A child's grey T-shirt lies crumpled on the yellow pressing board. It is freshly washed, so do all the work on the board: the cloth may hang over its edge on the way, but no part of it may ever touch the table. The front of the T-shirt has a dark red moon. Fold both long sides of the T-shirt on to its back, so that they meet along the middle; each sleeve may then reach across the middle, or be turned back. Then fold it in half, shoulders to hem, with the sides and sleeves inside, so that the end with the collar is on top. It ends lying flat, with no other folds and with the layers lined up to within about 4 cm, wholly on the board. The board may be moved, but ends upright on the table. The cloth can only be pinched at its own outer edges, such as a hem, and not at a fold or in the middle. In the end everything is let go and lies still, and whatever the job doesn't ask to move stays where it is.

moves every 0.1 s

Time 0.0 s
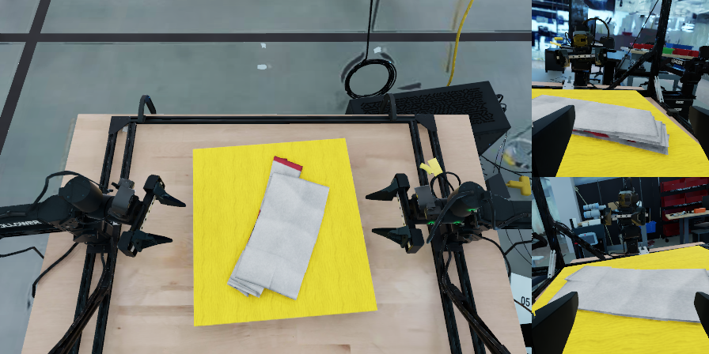C566 R557708319400500497498514599080 L451702313597493478477487403080

R492492506501502494494 L508495496501501507494
R484484513503504487494 L516489491502502513494
R472477521503506482484 L527485486504503518484
R463480525504507478487 L535489482506504521487
R454488529503507478483 L542496477508505522483
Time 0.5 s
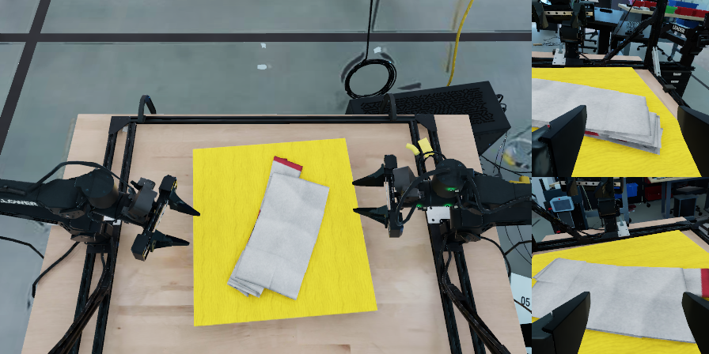C566 R545701328404527507510509599061 L463697307594522474476486404061

R450496532503506479490 L545503475509505521489
R449508534501505480486 L545511473510505519486
R450514534500504481491 L544516471510505517491
R453522533500504484488 L539523470510505515488
R457527533500503485493 L536527470510505514492
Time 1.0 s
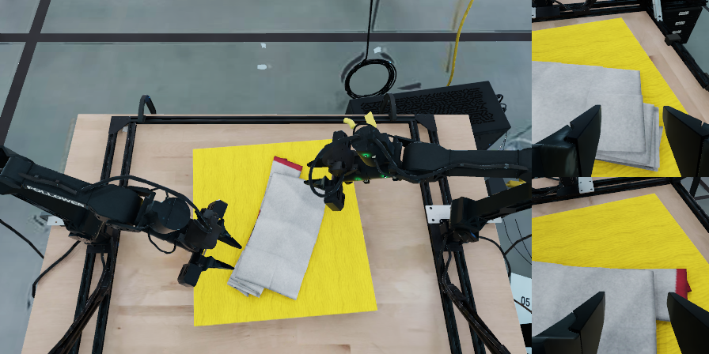C566 R520709345420558515520503598040 L485706293579556473471494404040

R467529527500503488492 L527528475508504511492
R475528521499502491500 L521527480506503508500
R486523511499501495500 L511522489504502504500
R493517505 L505516494
R498508501 L501509498
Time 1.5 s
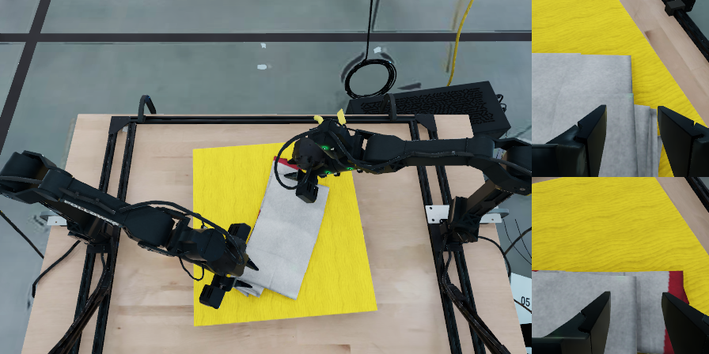C566 R512720352428567516523501597034 L492718286572565475468499405035

R499503501 L501503500
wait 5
R500502499 L499501498
R500504499 L500503499
R500504500 L499505498
R500505500500499500500 L499506498
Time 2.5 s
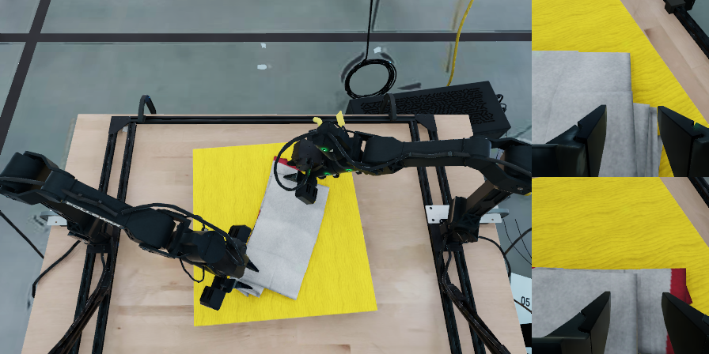C566 R512722352427567516523501597034 L492719286572565475468499405035

R500503500 L500503499
R500504499 L500504500
R501505499 L499505499
R501505500 L499506499
R500505500 L499505499
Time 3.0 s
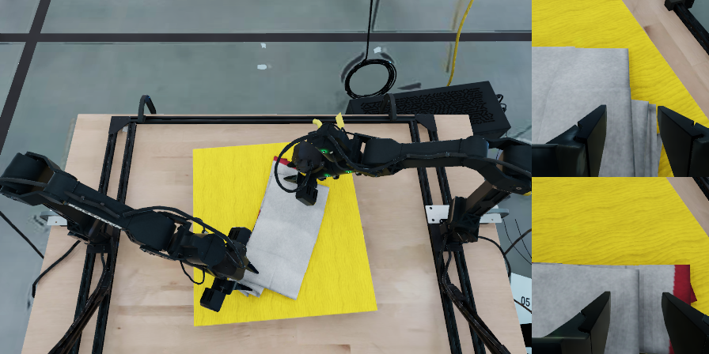C566 R512724352427567516522501598034 L492721285572565475467499405035

R500505500 L500505500
R500505500 L499506500
R500505500 L500506500
R500505500 L500505501
R500506500 L500505500
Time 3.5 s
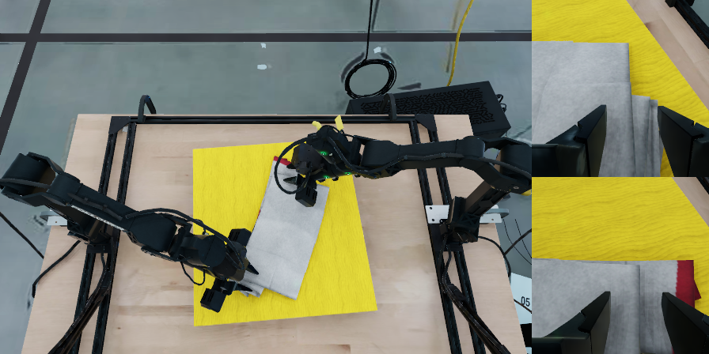C566 R512726352427567516522501598034 L492723285572565475467499405035

R501506500 L500506500
R501505500 L500506500
R500505500 L500505500
R500505500 L499506500
R500506500 L499505500
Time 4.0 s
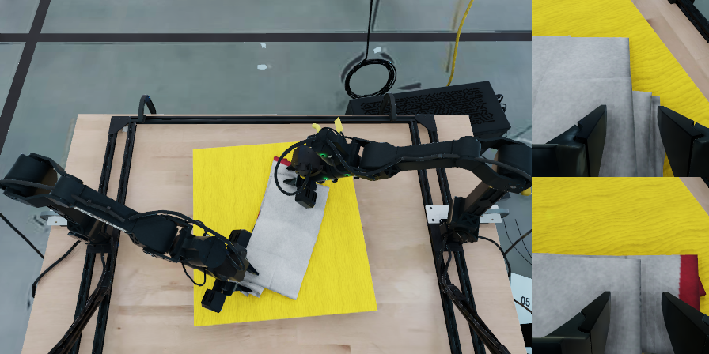C566 R512728352427567516522501598034 L492726285572565475467499405035

R501505500 L500506500
R500505500 L500506500
R501506500 L500505500
R500500500 L500500500
R500500500500500500500 L500500500
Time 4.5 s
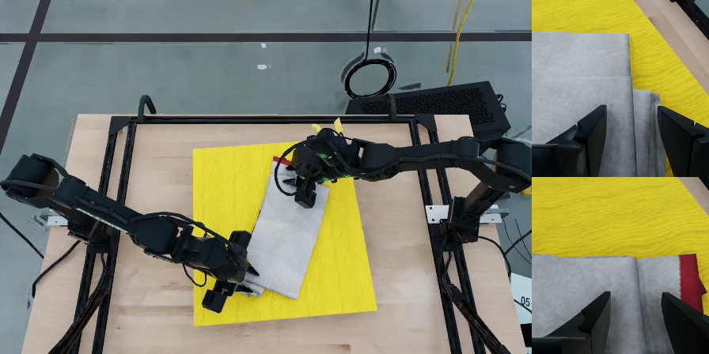C566 R511729352426566516522501598034 L492727285572565475467499405035

hold
hold
R501502500
R501502500 L500502500
L499503500
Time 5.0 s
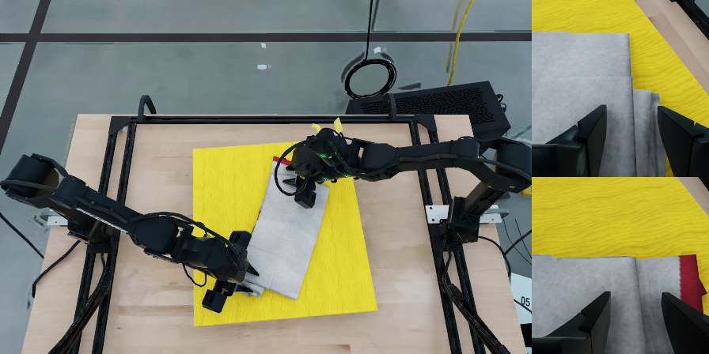C566 R511729352426566516522501598034 L492727285572565475467499405035

L500502500
hold
R500502499 L500506500
R500502499 L499507501
R500502500 L499506501
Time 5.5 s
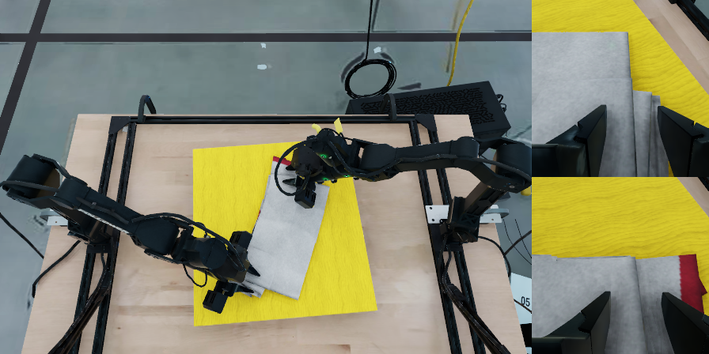C566 R511729352426565516522501598034 L492727285573564475467499405035

L498506500
R500502500500500500466 L498505500500500501465
R501502500500500500466 L499504501500500501466
R501502501500500499480 L498506501501500501479
R501502500500500499489 L499505502501499501488
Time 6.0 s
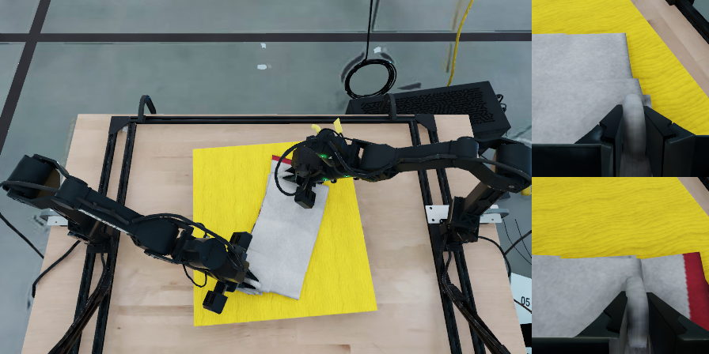C566 R511729352426565516521501598012 L492728284573563474467499406012

R500501500500500500489 L498504502501500501488
R501502500500500500489 L498504502500500502488
L498505501
R501502499 L499505501
L499505501
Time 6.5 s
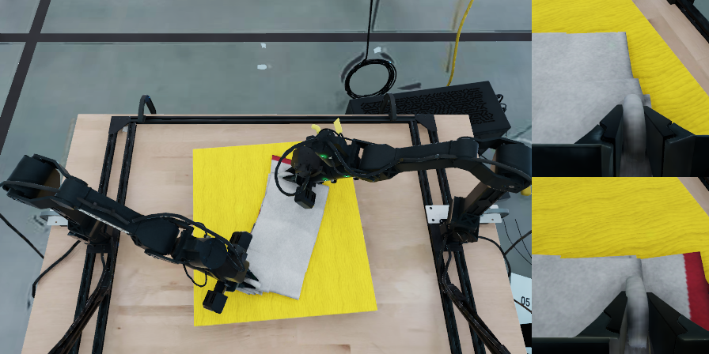C566 R511729352425565516521501598012 L492728285573563474467499406012

L498505501
R500500500 L500500500500500500490
R500500500
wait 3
L499502501
hold
hold
L499502501
hold
R501494501499500499490 L501495499500499499490
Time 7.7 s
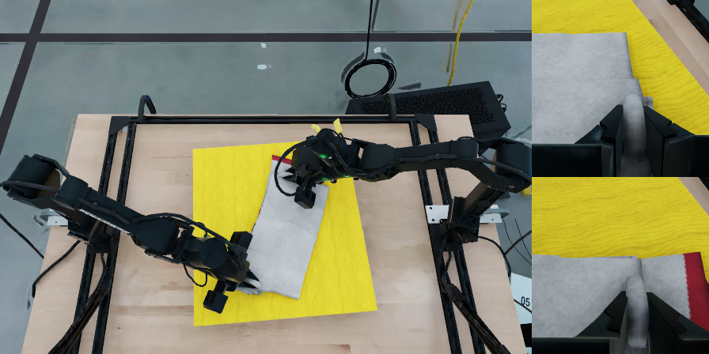C566 R511729352426565516521501598012 L492728285573563474467499406012

R501487501499499498490 L503488499
R502478502499498496490 L506480498499498497490
R502472502498498496490 L508472497498498495490
R504468502498497495490 L513468498498497494490
R507468502498496494490 L517468498498497493490
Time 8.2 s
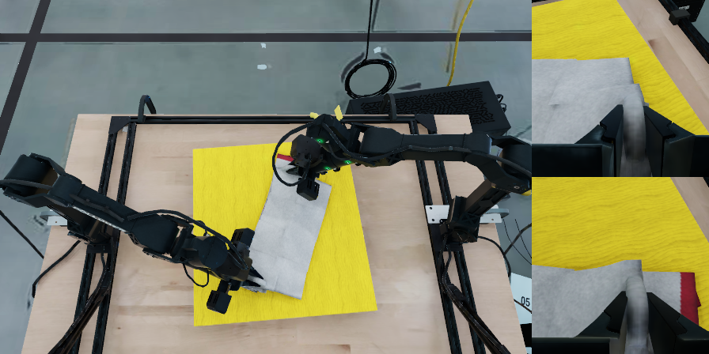C566 R513719353433573510518502598012 L496718284577560477471500404012

R510469503498495494490 L524469497498495492490
R513471502499494494490 L529470499498494491490
R515473502499493493490 L532469498498494491490
R516473503499493492490 L533469499498494491490
R517474503498494493490 L534470499497494491490
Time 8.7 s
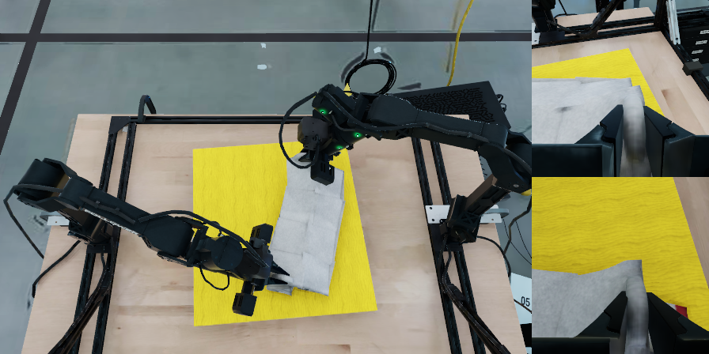C566 R520706354443582501508504600012 L511706284586549483481500402012

R517477502498494494490 L534472500498494491490
R520482502499494494490 L537477500498494492490
R523485503500494495490 L538481501499494493490
R525489502500494496490 L539485501499495494490
R526490503500495497490 L540486502499495494490
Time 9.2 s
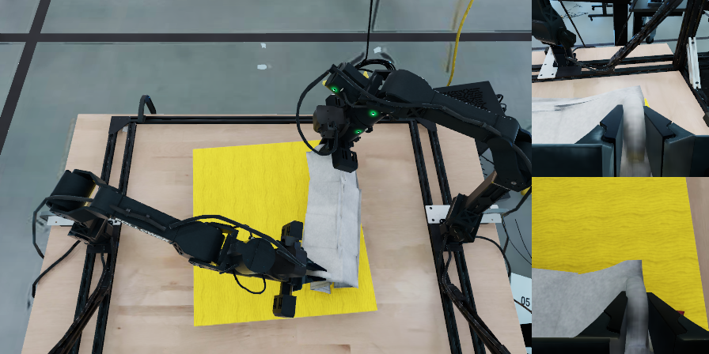C566 R532699355452587493498507600012 L530698284592539492491501400012

R527491503500495497490 L541487502499495495490
R527491503500495497490 L541488502499495495490
R526491502500495498490 L538487501499495495490
R525491502501495498490 L536488502500495495490
R519493502501496498490 L530489501500496496490
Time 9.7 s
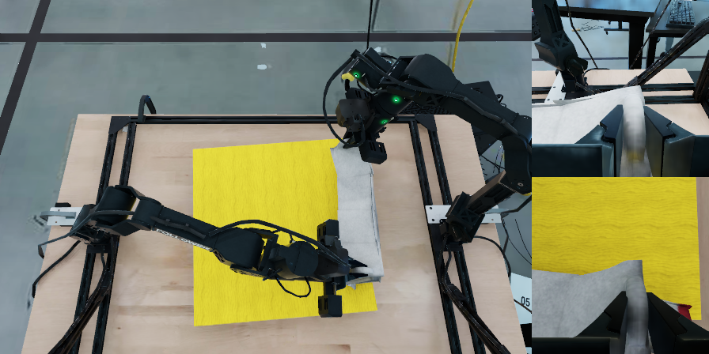C566 R545696356458590488490508599012 L549695286595533500500501400012

R515494502501497498490 L524489501500497496490
R508496501 L512492500499499497490
R502497501 L504493500
R499497501 L500496499
R499497501 L499496498
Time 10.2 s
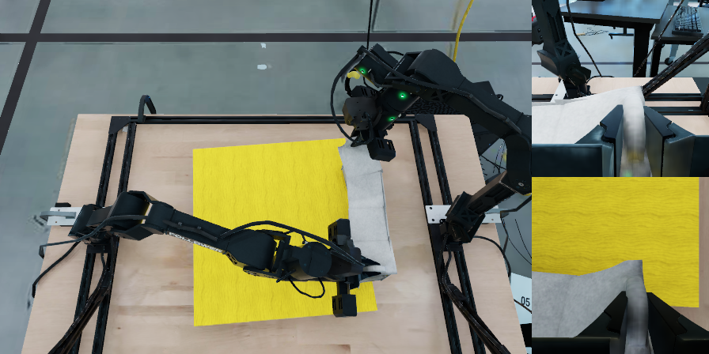C566 R548695357460591488488508599012 L554695286595531502502501400012

R499497501 L500495499
R500498501 L500495499
L500496500
L500498500
hold
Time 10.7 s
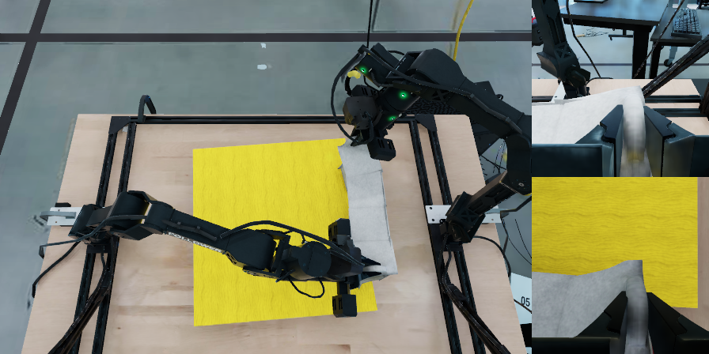C566 R548695357459591488488508599012 L554694286595530502502500400012

hold
hold
hold
hold
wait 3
R499494501500502502490 L499495499
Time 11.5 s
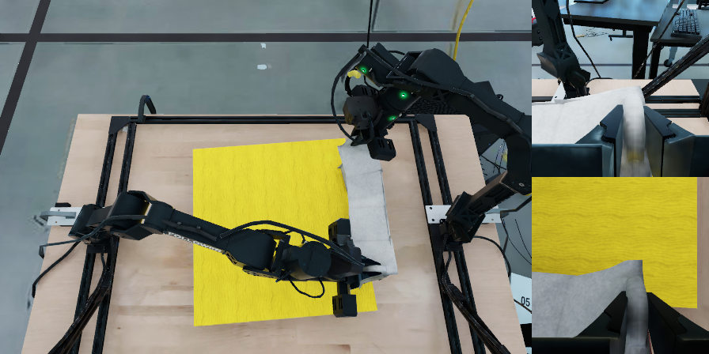C566 R548694357459590488488508599012 L554693286595530502502500400012

R499490502499504503490 L499489497
R499483503500505504490 L499483497500500499490
R498479503500506505490 L499479496500500498490
R497479504500506505490 L498481496
R496482504499506505490 L497481496501499499490
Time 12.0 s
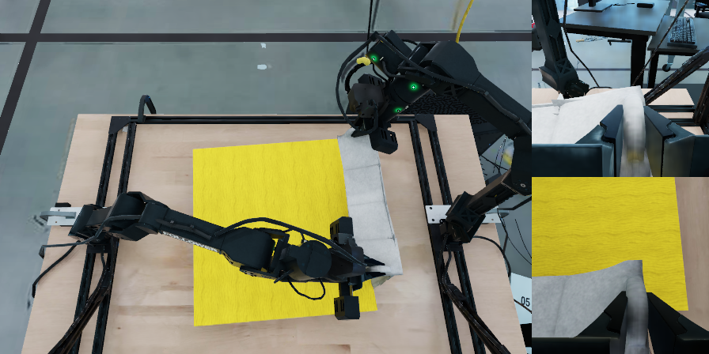C566 R547686359451587492497507600012 L554685284596528502502500400012

R493492503499502503490 L493494497503499501490
R490502502500498502490 L490504498503499502490
R486513500500494501490 L486516499504498503490
R484519500500493501490 L484521499505498504490
R480523500498495501490 L480524499506498506490
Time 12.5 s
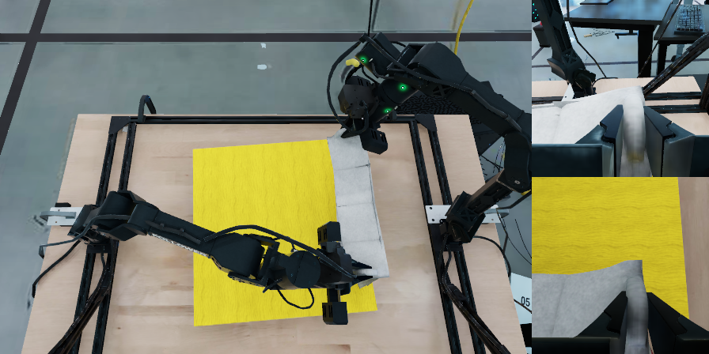C566 R540690359449585488491508599012 L547689283594532506504507400012

R477524500497497501490 L478526499506498507490
R474525500496499502490 L474528498506498508490
R473527500495500502490 L473530498507498508490
R472527500494501503490 L473531499506498508490
R473527500494502505490 L473531499506498508490
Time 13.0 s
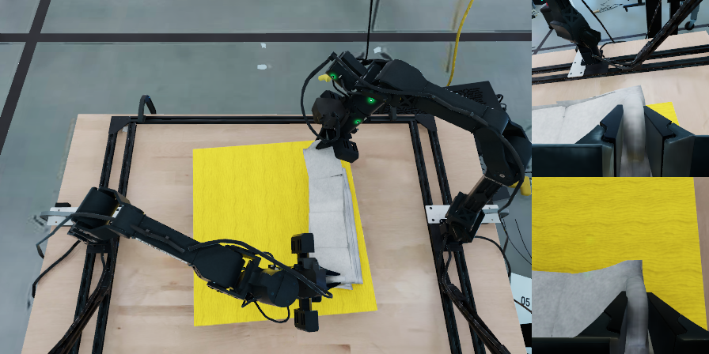C566 R528703359445582481490516598012 L534703283589543513505519402012

R473527499494502506490 L473530500505499508490
R474527499495501506490 L473530499505499507490
R474527499495501506490 L474530500505499507490
R475526498495501507490 L474530501505499507490
R475524497494501507490 L475527502505499507490
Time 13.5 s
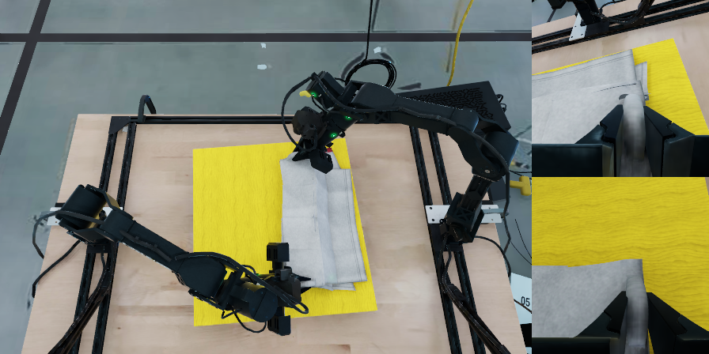C566 R515717358436573476490523597012 L520717283583553519504529404012

R476525496494500506490 L476527503505499508490
R480523495494500505490 L481524503504500507490
R484521496494500505490 L483523503504500506490
R492516496494500504490 L492518503502500505490
R499514497494501503490 L498515503501500504490
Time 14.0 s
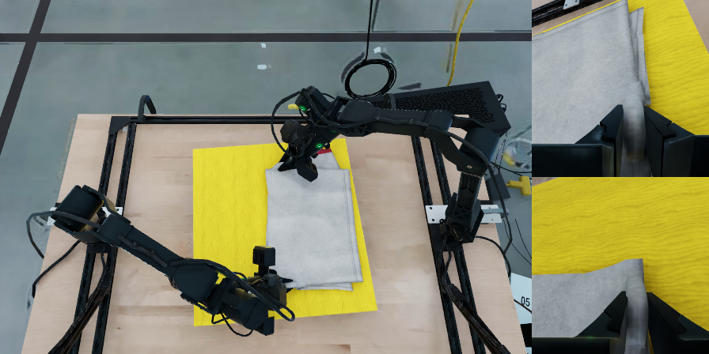C566 R507727356430565469489532594012 L513727284577560523501535406012

R503510497494500502490 L503510503
R504508498495500501490 L503508503500500502490
R503504499 L503504501
R501502500 L500504501
L499503500
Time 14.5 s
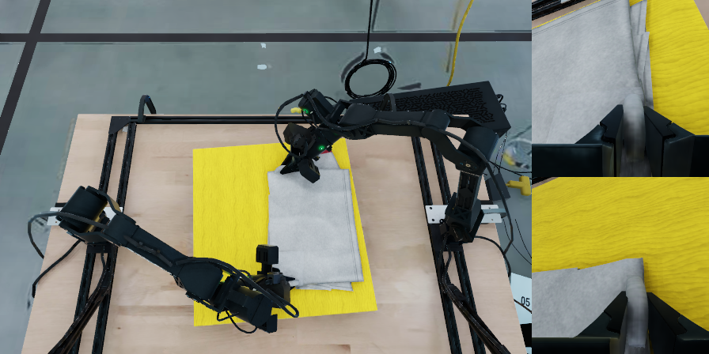C566 R509729356429562466489537592012 L514729285576561523501534406012

L499503501
hold
L500502500
hold
hold
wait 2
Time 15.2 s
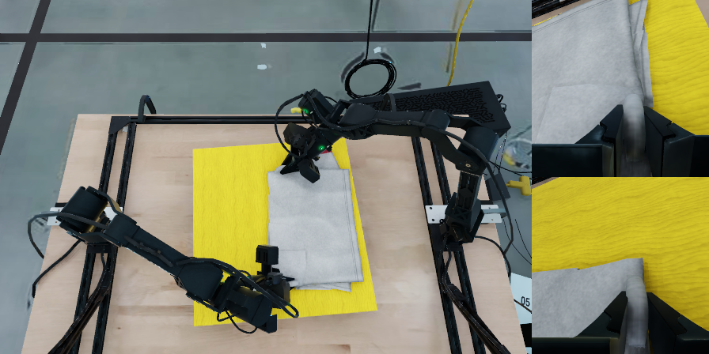C566 R509729355429562466489537592012 L514729285576561523501534406012

R500500500500500500523 L500500500500500500523
R500499500500500500523 L499499500500500500523
R503496501500500500518 L498496499500500500518
R506491503 L497491499
R516484503503501501500 L503484498497499498500
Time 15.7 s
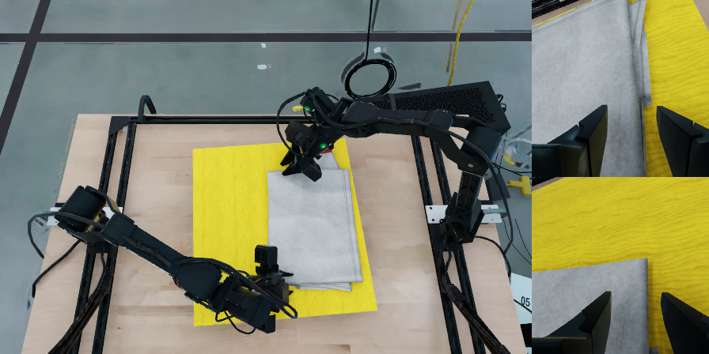C566 R510727356429562467489537592034 L513728285576562523500534406033

R523479504506502501500 L510479496494499497500
R535481503511504501500 L529480497489499495500
R543486501514506501500 L544484498485499493500
R548493499516507501500 L553488503484499491500
R548497499517507501500 L555490505484499491500
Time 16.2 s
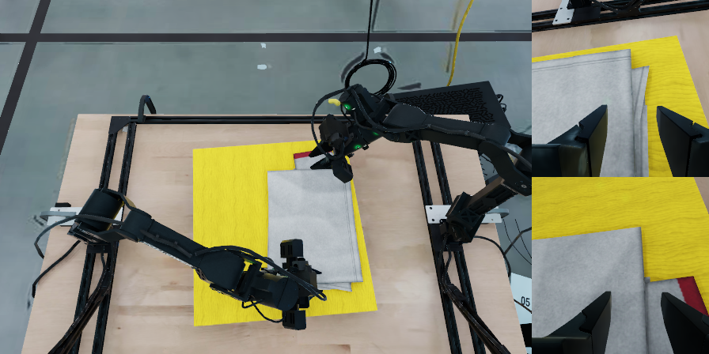C566 R529719357425565486496516599034 L531721285581557512505513401033

R539504500514506500500 L545495506487500492500
R531510499510505500500 L534501505490500494500
R517512500506503500500 L518507503495500496500
R508513500503501500500 L509508502497500498500
R502507500 L503506501
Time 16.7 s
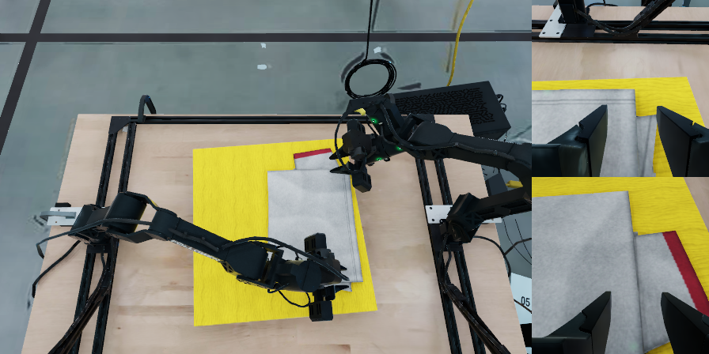C566 R540723356425566499501503600034 L543724287585552505506501400033

R501502500 L501502500
hold
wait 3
R501502500 L500502501
R500504500 L500504501500501500500
R500505500500499500500 L500504502
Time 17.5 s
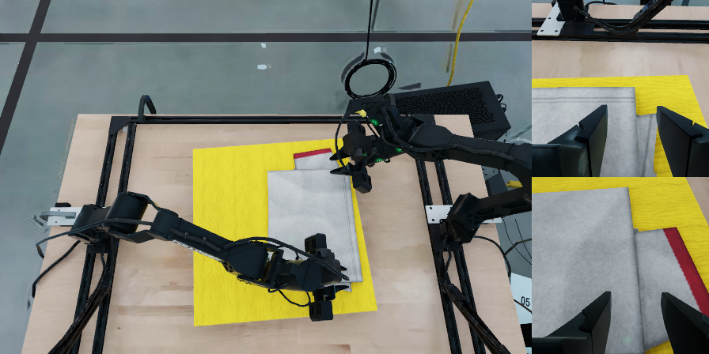C566 R540724356425566499501503600034 L544725287585552505506500400033

R500505500 L501505502500502500500
R500503501 L501503500
R500503500 L501503500
R499504500499499500500 L500504501
R500506500 L500506500
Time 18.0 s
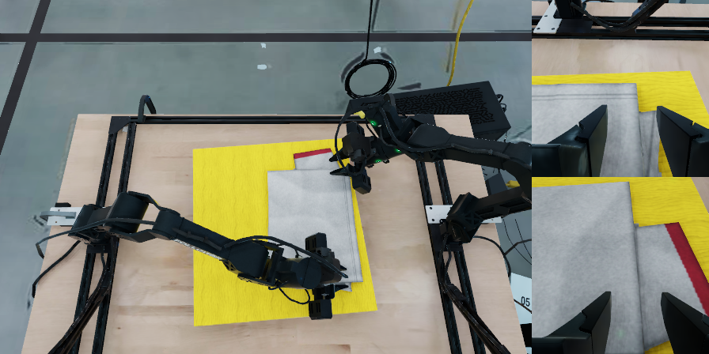C566 R540726357425566498500503600034 L544727287585552503504499400033

R500505500 L500506501500501500500
R500503500 L500503501
R500503500 L500503500
R500504499 L500504500
R499504500 L500504499
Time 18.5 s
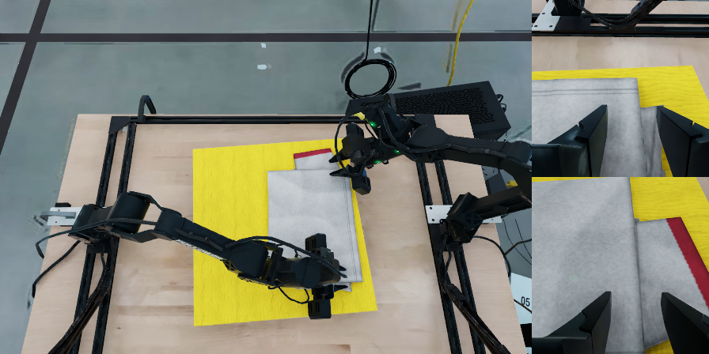C566 R541728357425566498500503600034 L544729287585552502503499400033

R500505500 L500506500
R500506500 L500506501
R500506500 L500504500
R500505500 L500506500
R500505500 L500506500
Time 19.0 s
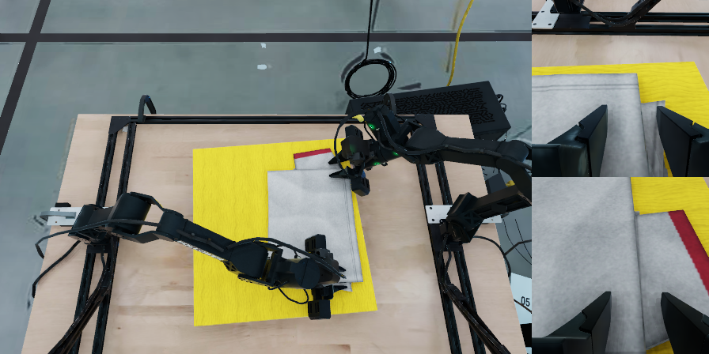C566 R541731357425566498500503600034 L544730287586551502503499400033

R500505499 L500506500
R500500500 L500500500500500500500
R500500500 L500500500
L500503499
hold
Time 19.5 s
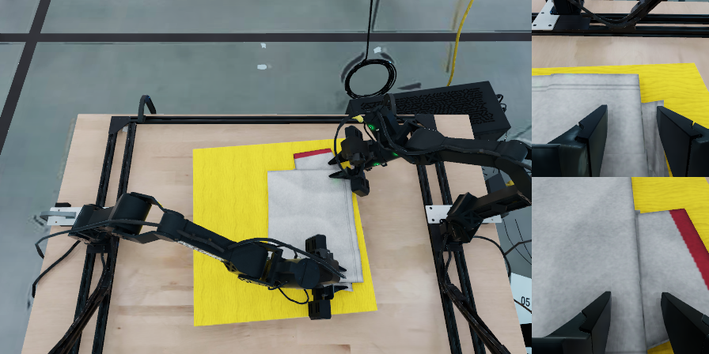C566 R540731357425566498500503600034 L544730287586551502503499400033

L499502500
L500502500
L500503500
L500502500
hold
R500502500 L499504500
R500503500 L500502500
R500502500 L500503500
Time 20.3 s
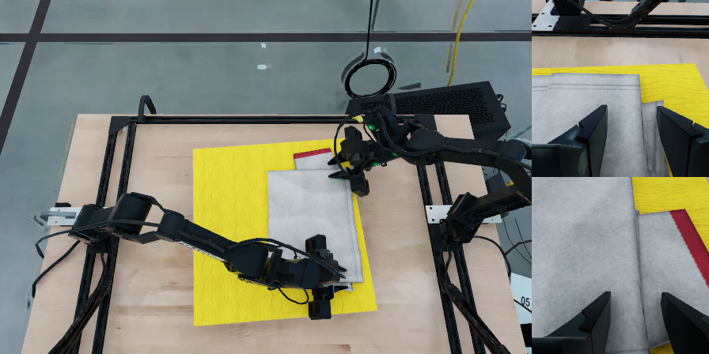C566 R540731356424565497499503600034 L544730287586550502503499400033

R500502500 L500503500
R501502500500500500466 L499503500500500501466
R501503499500500499466 L499504501500500501466
R501502500500501499480 L499503498500501501479
R501502499500500500489 L499503500500500501488
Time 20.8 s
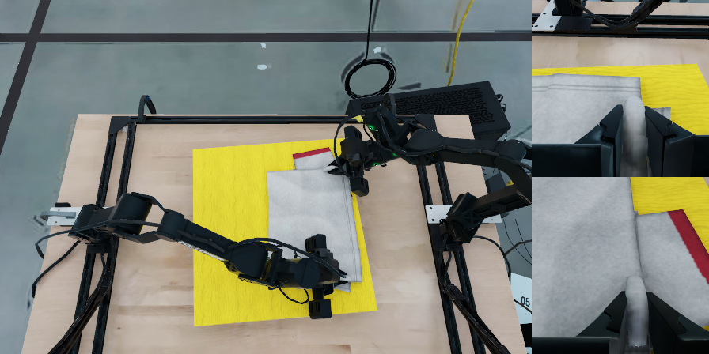C566 R540731357424565498499503600012 L544730288586550503504499400012

R501502499499500500489 L500503500500500500489
R501501499500500499489 L500503500500500500489
L499502500
R500501500 L499503500
R501502500 L499503499
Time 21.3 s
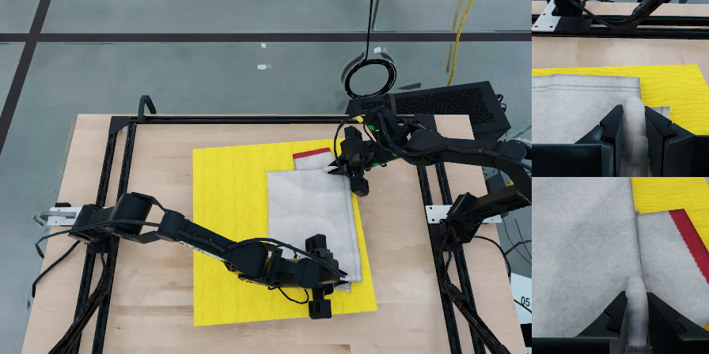C566 R540731357424565498499503600012 L545730288587550503504499400012

L499503500
R500500500 L500500500
L500500500
hold
hold
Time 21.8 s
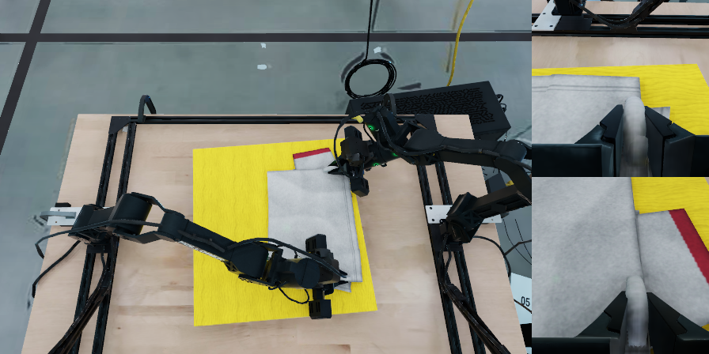C566 R540731357424565498499503600012 L545730288586550503504499400012

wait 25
R498494501499500499490 L499494498500500498490
R498488502498500498490 L498488498
R495477504497500497490 L496479495500500496490
R494470505497500497490 L496471495500500495490
R492467505497499496490 L494464496500500494490
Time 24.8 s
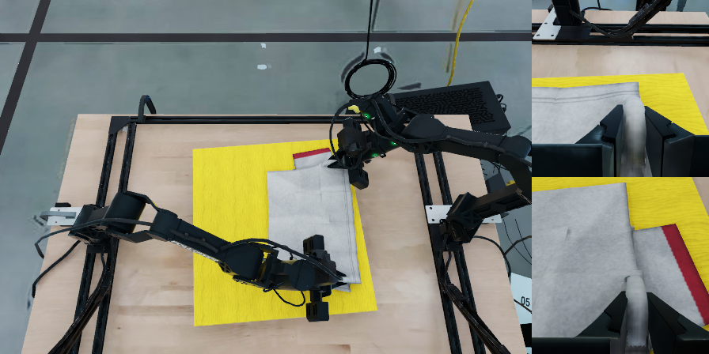C566 R539723358429570495500508600012 L543724286588548503503499400012

R491467505497499496490 L492462496500501494490
R486463504500499497490 L488462497500501495490
R482463502503500497490 L484461498500500495490
R478462501504499497490 L479460497500500496490
R476463501504499498490 L478461498500500496490
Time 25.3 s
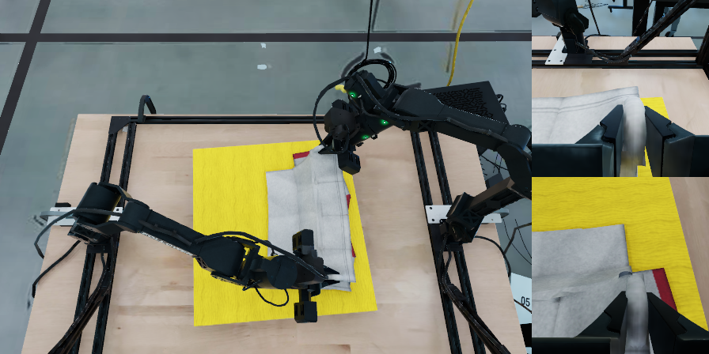C566 R530707360434575495499506600012 L535707284591542502502500400012

R471467500504500499490 L473464499
R467470500503500501490 L468469499
R462474500502500502490 L463474499499500500490
R459476500501500503490 L459476499499500501490
R457483499500500504490 L457484499500499502490
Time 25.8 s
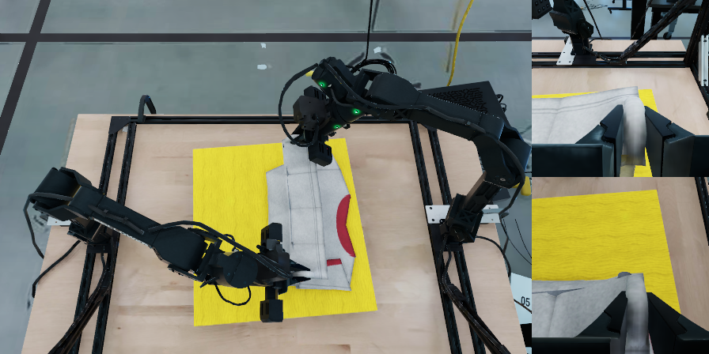C566 R512695359433575497499502600012 L517695284590543502502500400012

R457488500500500505490 L457489499501499503490
R457498500500500505490 L457499500503500503490
R456504500501500506490 L457506499504500504490
R457511499500500506490 L458512499505500503490
R459515500500500505490 L460516500505499503490
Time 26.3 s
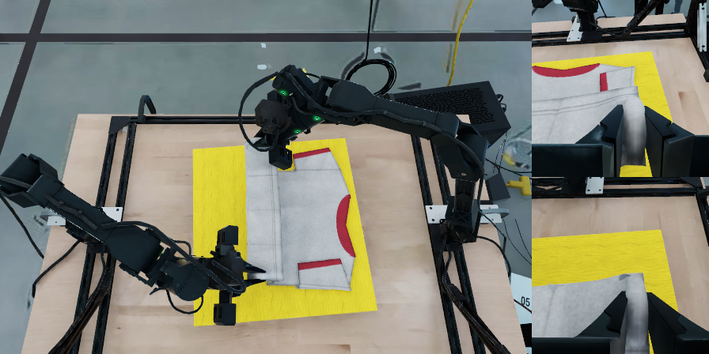C566 R490699359428569497498502600012 L495698283587549506502508400012

R464520499500500504490 L465520499504500502490
R467522499500500503490 L469523500504500501490
R471526500 L472527500504500500490
R473527500 L475528500504499499490
R477527499 L479529501503499499490
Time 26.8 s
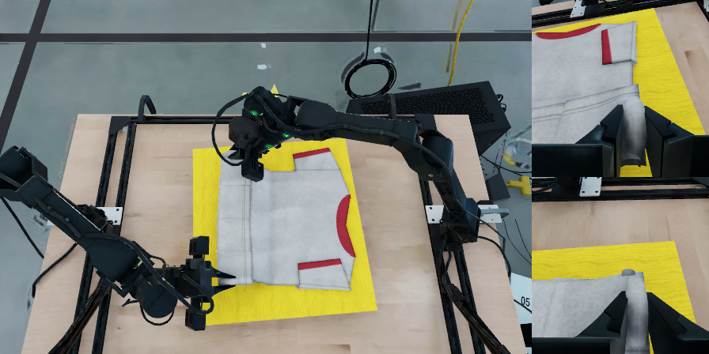C566 R476714358427568497498502600012 L480713283586551510502517401012

R480527497 L482528501502500498490
R485527497 L486526503
R489527496 L490525503
R493523496 L496521503
R497519497 L499518503
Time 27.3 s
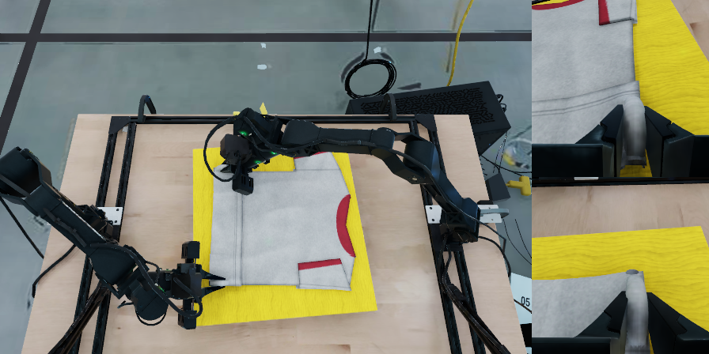C566 R470728356427568497498502600012 L474727285586550511502518402012

R502512498 L503512503
R505510498 L506509501
R505504499 L507504500
R505505499 L507502500
R503503499 L504501500
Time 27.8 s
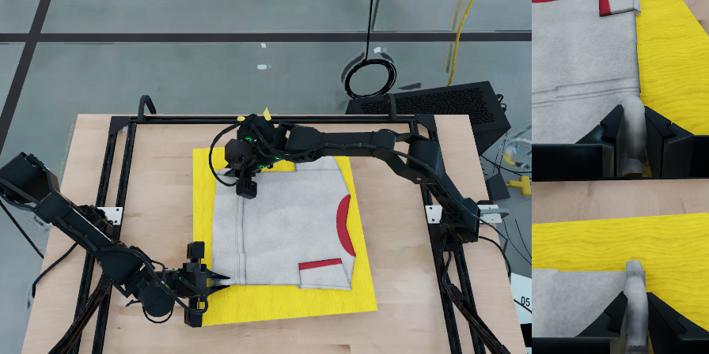C566 R472731355425566498498501600012 L477730286587548511503517402012

hold
hold
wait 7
R500500500500500500523 L500499500500500500523
R500500500500500500523 L500499500501500500523
R504496500500500500519 L497495500500499501518
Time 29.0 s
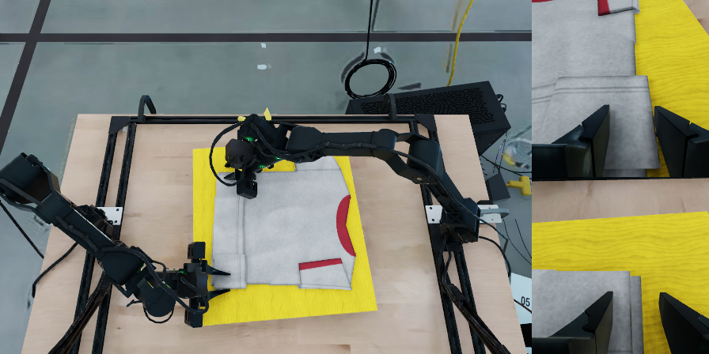C566 R473731355425567498498502600032 L476731286586549511502518402032

R506490500 L496490500
R513485501500500499500 L499485501494496505500
R517479501 L503484503490493509500
R521479501501500499500 L512488509483486516500
R523483500501500498500 L519494512478482521500
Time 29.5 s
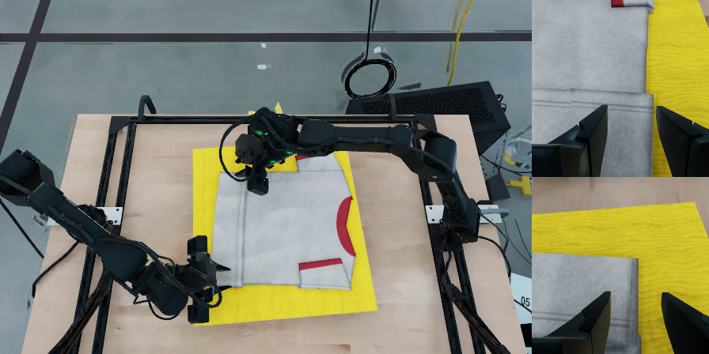C566 R481726356428570498499502600034 L478726288574566513514503401033

R524489501501500497500 L520497516475477523500
R523490502501501497500 L516500518475475523500
R523492500501501497500 L512499521476473522500
R522491499500500498500 L508499521476472522500
R521492499500500498500 L504498521477470521500
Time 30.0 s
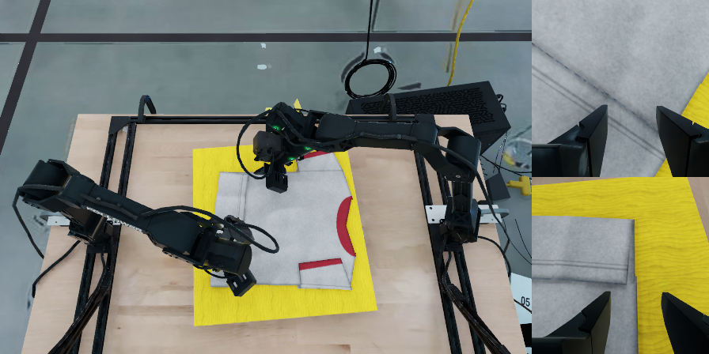C566 R493723356433575498500502600034 L484726298537593505562480424033

R520493499500500498500 L502497521477470521500
R520493499501500498500 L499494521478469520500
R519494499501500498500 L498491520479468520500
R519494499501500498500 L497488519481469520500
R518495498 L497485518481469519500
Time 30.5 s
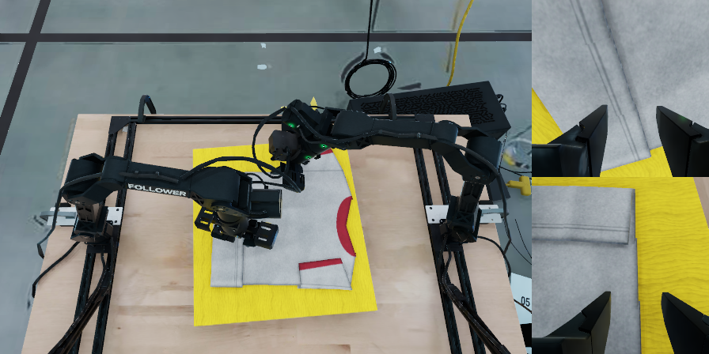C566 R504722355438578499500502600034 L484722308505598481597491476033

R514500499500500499500 L497490514485475515500
R510504499 L498496510488481511500
R505507499 L499504505493489506500
R502508499 L500508504497494503500
R499503500 L500506501
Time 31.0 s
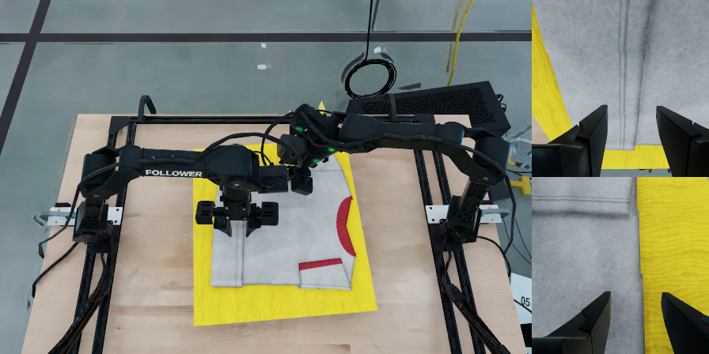C566 R508726355439579498501502600034 L483723311497595468600504501033

R499498501
R499495501
R498495500
R498496500
R498495501
R499497500
R499498500
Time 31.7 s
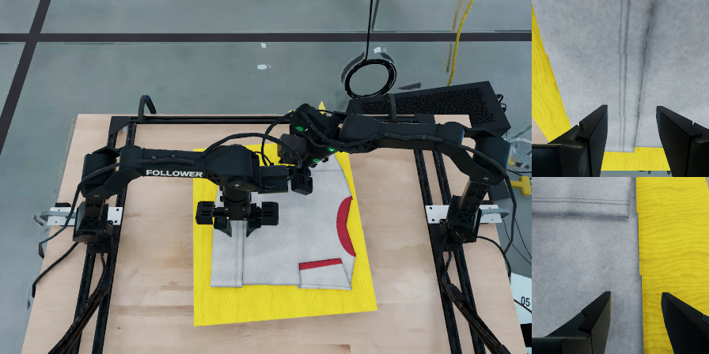C566 R508725355438579499500502600034 L483723312497595468600504501033

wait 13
L500502500
L501504499
L501505500
L501504500
L501505500
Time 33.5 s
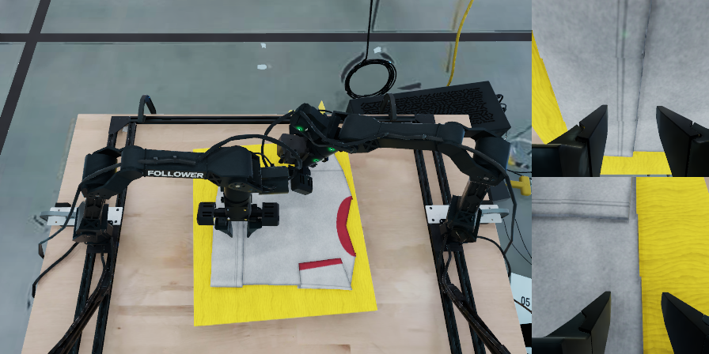C566 R508725355438578499500502600034 L483725312497595468600503501033

L501505500
L501505500
L501504500
L501504500
L500505500
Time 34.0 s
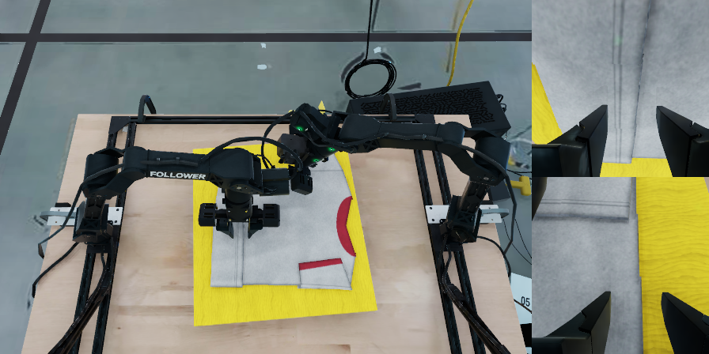C566 R508725355438578499500502600034 L484727312497595468600503501033

L500505500
L500504500
L499505500
L500505500
L500505500
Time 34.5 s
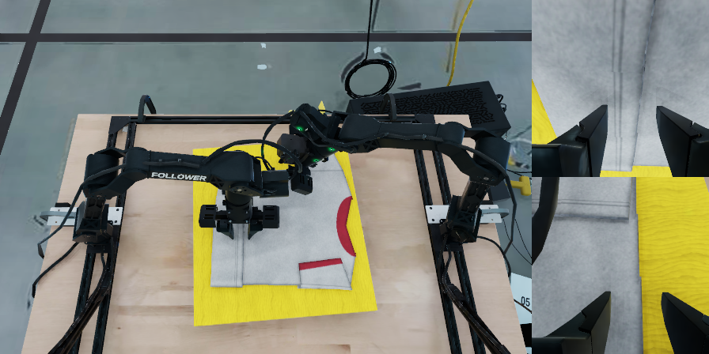C566 R508725355438578499500502600034 L483729312497595468600503501033

L500504500
L500505500
L500504500
L500506500
L499505500
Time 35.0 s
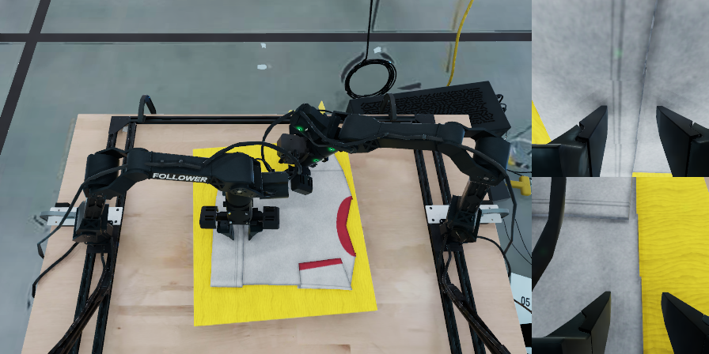C566 R508725355438578499500502600034 L484731312497595468600503501033

L500505500
L500500500
L500500500
hold
hold
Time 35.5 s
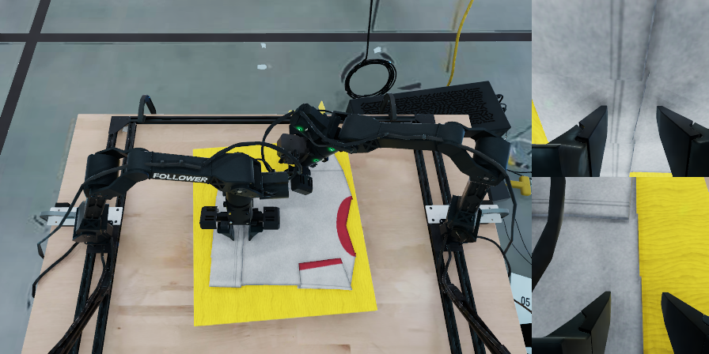C566 R508725355438578499500502600034 L484731311497594467600503501033

L500501501500500499467
L500501500500500499467
L501501500500500500479
L500501501500500500488
L499501499500500500488
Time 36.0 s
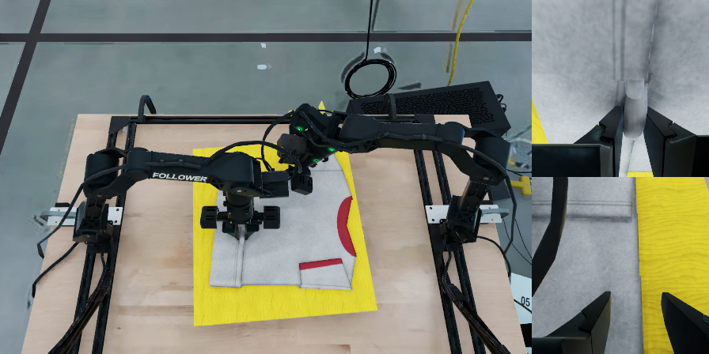C566 R508725355438578499500502600034 L484731312499594467600502502013

L499501500500500500488
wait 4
L498501500
hold
hold
L499496500500500494490
L498490499500500487490
L496481499500501479490
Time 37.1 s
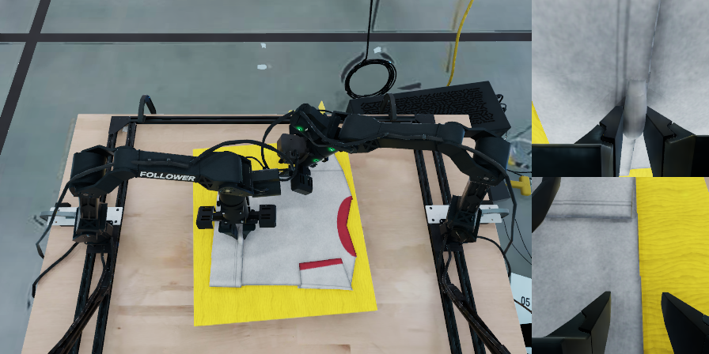C566 R508725355438578499500502600034 L483729312509594468600491502013

L496475500500501473490
L493472500499500471490
L490470500499501472490
L483470500500501475490
L478472499500501478490
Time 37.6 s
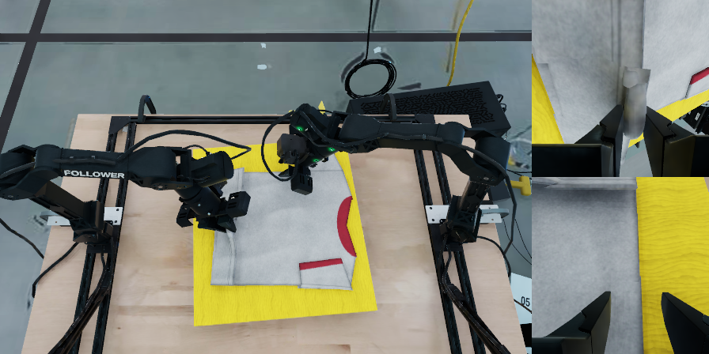C566 R508725355438578499500502600034 L478715312550580468585448501012

L473479499500500481490
L469485500499500484490
L467496500500500486490
L467505500500500489490
L471514499500500492490
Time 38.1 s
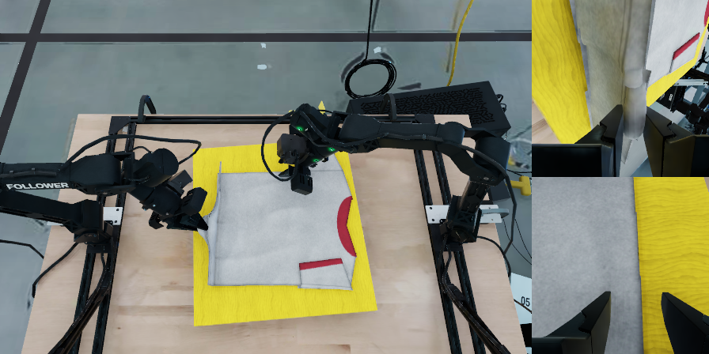C566 R508725355438578499500502600034 L462713312568566468570429502012

L475517499500501494490
L481519500
L486516500
L493508499500500499523
L498502499500500500523
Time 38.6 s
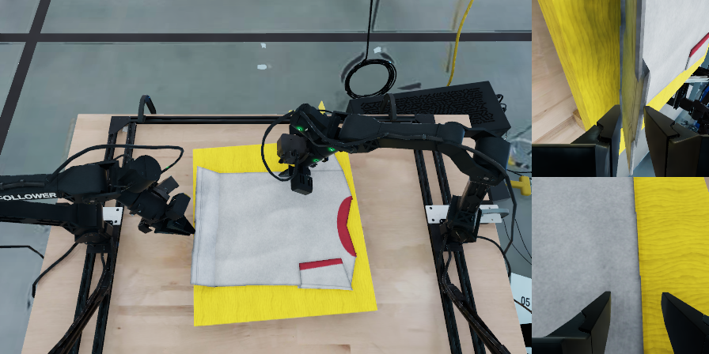C566 R508725355438578499500502600034 L455720312570564467567426501023

L500499499500500500518
hold
hold
hold
hold
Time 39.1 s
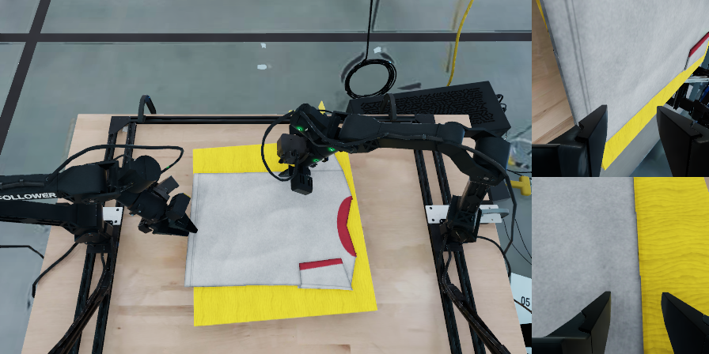C566 R508725355438578499500502600034 L455719312570564468567426501033

hold
hold
hold
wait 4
R500502500
R500504500
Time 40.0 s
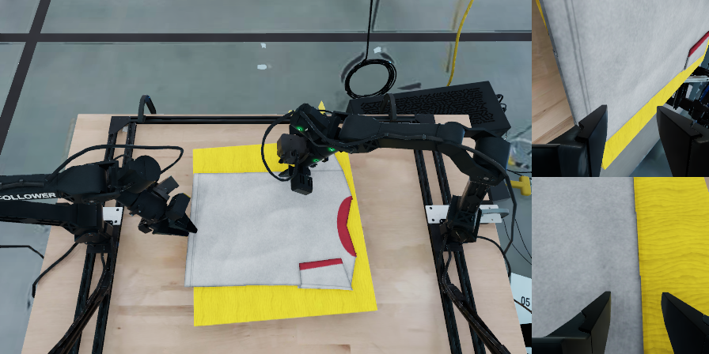C566 R508726355438578499500502600034 L455719312570563467567426501033

R500505500
R500505500
R500505501
R500506501
R500505500
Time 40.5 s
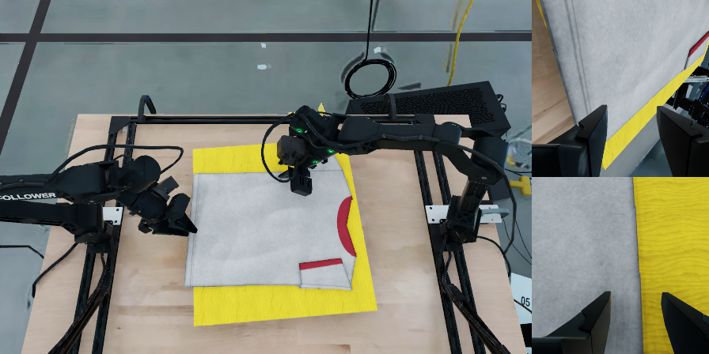C566 R508728355438578499500502600034 L455719312570564467567426501033

R501505500
R500505501
R500506501
R500505500
R500505500
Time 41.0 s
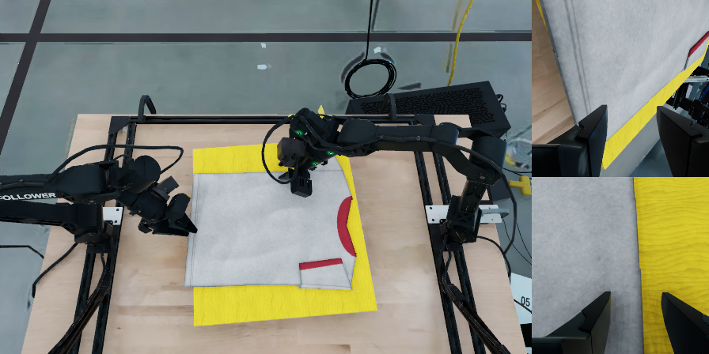C566 R508730355438578499500502600034 L455719312570563467567426501033

R500505500
R500505500
R500506500
R500506500
R501506500
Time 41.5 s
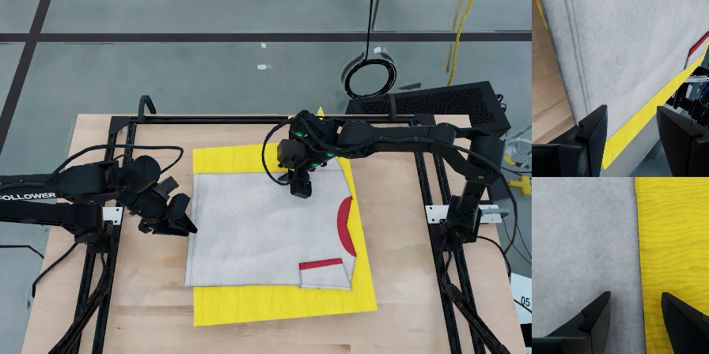C566 R508732355437578498500502600034 L455719312570563467567426501033

R500500500
R500500500
hold
R500502500
R500501500500500500466
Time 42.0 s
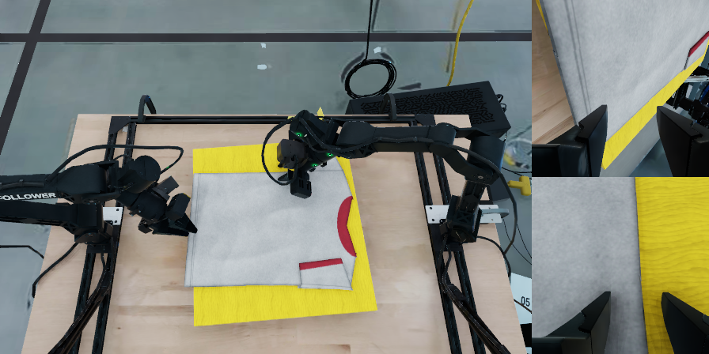C566 R507732355437578498500502600028 L455719312570563467567426501033

R500502500500500500466
R500501501500500500480
R501502500500500500489
R500500499500500500489
R501501500500500500489
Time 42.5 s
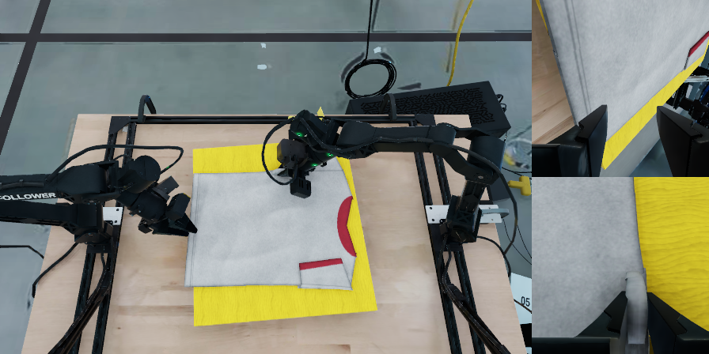C566 R507732355437578499500502600012 L455719312570563467567426501033

hold
hold
hold
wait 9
R500495498506500499490 L497492502502500501500
R500490498513500499490 L495484503504500503500
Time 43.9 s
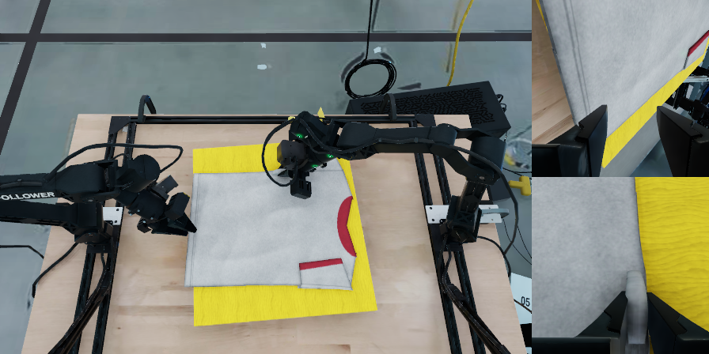C566 R508732355438578502500497600012 L454717312569565468568427500033

R500482495521500499490 L495478503508500505500
R500475495525500500490 L496478502511500507500
R499469493527500501490 L498479501515499509500
R499469491527501500490 L500478500517499510500
R499468487524501501490 L502480500518500509500
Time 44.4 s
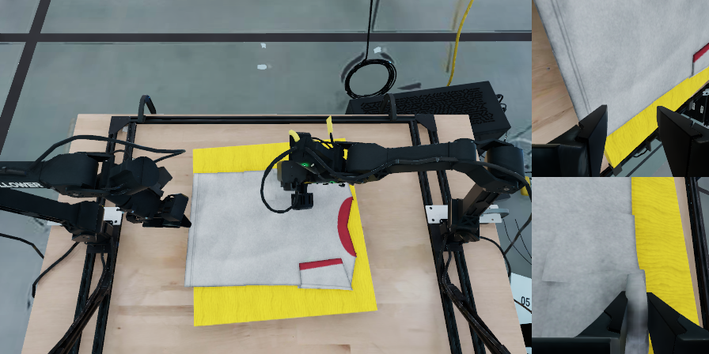C566 R508720351439572534497455589012 L453706313559579485578439484033

R498468483521500501490 L502482501518500508500
R499473477517500501490 L502490500510500504500
R499476474515500501490 L501497500503500501500
R499484470513500502490 L500500499
R499490469512500502490
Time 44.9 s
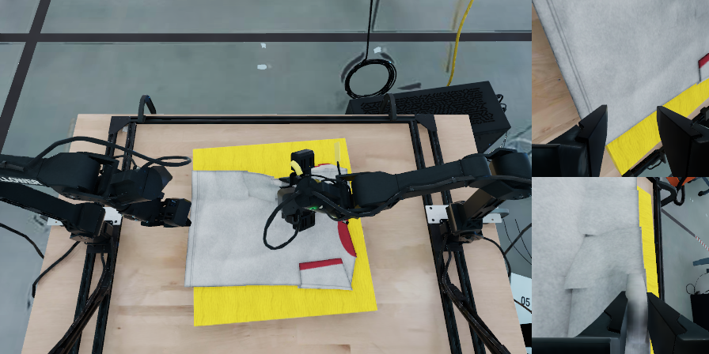C566 R507711338438559552496431572012 L454703313555583494580445477033

R499499469511501501490
R499507469509501501490
R499513474508501501490
R500517478508500502490
R499516483507500501490
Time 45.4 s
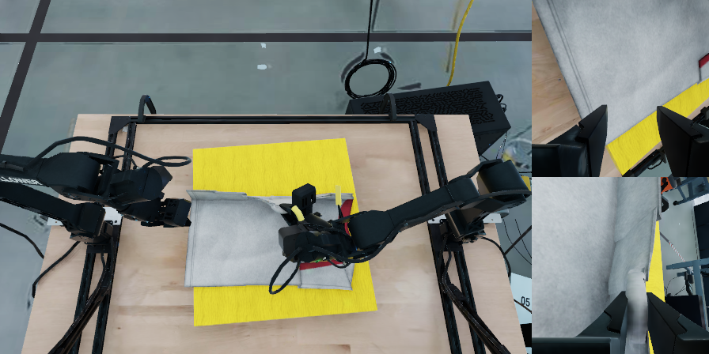C566 R507717325438549561496420560012 L454703313555583494580445476033

R499513487505500501490
R499506494502500501523
R499500499500500501523
R499497501500500501518
R498497500
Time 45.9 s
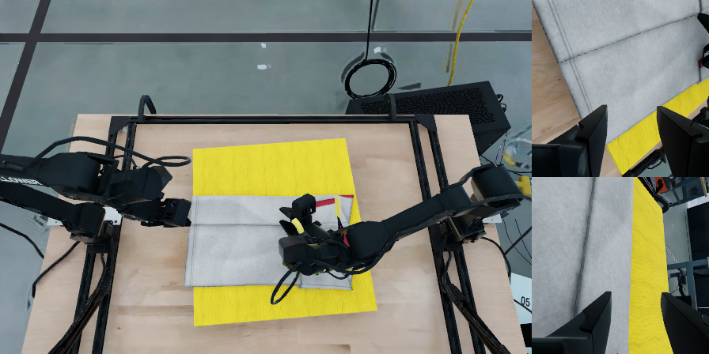C566 R508720322437547562495418557033 L454703313555583494580445476033

R499497500
R499497500
R499498499
hold
hold
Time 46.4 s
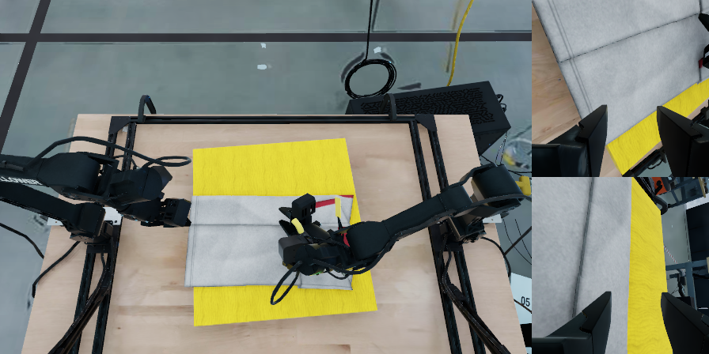C566 R507720322437546562496418557033 L454703313555583494580445476033

hold
hold
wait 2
R504494497498500500500
R508488492497500501500
R511490484488497504500
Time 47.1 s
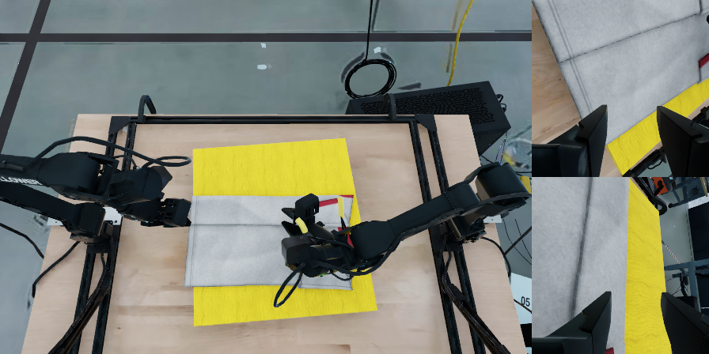C566 R509716320436548560497420560033 L454703313555583494580445476033

R513495479481495506500
R517504472470492508500
R519510467463491509500
R521511464458490509500
R523511462458490507500
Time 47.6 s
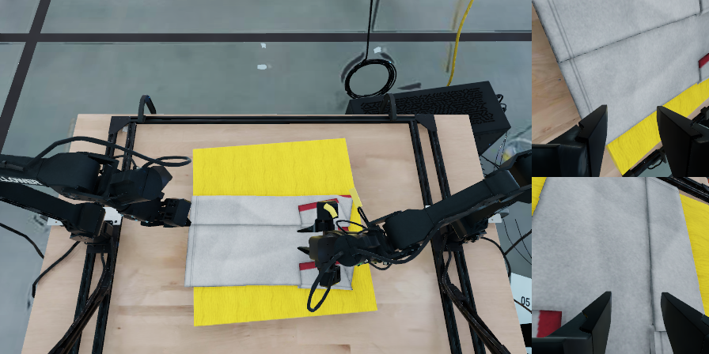C566 R518719305423561518496467594033 L454703313555583494580445476033

R522511469466491505500
R519512474473492503500
R511514484484495501500
R506513492492498500500
R502508498
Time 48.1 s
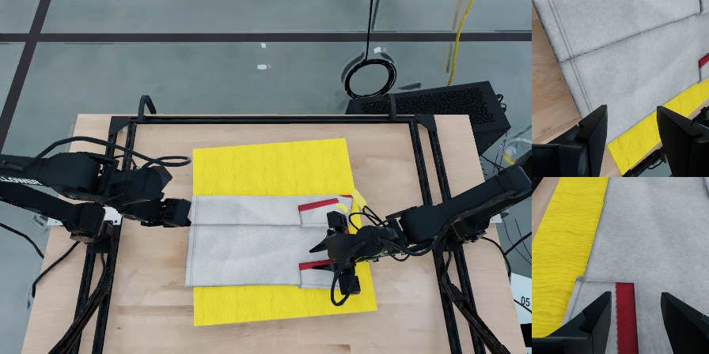C566 R525724296421560492489499599033 L454703313555583494580446476033

R501504500
hold
R501502500
hold
R501503499
R500505498
R500506498
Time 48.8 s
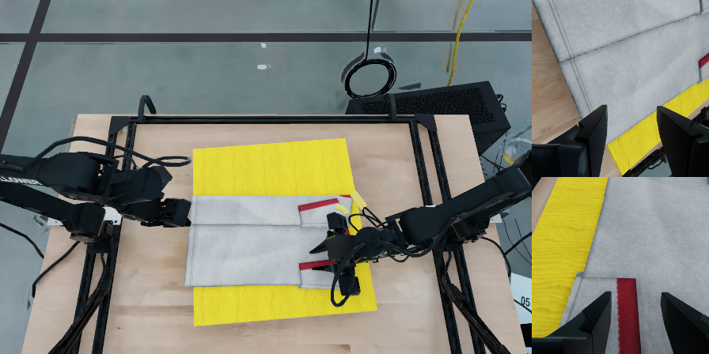C566 R525726296421560491489500599033 L454703313555583494580446476033

R500504498
R501505499
R501506500
R500506499
R500504499
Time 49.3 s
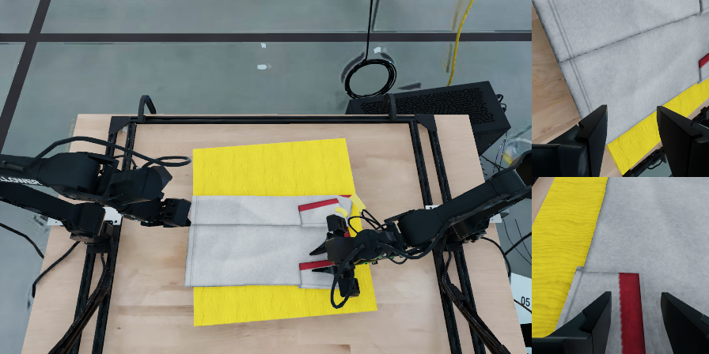C566 R525728295421560491489500599033 L454703313555583494580445476034

R500504499
R500505499
R500507501
R500505501
R500504500
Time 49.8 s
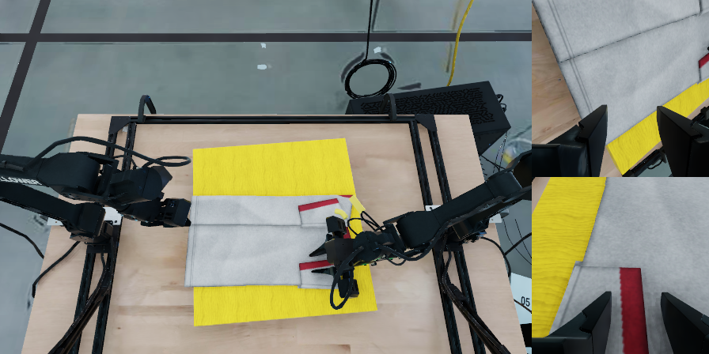C566 R525730295421560491489500599033 L454703313555583494580445476034

R501505500
R501506500
R500505500
R500500500
R500500500
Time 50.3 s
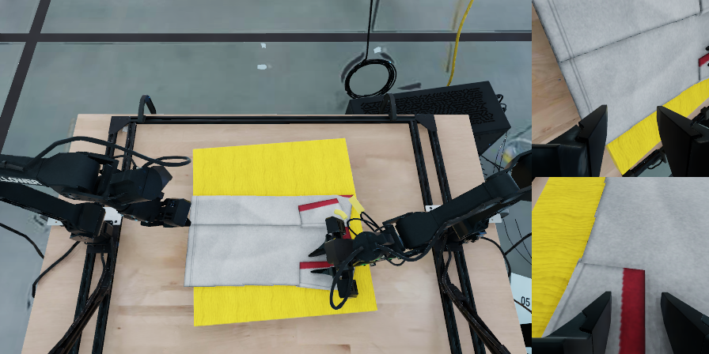C566 R525731295420560491489500599033 L454703313555583494580445476034

R501502500
hold
R500502500500500500467
R500502500500500500467
R501502501500500500479
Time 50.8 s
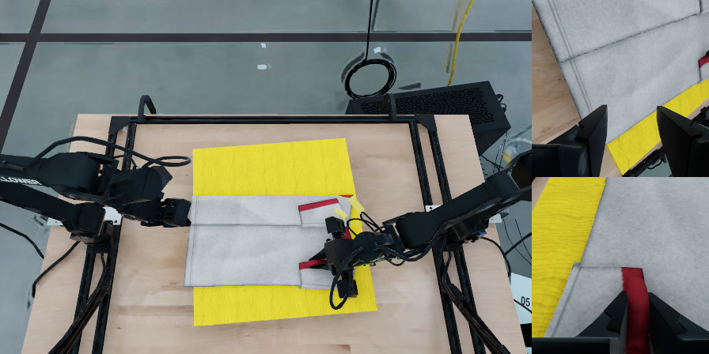C566 R525730295420559491489500599012 L454703313555583494580445476034

R501501500500500500489
R500501499500500500489
R500500500500500500489
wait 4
R500497498507500500490
R500495496514500499490
R500491495522501499490
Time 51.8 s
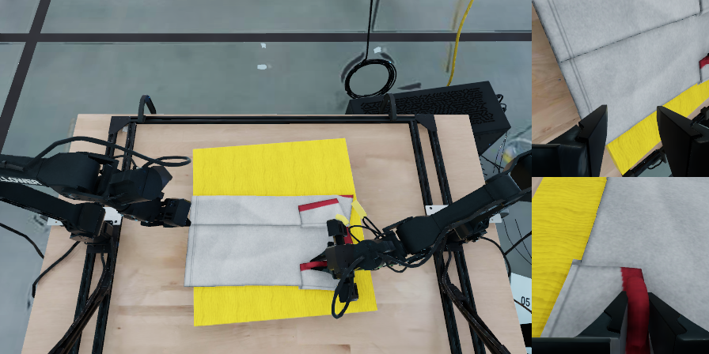C566 R525730294421561499489487599012 L454703313555583494580445476034

R499488494527501499490
R499485494530501499490
R499484493531500499490
R499480492531501499490
R499477491530501499490
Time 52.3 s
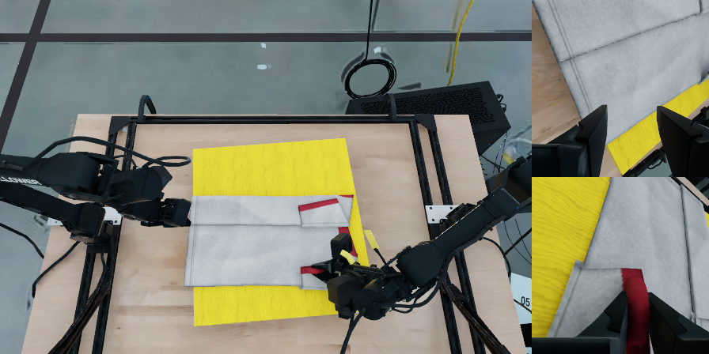C566 R525723290422555530487439578012 L454703313555583494580445476034

R499469492525502500490
R499466493521502500490
R499465501513501500490
R499466507507501500490
R499469518500501500490
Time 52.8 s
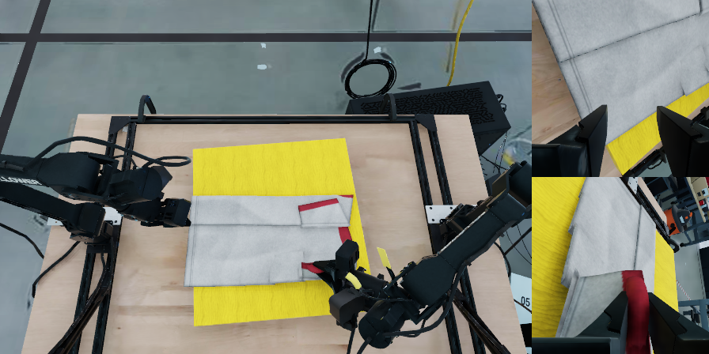C566 R524707291423546544487421560012 L454703313555583494580445476034

R500473524496500500490
R500481530492500501490
R500488533492499501490
R500497535492499501490
R500501534491499501490
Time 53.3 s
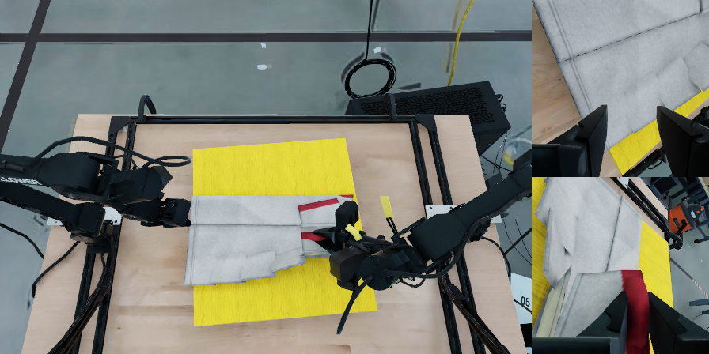C566 R524701306423551538487429570012 L454703313555583494580445476034

R500510533489499501490
R500515532488499502490
R500520529489499502490
R500522527490499501490
R500526524491499501490
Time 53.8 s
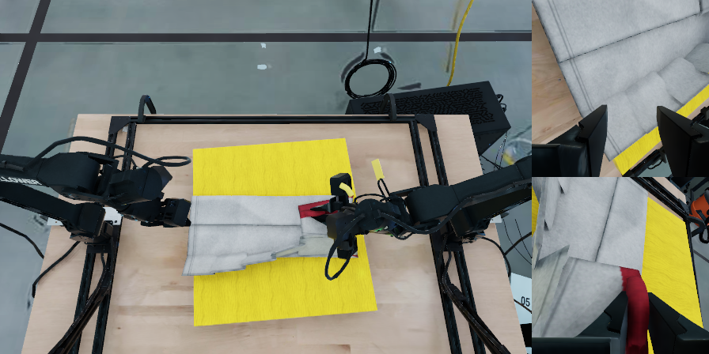C566 R525711322422557527487445582012 L454703313555583494580445476034

R500528522491499502490
R500528518490499502490
R499527516489499502490
R499524511489499502490
R500520507489499502490
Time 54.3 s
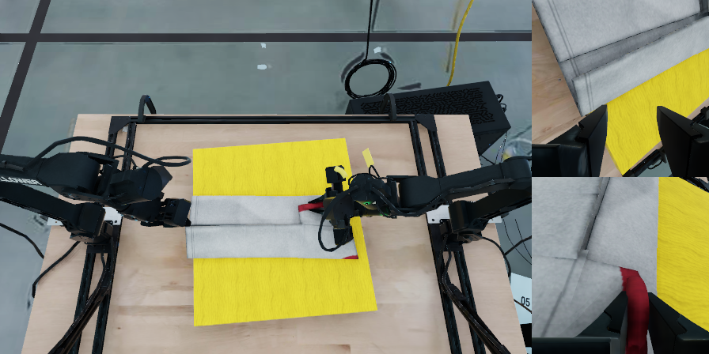C566 R525725330421559515488460591012 L454703313555583494580445476034

R499509503493500501523
R499502501498500500523
R499498500500500500518
hold
R499498500
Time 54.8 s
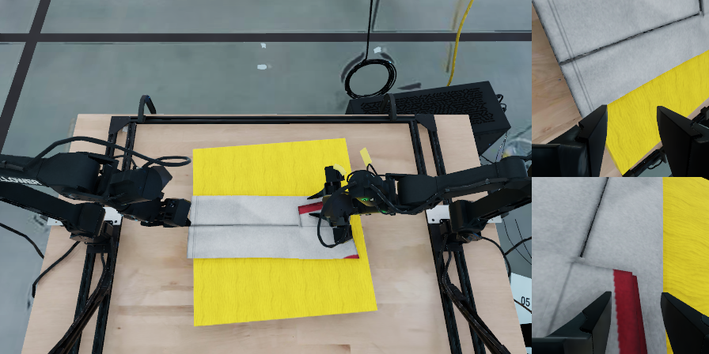C566 R525727330421560513488464593033 L454703313555583494580445476034

R499498500
hold
hold
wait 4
R504494500501499500500 L500501501501499501500
R508486498501498499500 L500502502
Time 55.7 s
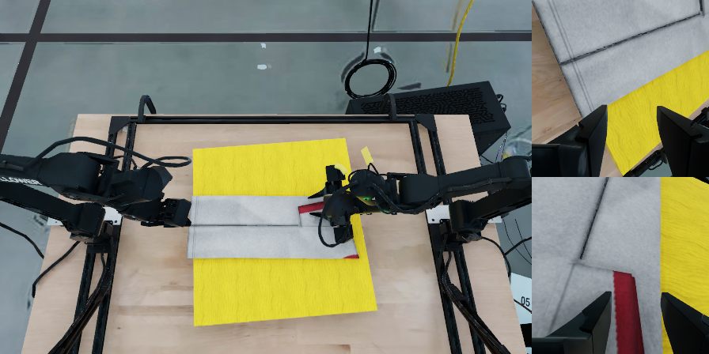C566 R526725330421560512487464592033 L454703313555584495581446476034

R511486495504493493500 L500506504502497504500
R511487494506488489500 L500510506503494507500
R510492491510480483500 L498516509506491511500
R510497489511474478500 L498519512509489513500
R513501487511469476500 L498520514511488514500
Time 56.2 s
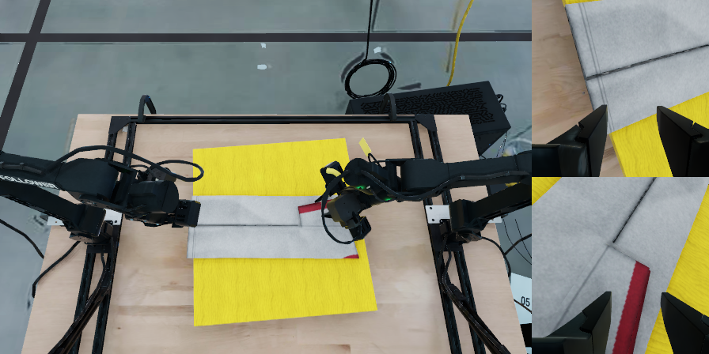C566 R531720326438578499449461577033 L453710317540591510591462482034

R516501487509467476500 L497518515512488514500
R519501485505465478500 L496517516514488514500
R521501484502464479500 L496516516515489514500
R522501483497463482500 L497513515517490512500
R525501482494463483500 L498511515518491512500
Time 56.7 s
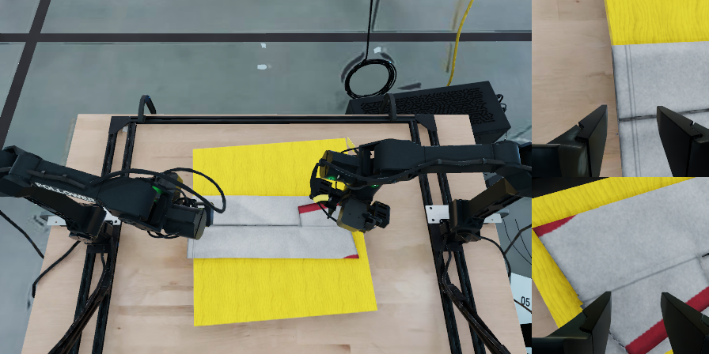C566 R542720318478594473405486528033 L452717324514591540599487494034

R525500483489464485500 L499508515520493510500
R524499483487465487500 L499507515520494510500
R519503485487473491500 L500509511517495507500
R515507488489480493500 L502511508513497505500
R508510493493489496500 L501512505508499503500
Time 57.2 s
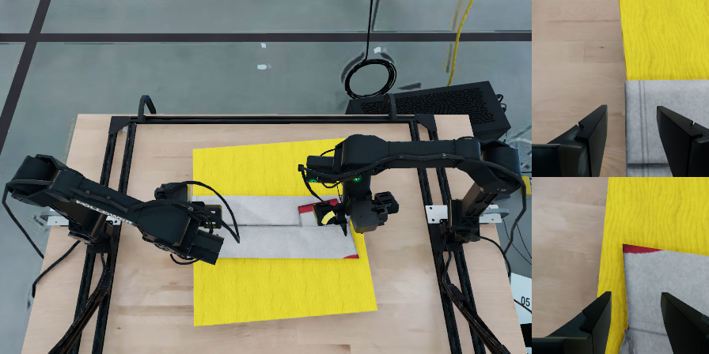C566 R551721311512587452402503482033 L452722330499577564600501500034

R504512497497495498500 L500513502504499502500
R502507499 L500508501
R500503500 L500503501
hold
hold
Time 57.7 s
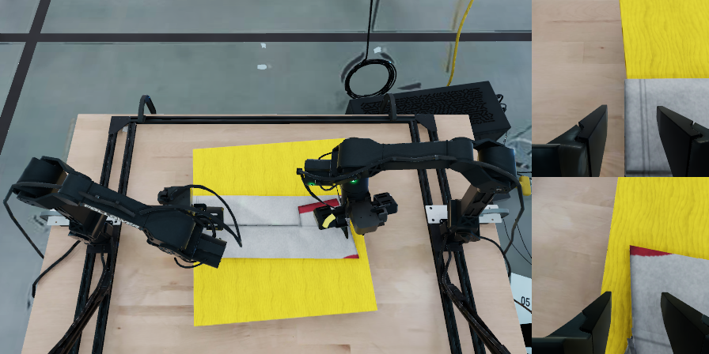C566 R552724311514586451402504479033 L452725330498575566600501501034

hold
R500502500 L500502500
R500503500500499500500 L499504500
R499505499 L499505500
R499505500500499500500 L498505500
R499505500 L499504500
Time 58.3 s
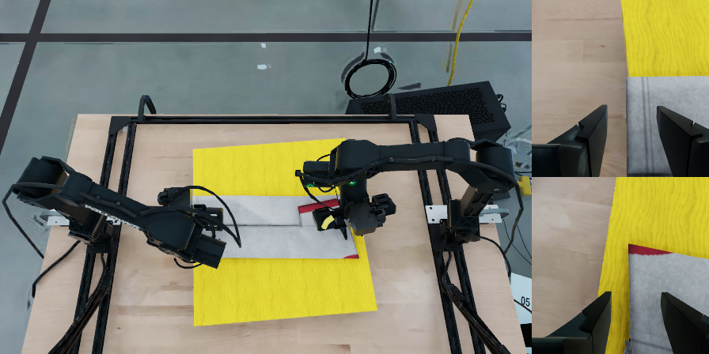C566 R551725310515586451403504478033 L452726330498575566600501501034

R500505500500498500500 L499504500
R500505500 L499505500
R500505500 L499504500
R499505500 L499504500
R500504500 L500505500
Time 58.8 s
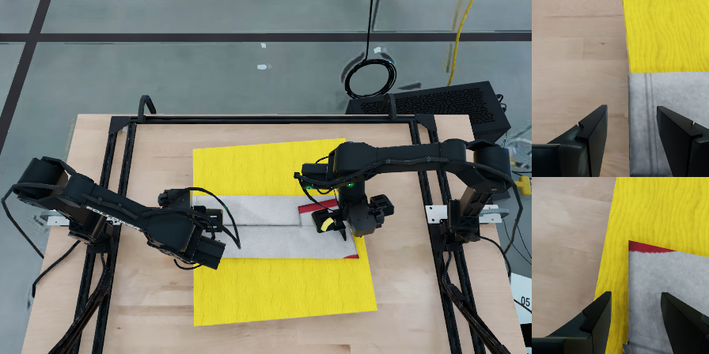C566 R551728310515586451403504476033 L451728330498575566600502501034

R500505501 L500506500
R500505501 L500505500
R500505500 L500504500
R500505500 L500504500
R500505500 L500505500
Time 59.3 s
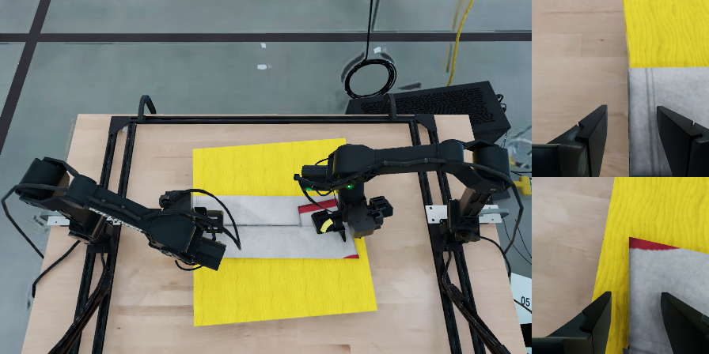C566 R551730310515586451403504476033 L451731330498575566600502501034

R500504500 L500505500
R500504500 L499505500
R500500500 L500500500
R500500500 L500500500
L500499500
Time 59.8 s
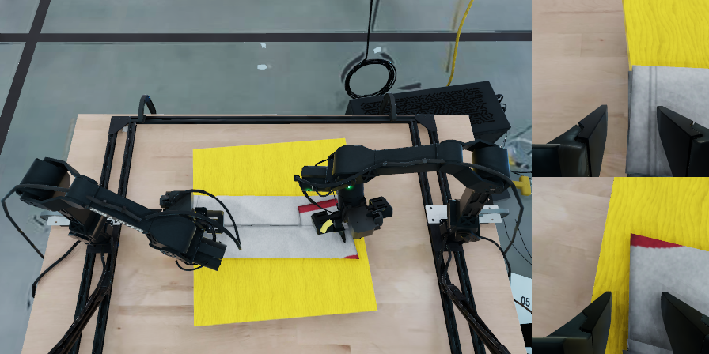C566 R551731310515586451403504476033 L452731330498575566600502501034

hold
hold
L500501500
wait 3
R500503500 L500503500
R500503500 L499503500
R500502500
hold
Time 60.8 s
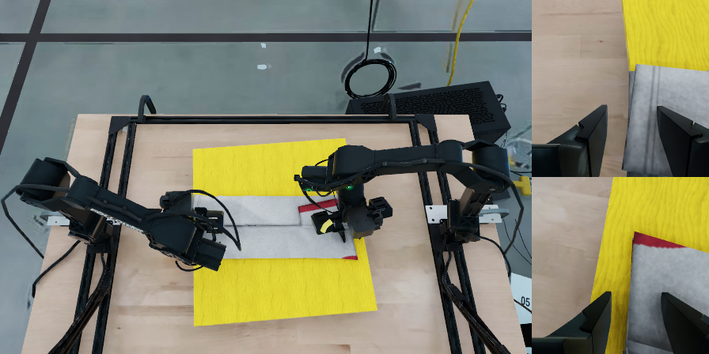C566 R551731310515586451403504476033 L452731330499574567600501500034

R501501501500500500467 L499501500500500500466
R501501500500500499467 L500501500500500500466
R501501500500500499480 L500501500500500500479
R500501500500500500489 L500500500500500500488
R500501500500500500489 L500501499500500500488
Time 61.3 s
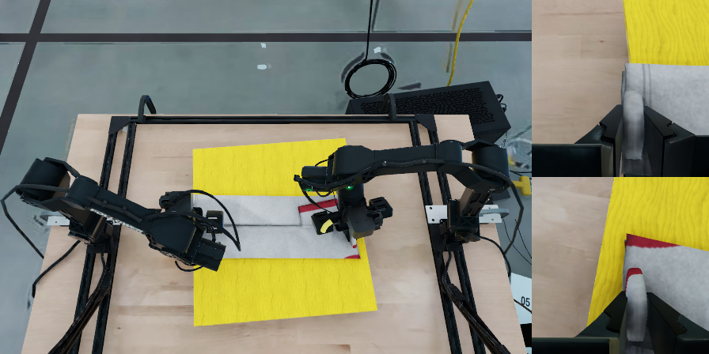C566 R551731310516585450403504476012 L451731330499574567600501501012

R500501500500500500489 L500501500500500500489
hold
hold
hold
R501501501
R500500500
R500500500 L500500500
L500499500
L500498499
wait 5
R500497494500503503490 L504496506499504497490
R501493489499507505490 L508492512499507494490
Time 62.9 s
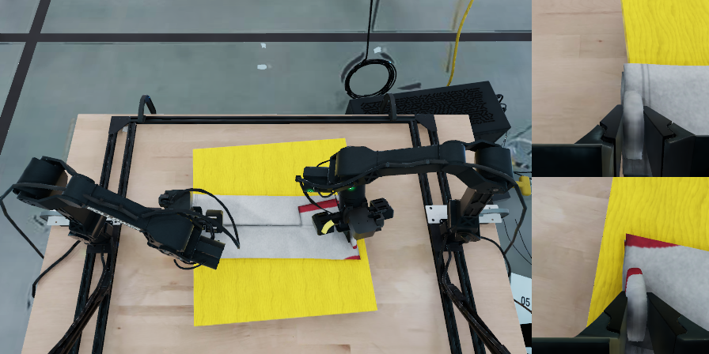C566 R551731309512586450402501479012 L452730331502576565600499498012

R500493480499513504490 L515492522500513496490
R499493474500517502490 L521493528501517498490
R498496468500520498490 L526496533501521502490
R496497468500522496490 L531497534501522503490
R494499468500522496490 L534497534501523503490
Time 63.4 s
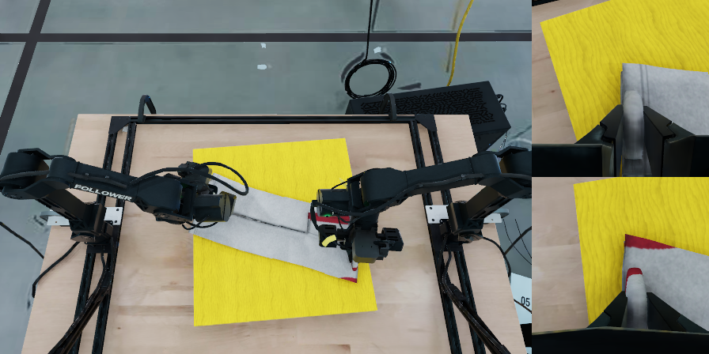C566 R550729295497587450401503511012 L464728346522576561594500466012

R491499470500522498490 L536498532501523502490
R488499473500523499490 L538498529501522501490
R488499474500523500490 L540498528501522501490
R486498476500522501490 L541498525500521500490
R485499479500521500490 L543498523500521500490
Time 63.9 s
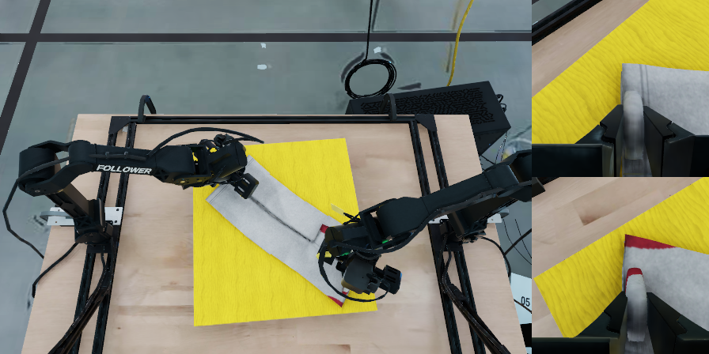C566 R545729281480588457412503547012 L484728361542577547574500433012

R483498482500521500490 L544498519501521500490
R482498482499521500490 L545498517501521500490
R481498485500521501490 L546498514500521500490
R480499487500521500490 L546499513500521500490
R480499490500521500490 L547500510500520500490
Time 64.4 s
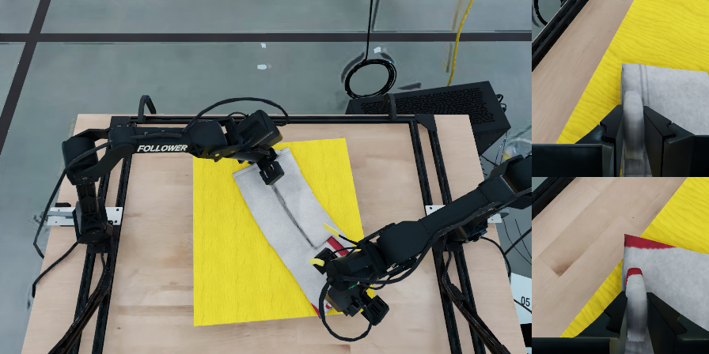C566 R535729274465588469434501576012 L507728368556578528546499411012

R479499493500520500490 L547499506500520500490
R481499495500518500490 L543499503500519501490
R483499497500518500490 L539500503500517501490
R492499498500513500490 L524502502500512500490
R498499500500508501490 L512503501500508500490
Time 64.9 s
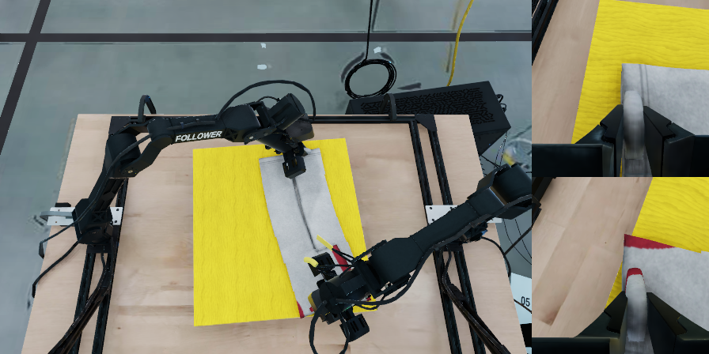C566 R528729271458588480458500591012 L525729370562578511520498402012

R503499501500503501490 L501504501500503500490
R505500502 L497504500
R503500501 L496502500501500500523
L498501500501500501523
L500500499500500501518
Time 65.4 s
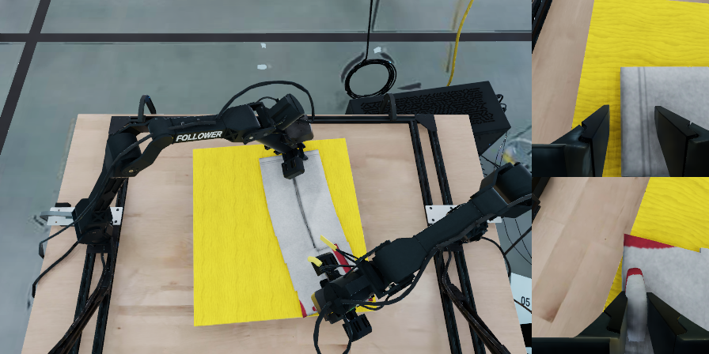C566 R529729272457588481459500591012 L525730370562578509518498402032

hold
hold
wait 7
R499493503493501498490 L494490499
R499485505487501498490 L487480497
R498474508480501497490 L479474493
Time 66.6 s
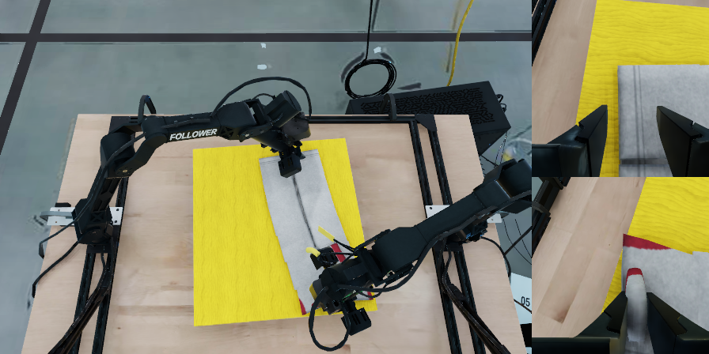C566 R529725273458586471461512591012 L521725369561578510518498402033

R498469511477501497490 L474471491501500501500
R497461515479502499490 L467471487
R497457517483503500490 L461471484502500502500
R496454522488504501490 L456473482502499502500
R495454525491504502490 L454475481501499502500
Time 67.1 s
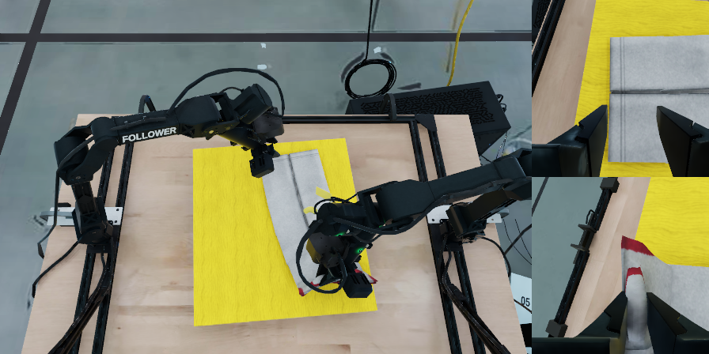C566 R526705283456574450468539586012 L503710362560579512519501402033

R493456531495504502490 L451479481501499502500
R492458536497504502490 L450482481502499503500
R490462541499505502490 L448487481502499503500
R490466543500505502490 L447489482502499502500
R489473547503504501490 L447494481502499502500
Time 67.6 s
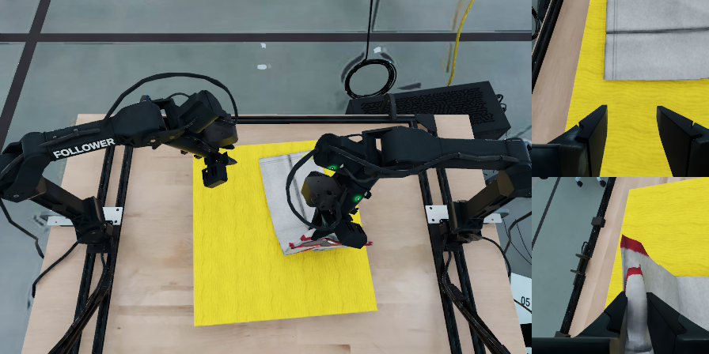C566 R521685303449571452474541587012 L477701353556581516520505402033

R489478550504504501490 L448497481
R488489552502504501490 L451501484501499502500
R488497552500504500490 L454503485502499502500
R488508551496503499490 L459506487502500503500
R488516549493503498490 L464505489
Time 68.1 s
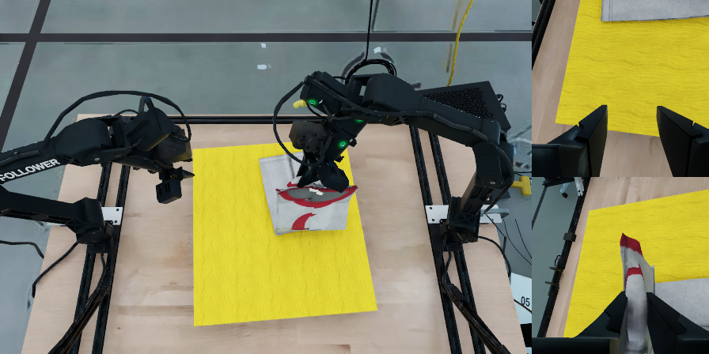C566 R515683329446571455481542589012 L454701345553582519521509403033

R489525545490503498490 L479503494
R490530541490502498490 L493502497
R491533536489501498490
R491534534489501498490
R493534529488501498490
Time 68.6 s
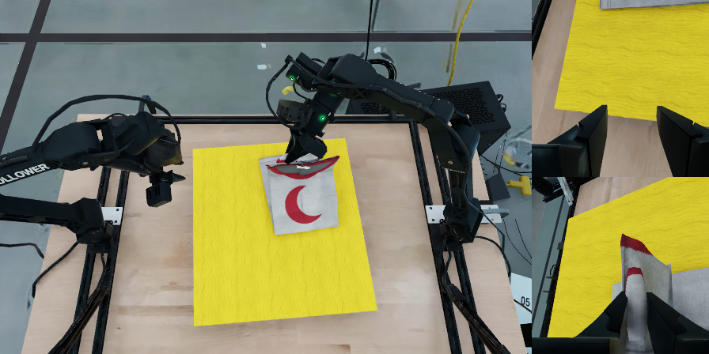C566 R510699349447563444486559580012 L451702344553582519521509403033

R493534526487501498490
R495532523487501498490
R495529521488500498490
R495526518490500498490
R495522515491500499490
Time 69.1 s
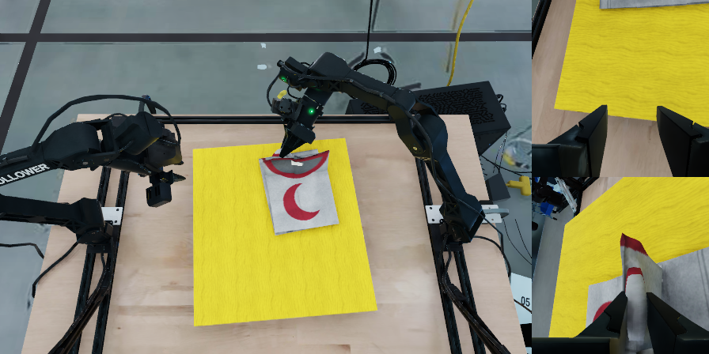C566 R508714359448553433490574566012 L451702344553583519521509403033

R497517512492500499490
R498512510494500499490
R499507505497500499523
R499503501499500500523
R499501499500500501518
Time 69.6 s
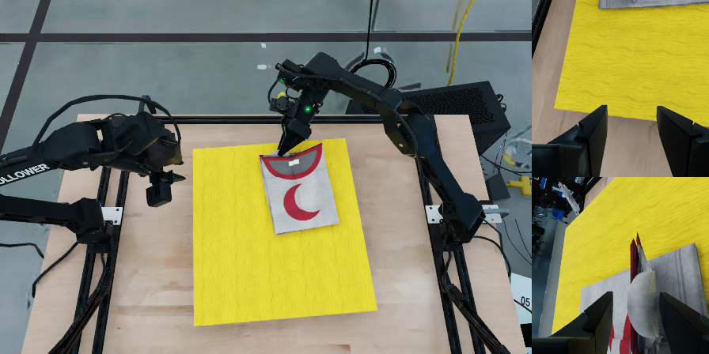C566 R507719363448549430491578561032 L451702344553582519521509403033

hold
hold
hold
hold
hold
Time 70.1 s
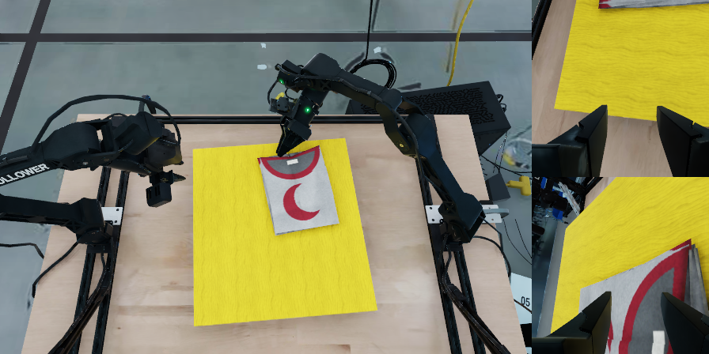C566 R507719362448549430490578562033 L451702344553582519521509403033

hold
hold
hold
hold
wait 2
R502496502505500500500
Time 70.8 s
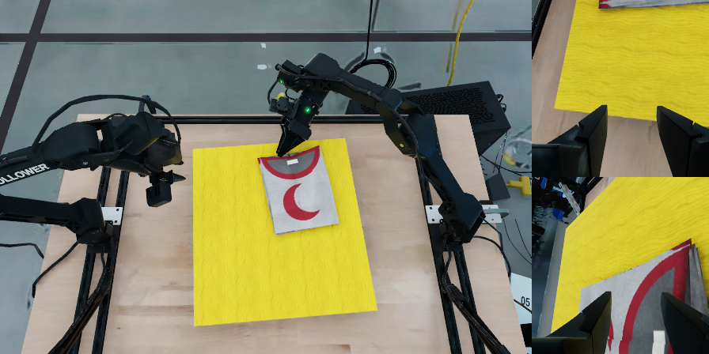C566 R507719362448549430490578562033 L451702344553582519521509403033

R504492504510500500500
R507488503516500501500
R509488502518500501500
R514487495522499500500
R519486491525499499500
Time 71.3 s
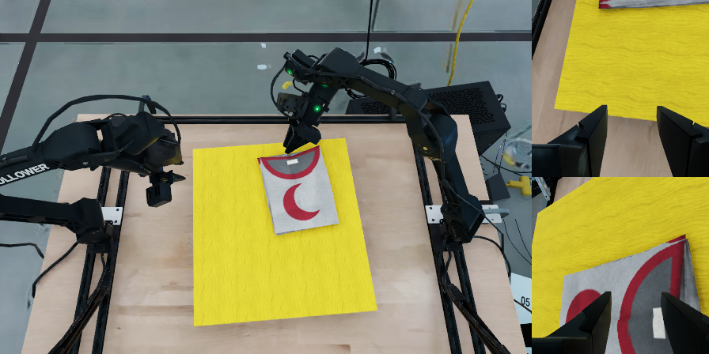C566 R512712362448568447489556582033 L451702344553582519521509403033

R526485485529498499500
R530486482531498498500
R535489482532499498500
R540490482532500499500
R541491486530501501500
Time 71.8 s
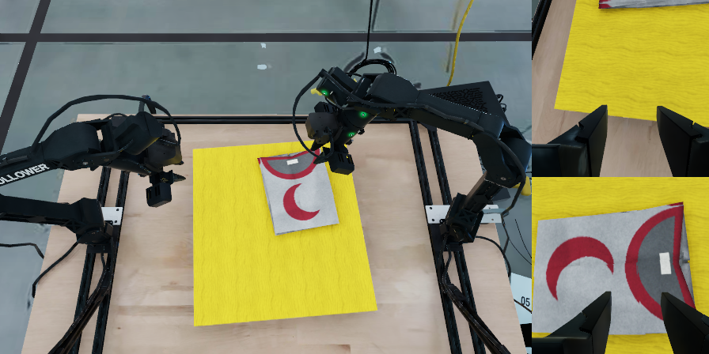C566 R529705353451587488486505599033 L451702344553582519521509403033

R540493489529502501500
R536495492525502502500
R534497494522502502500
R519498498512501501500
R506499500505500500500
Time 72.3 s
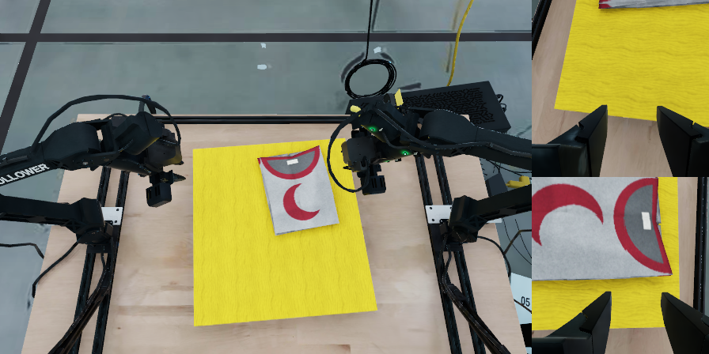C566 R544703350449584519488471595033 L451702344553582519521509403033

hold
hold
hold
hold
hold
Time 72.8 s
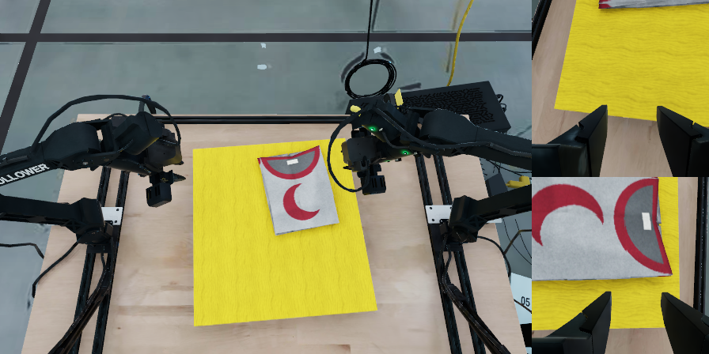C566 R544703350449584519488471595033 L451702344553582519521509403033

hold
hold
hold
hold
hold
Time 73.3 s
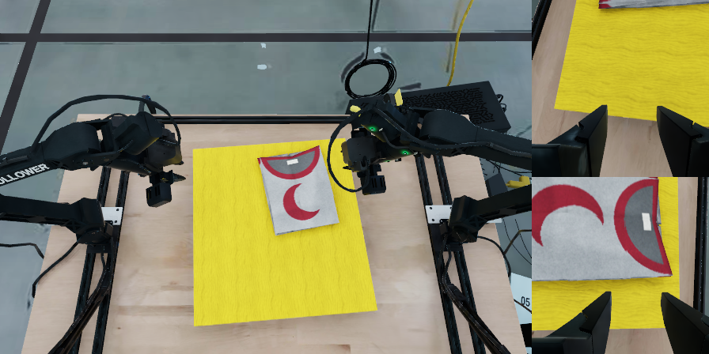C566 R544703350449584519488471595033 L451702344553582519521509403033

hold
hold
hold
hold
hold
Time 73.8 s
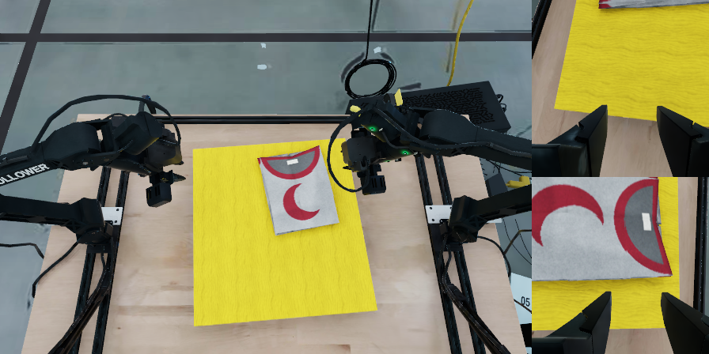C566 R544703350449584519488471595033 L451702344553582519521509403033

done
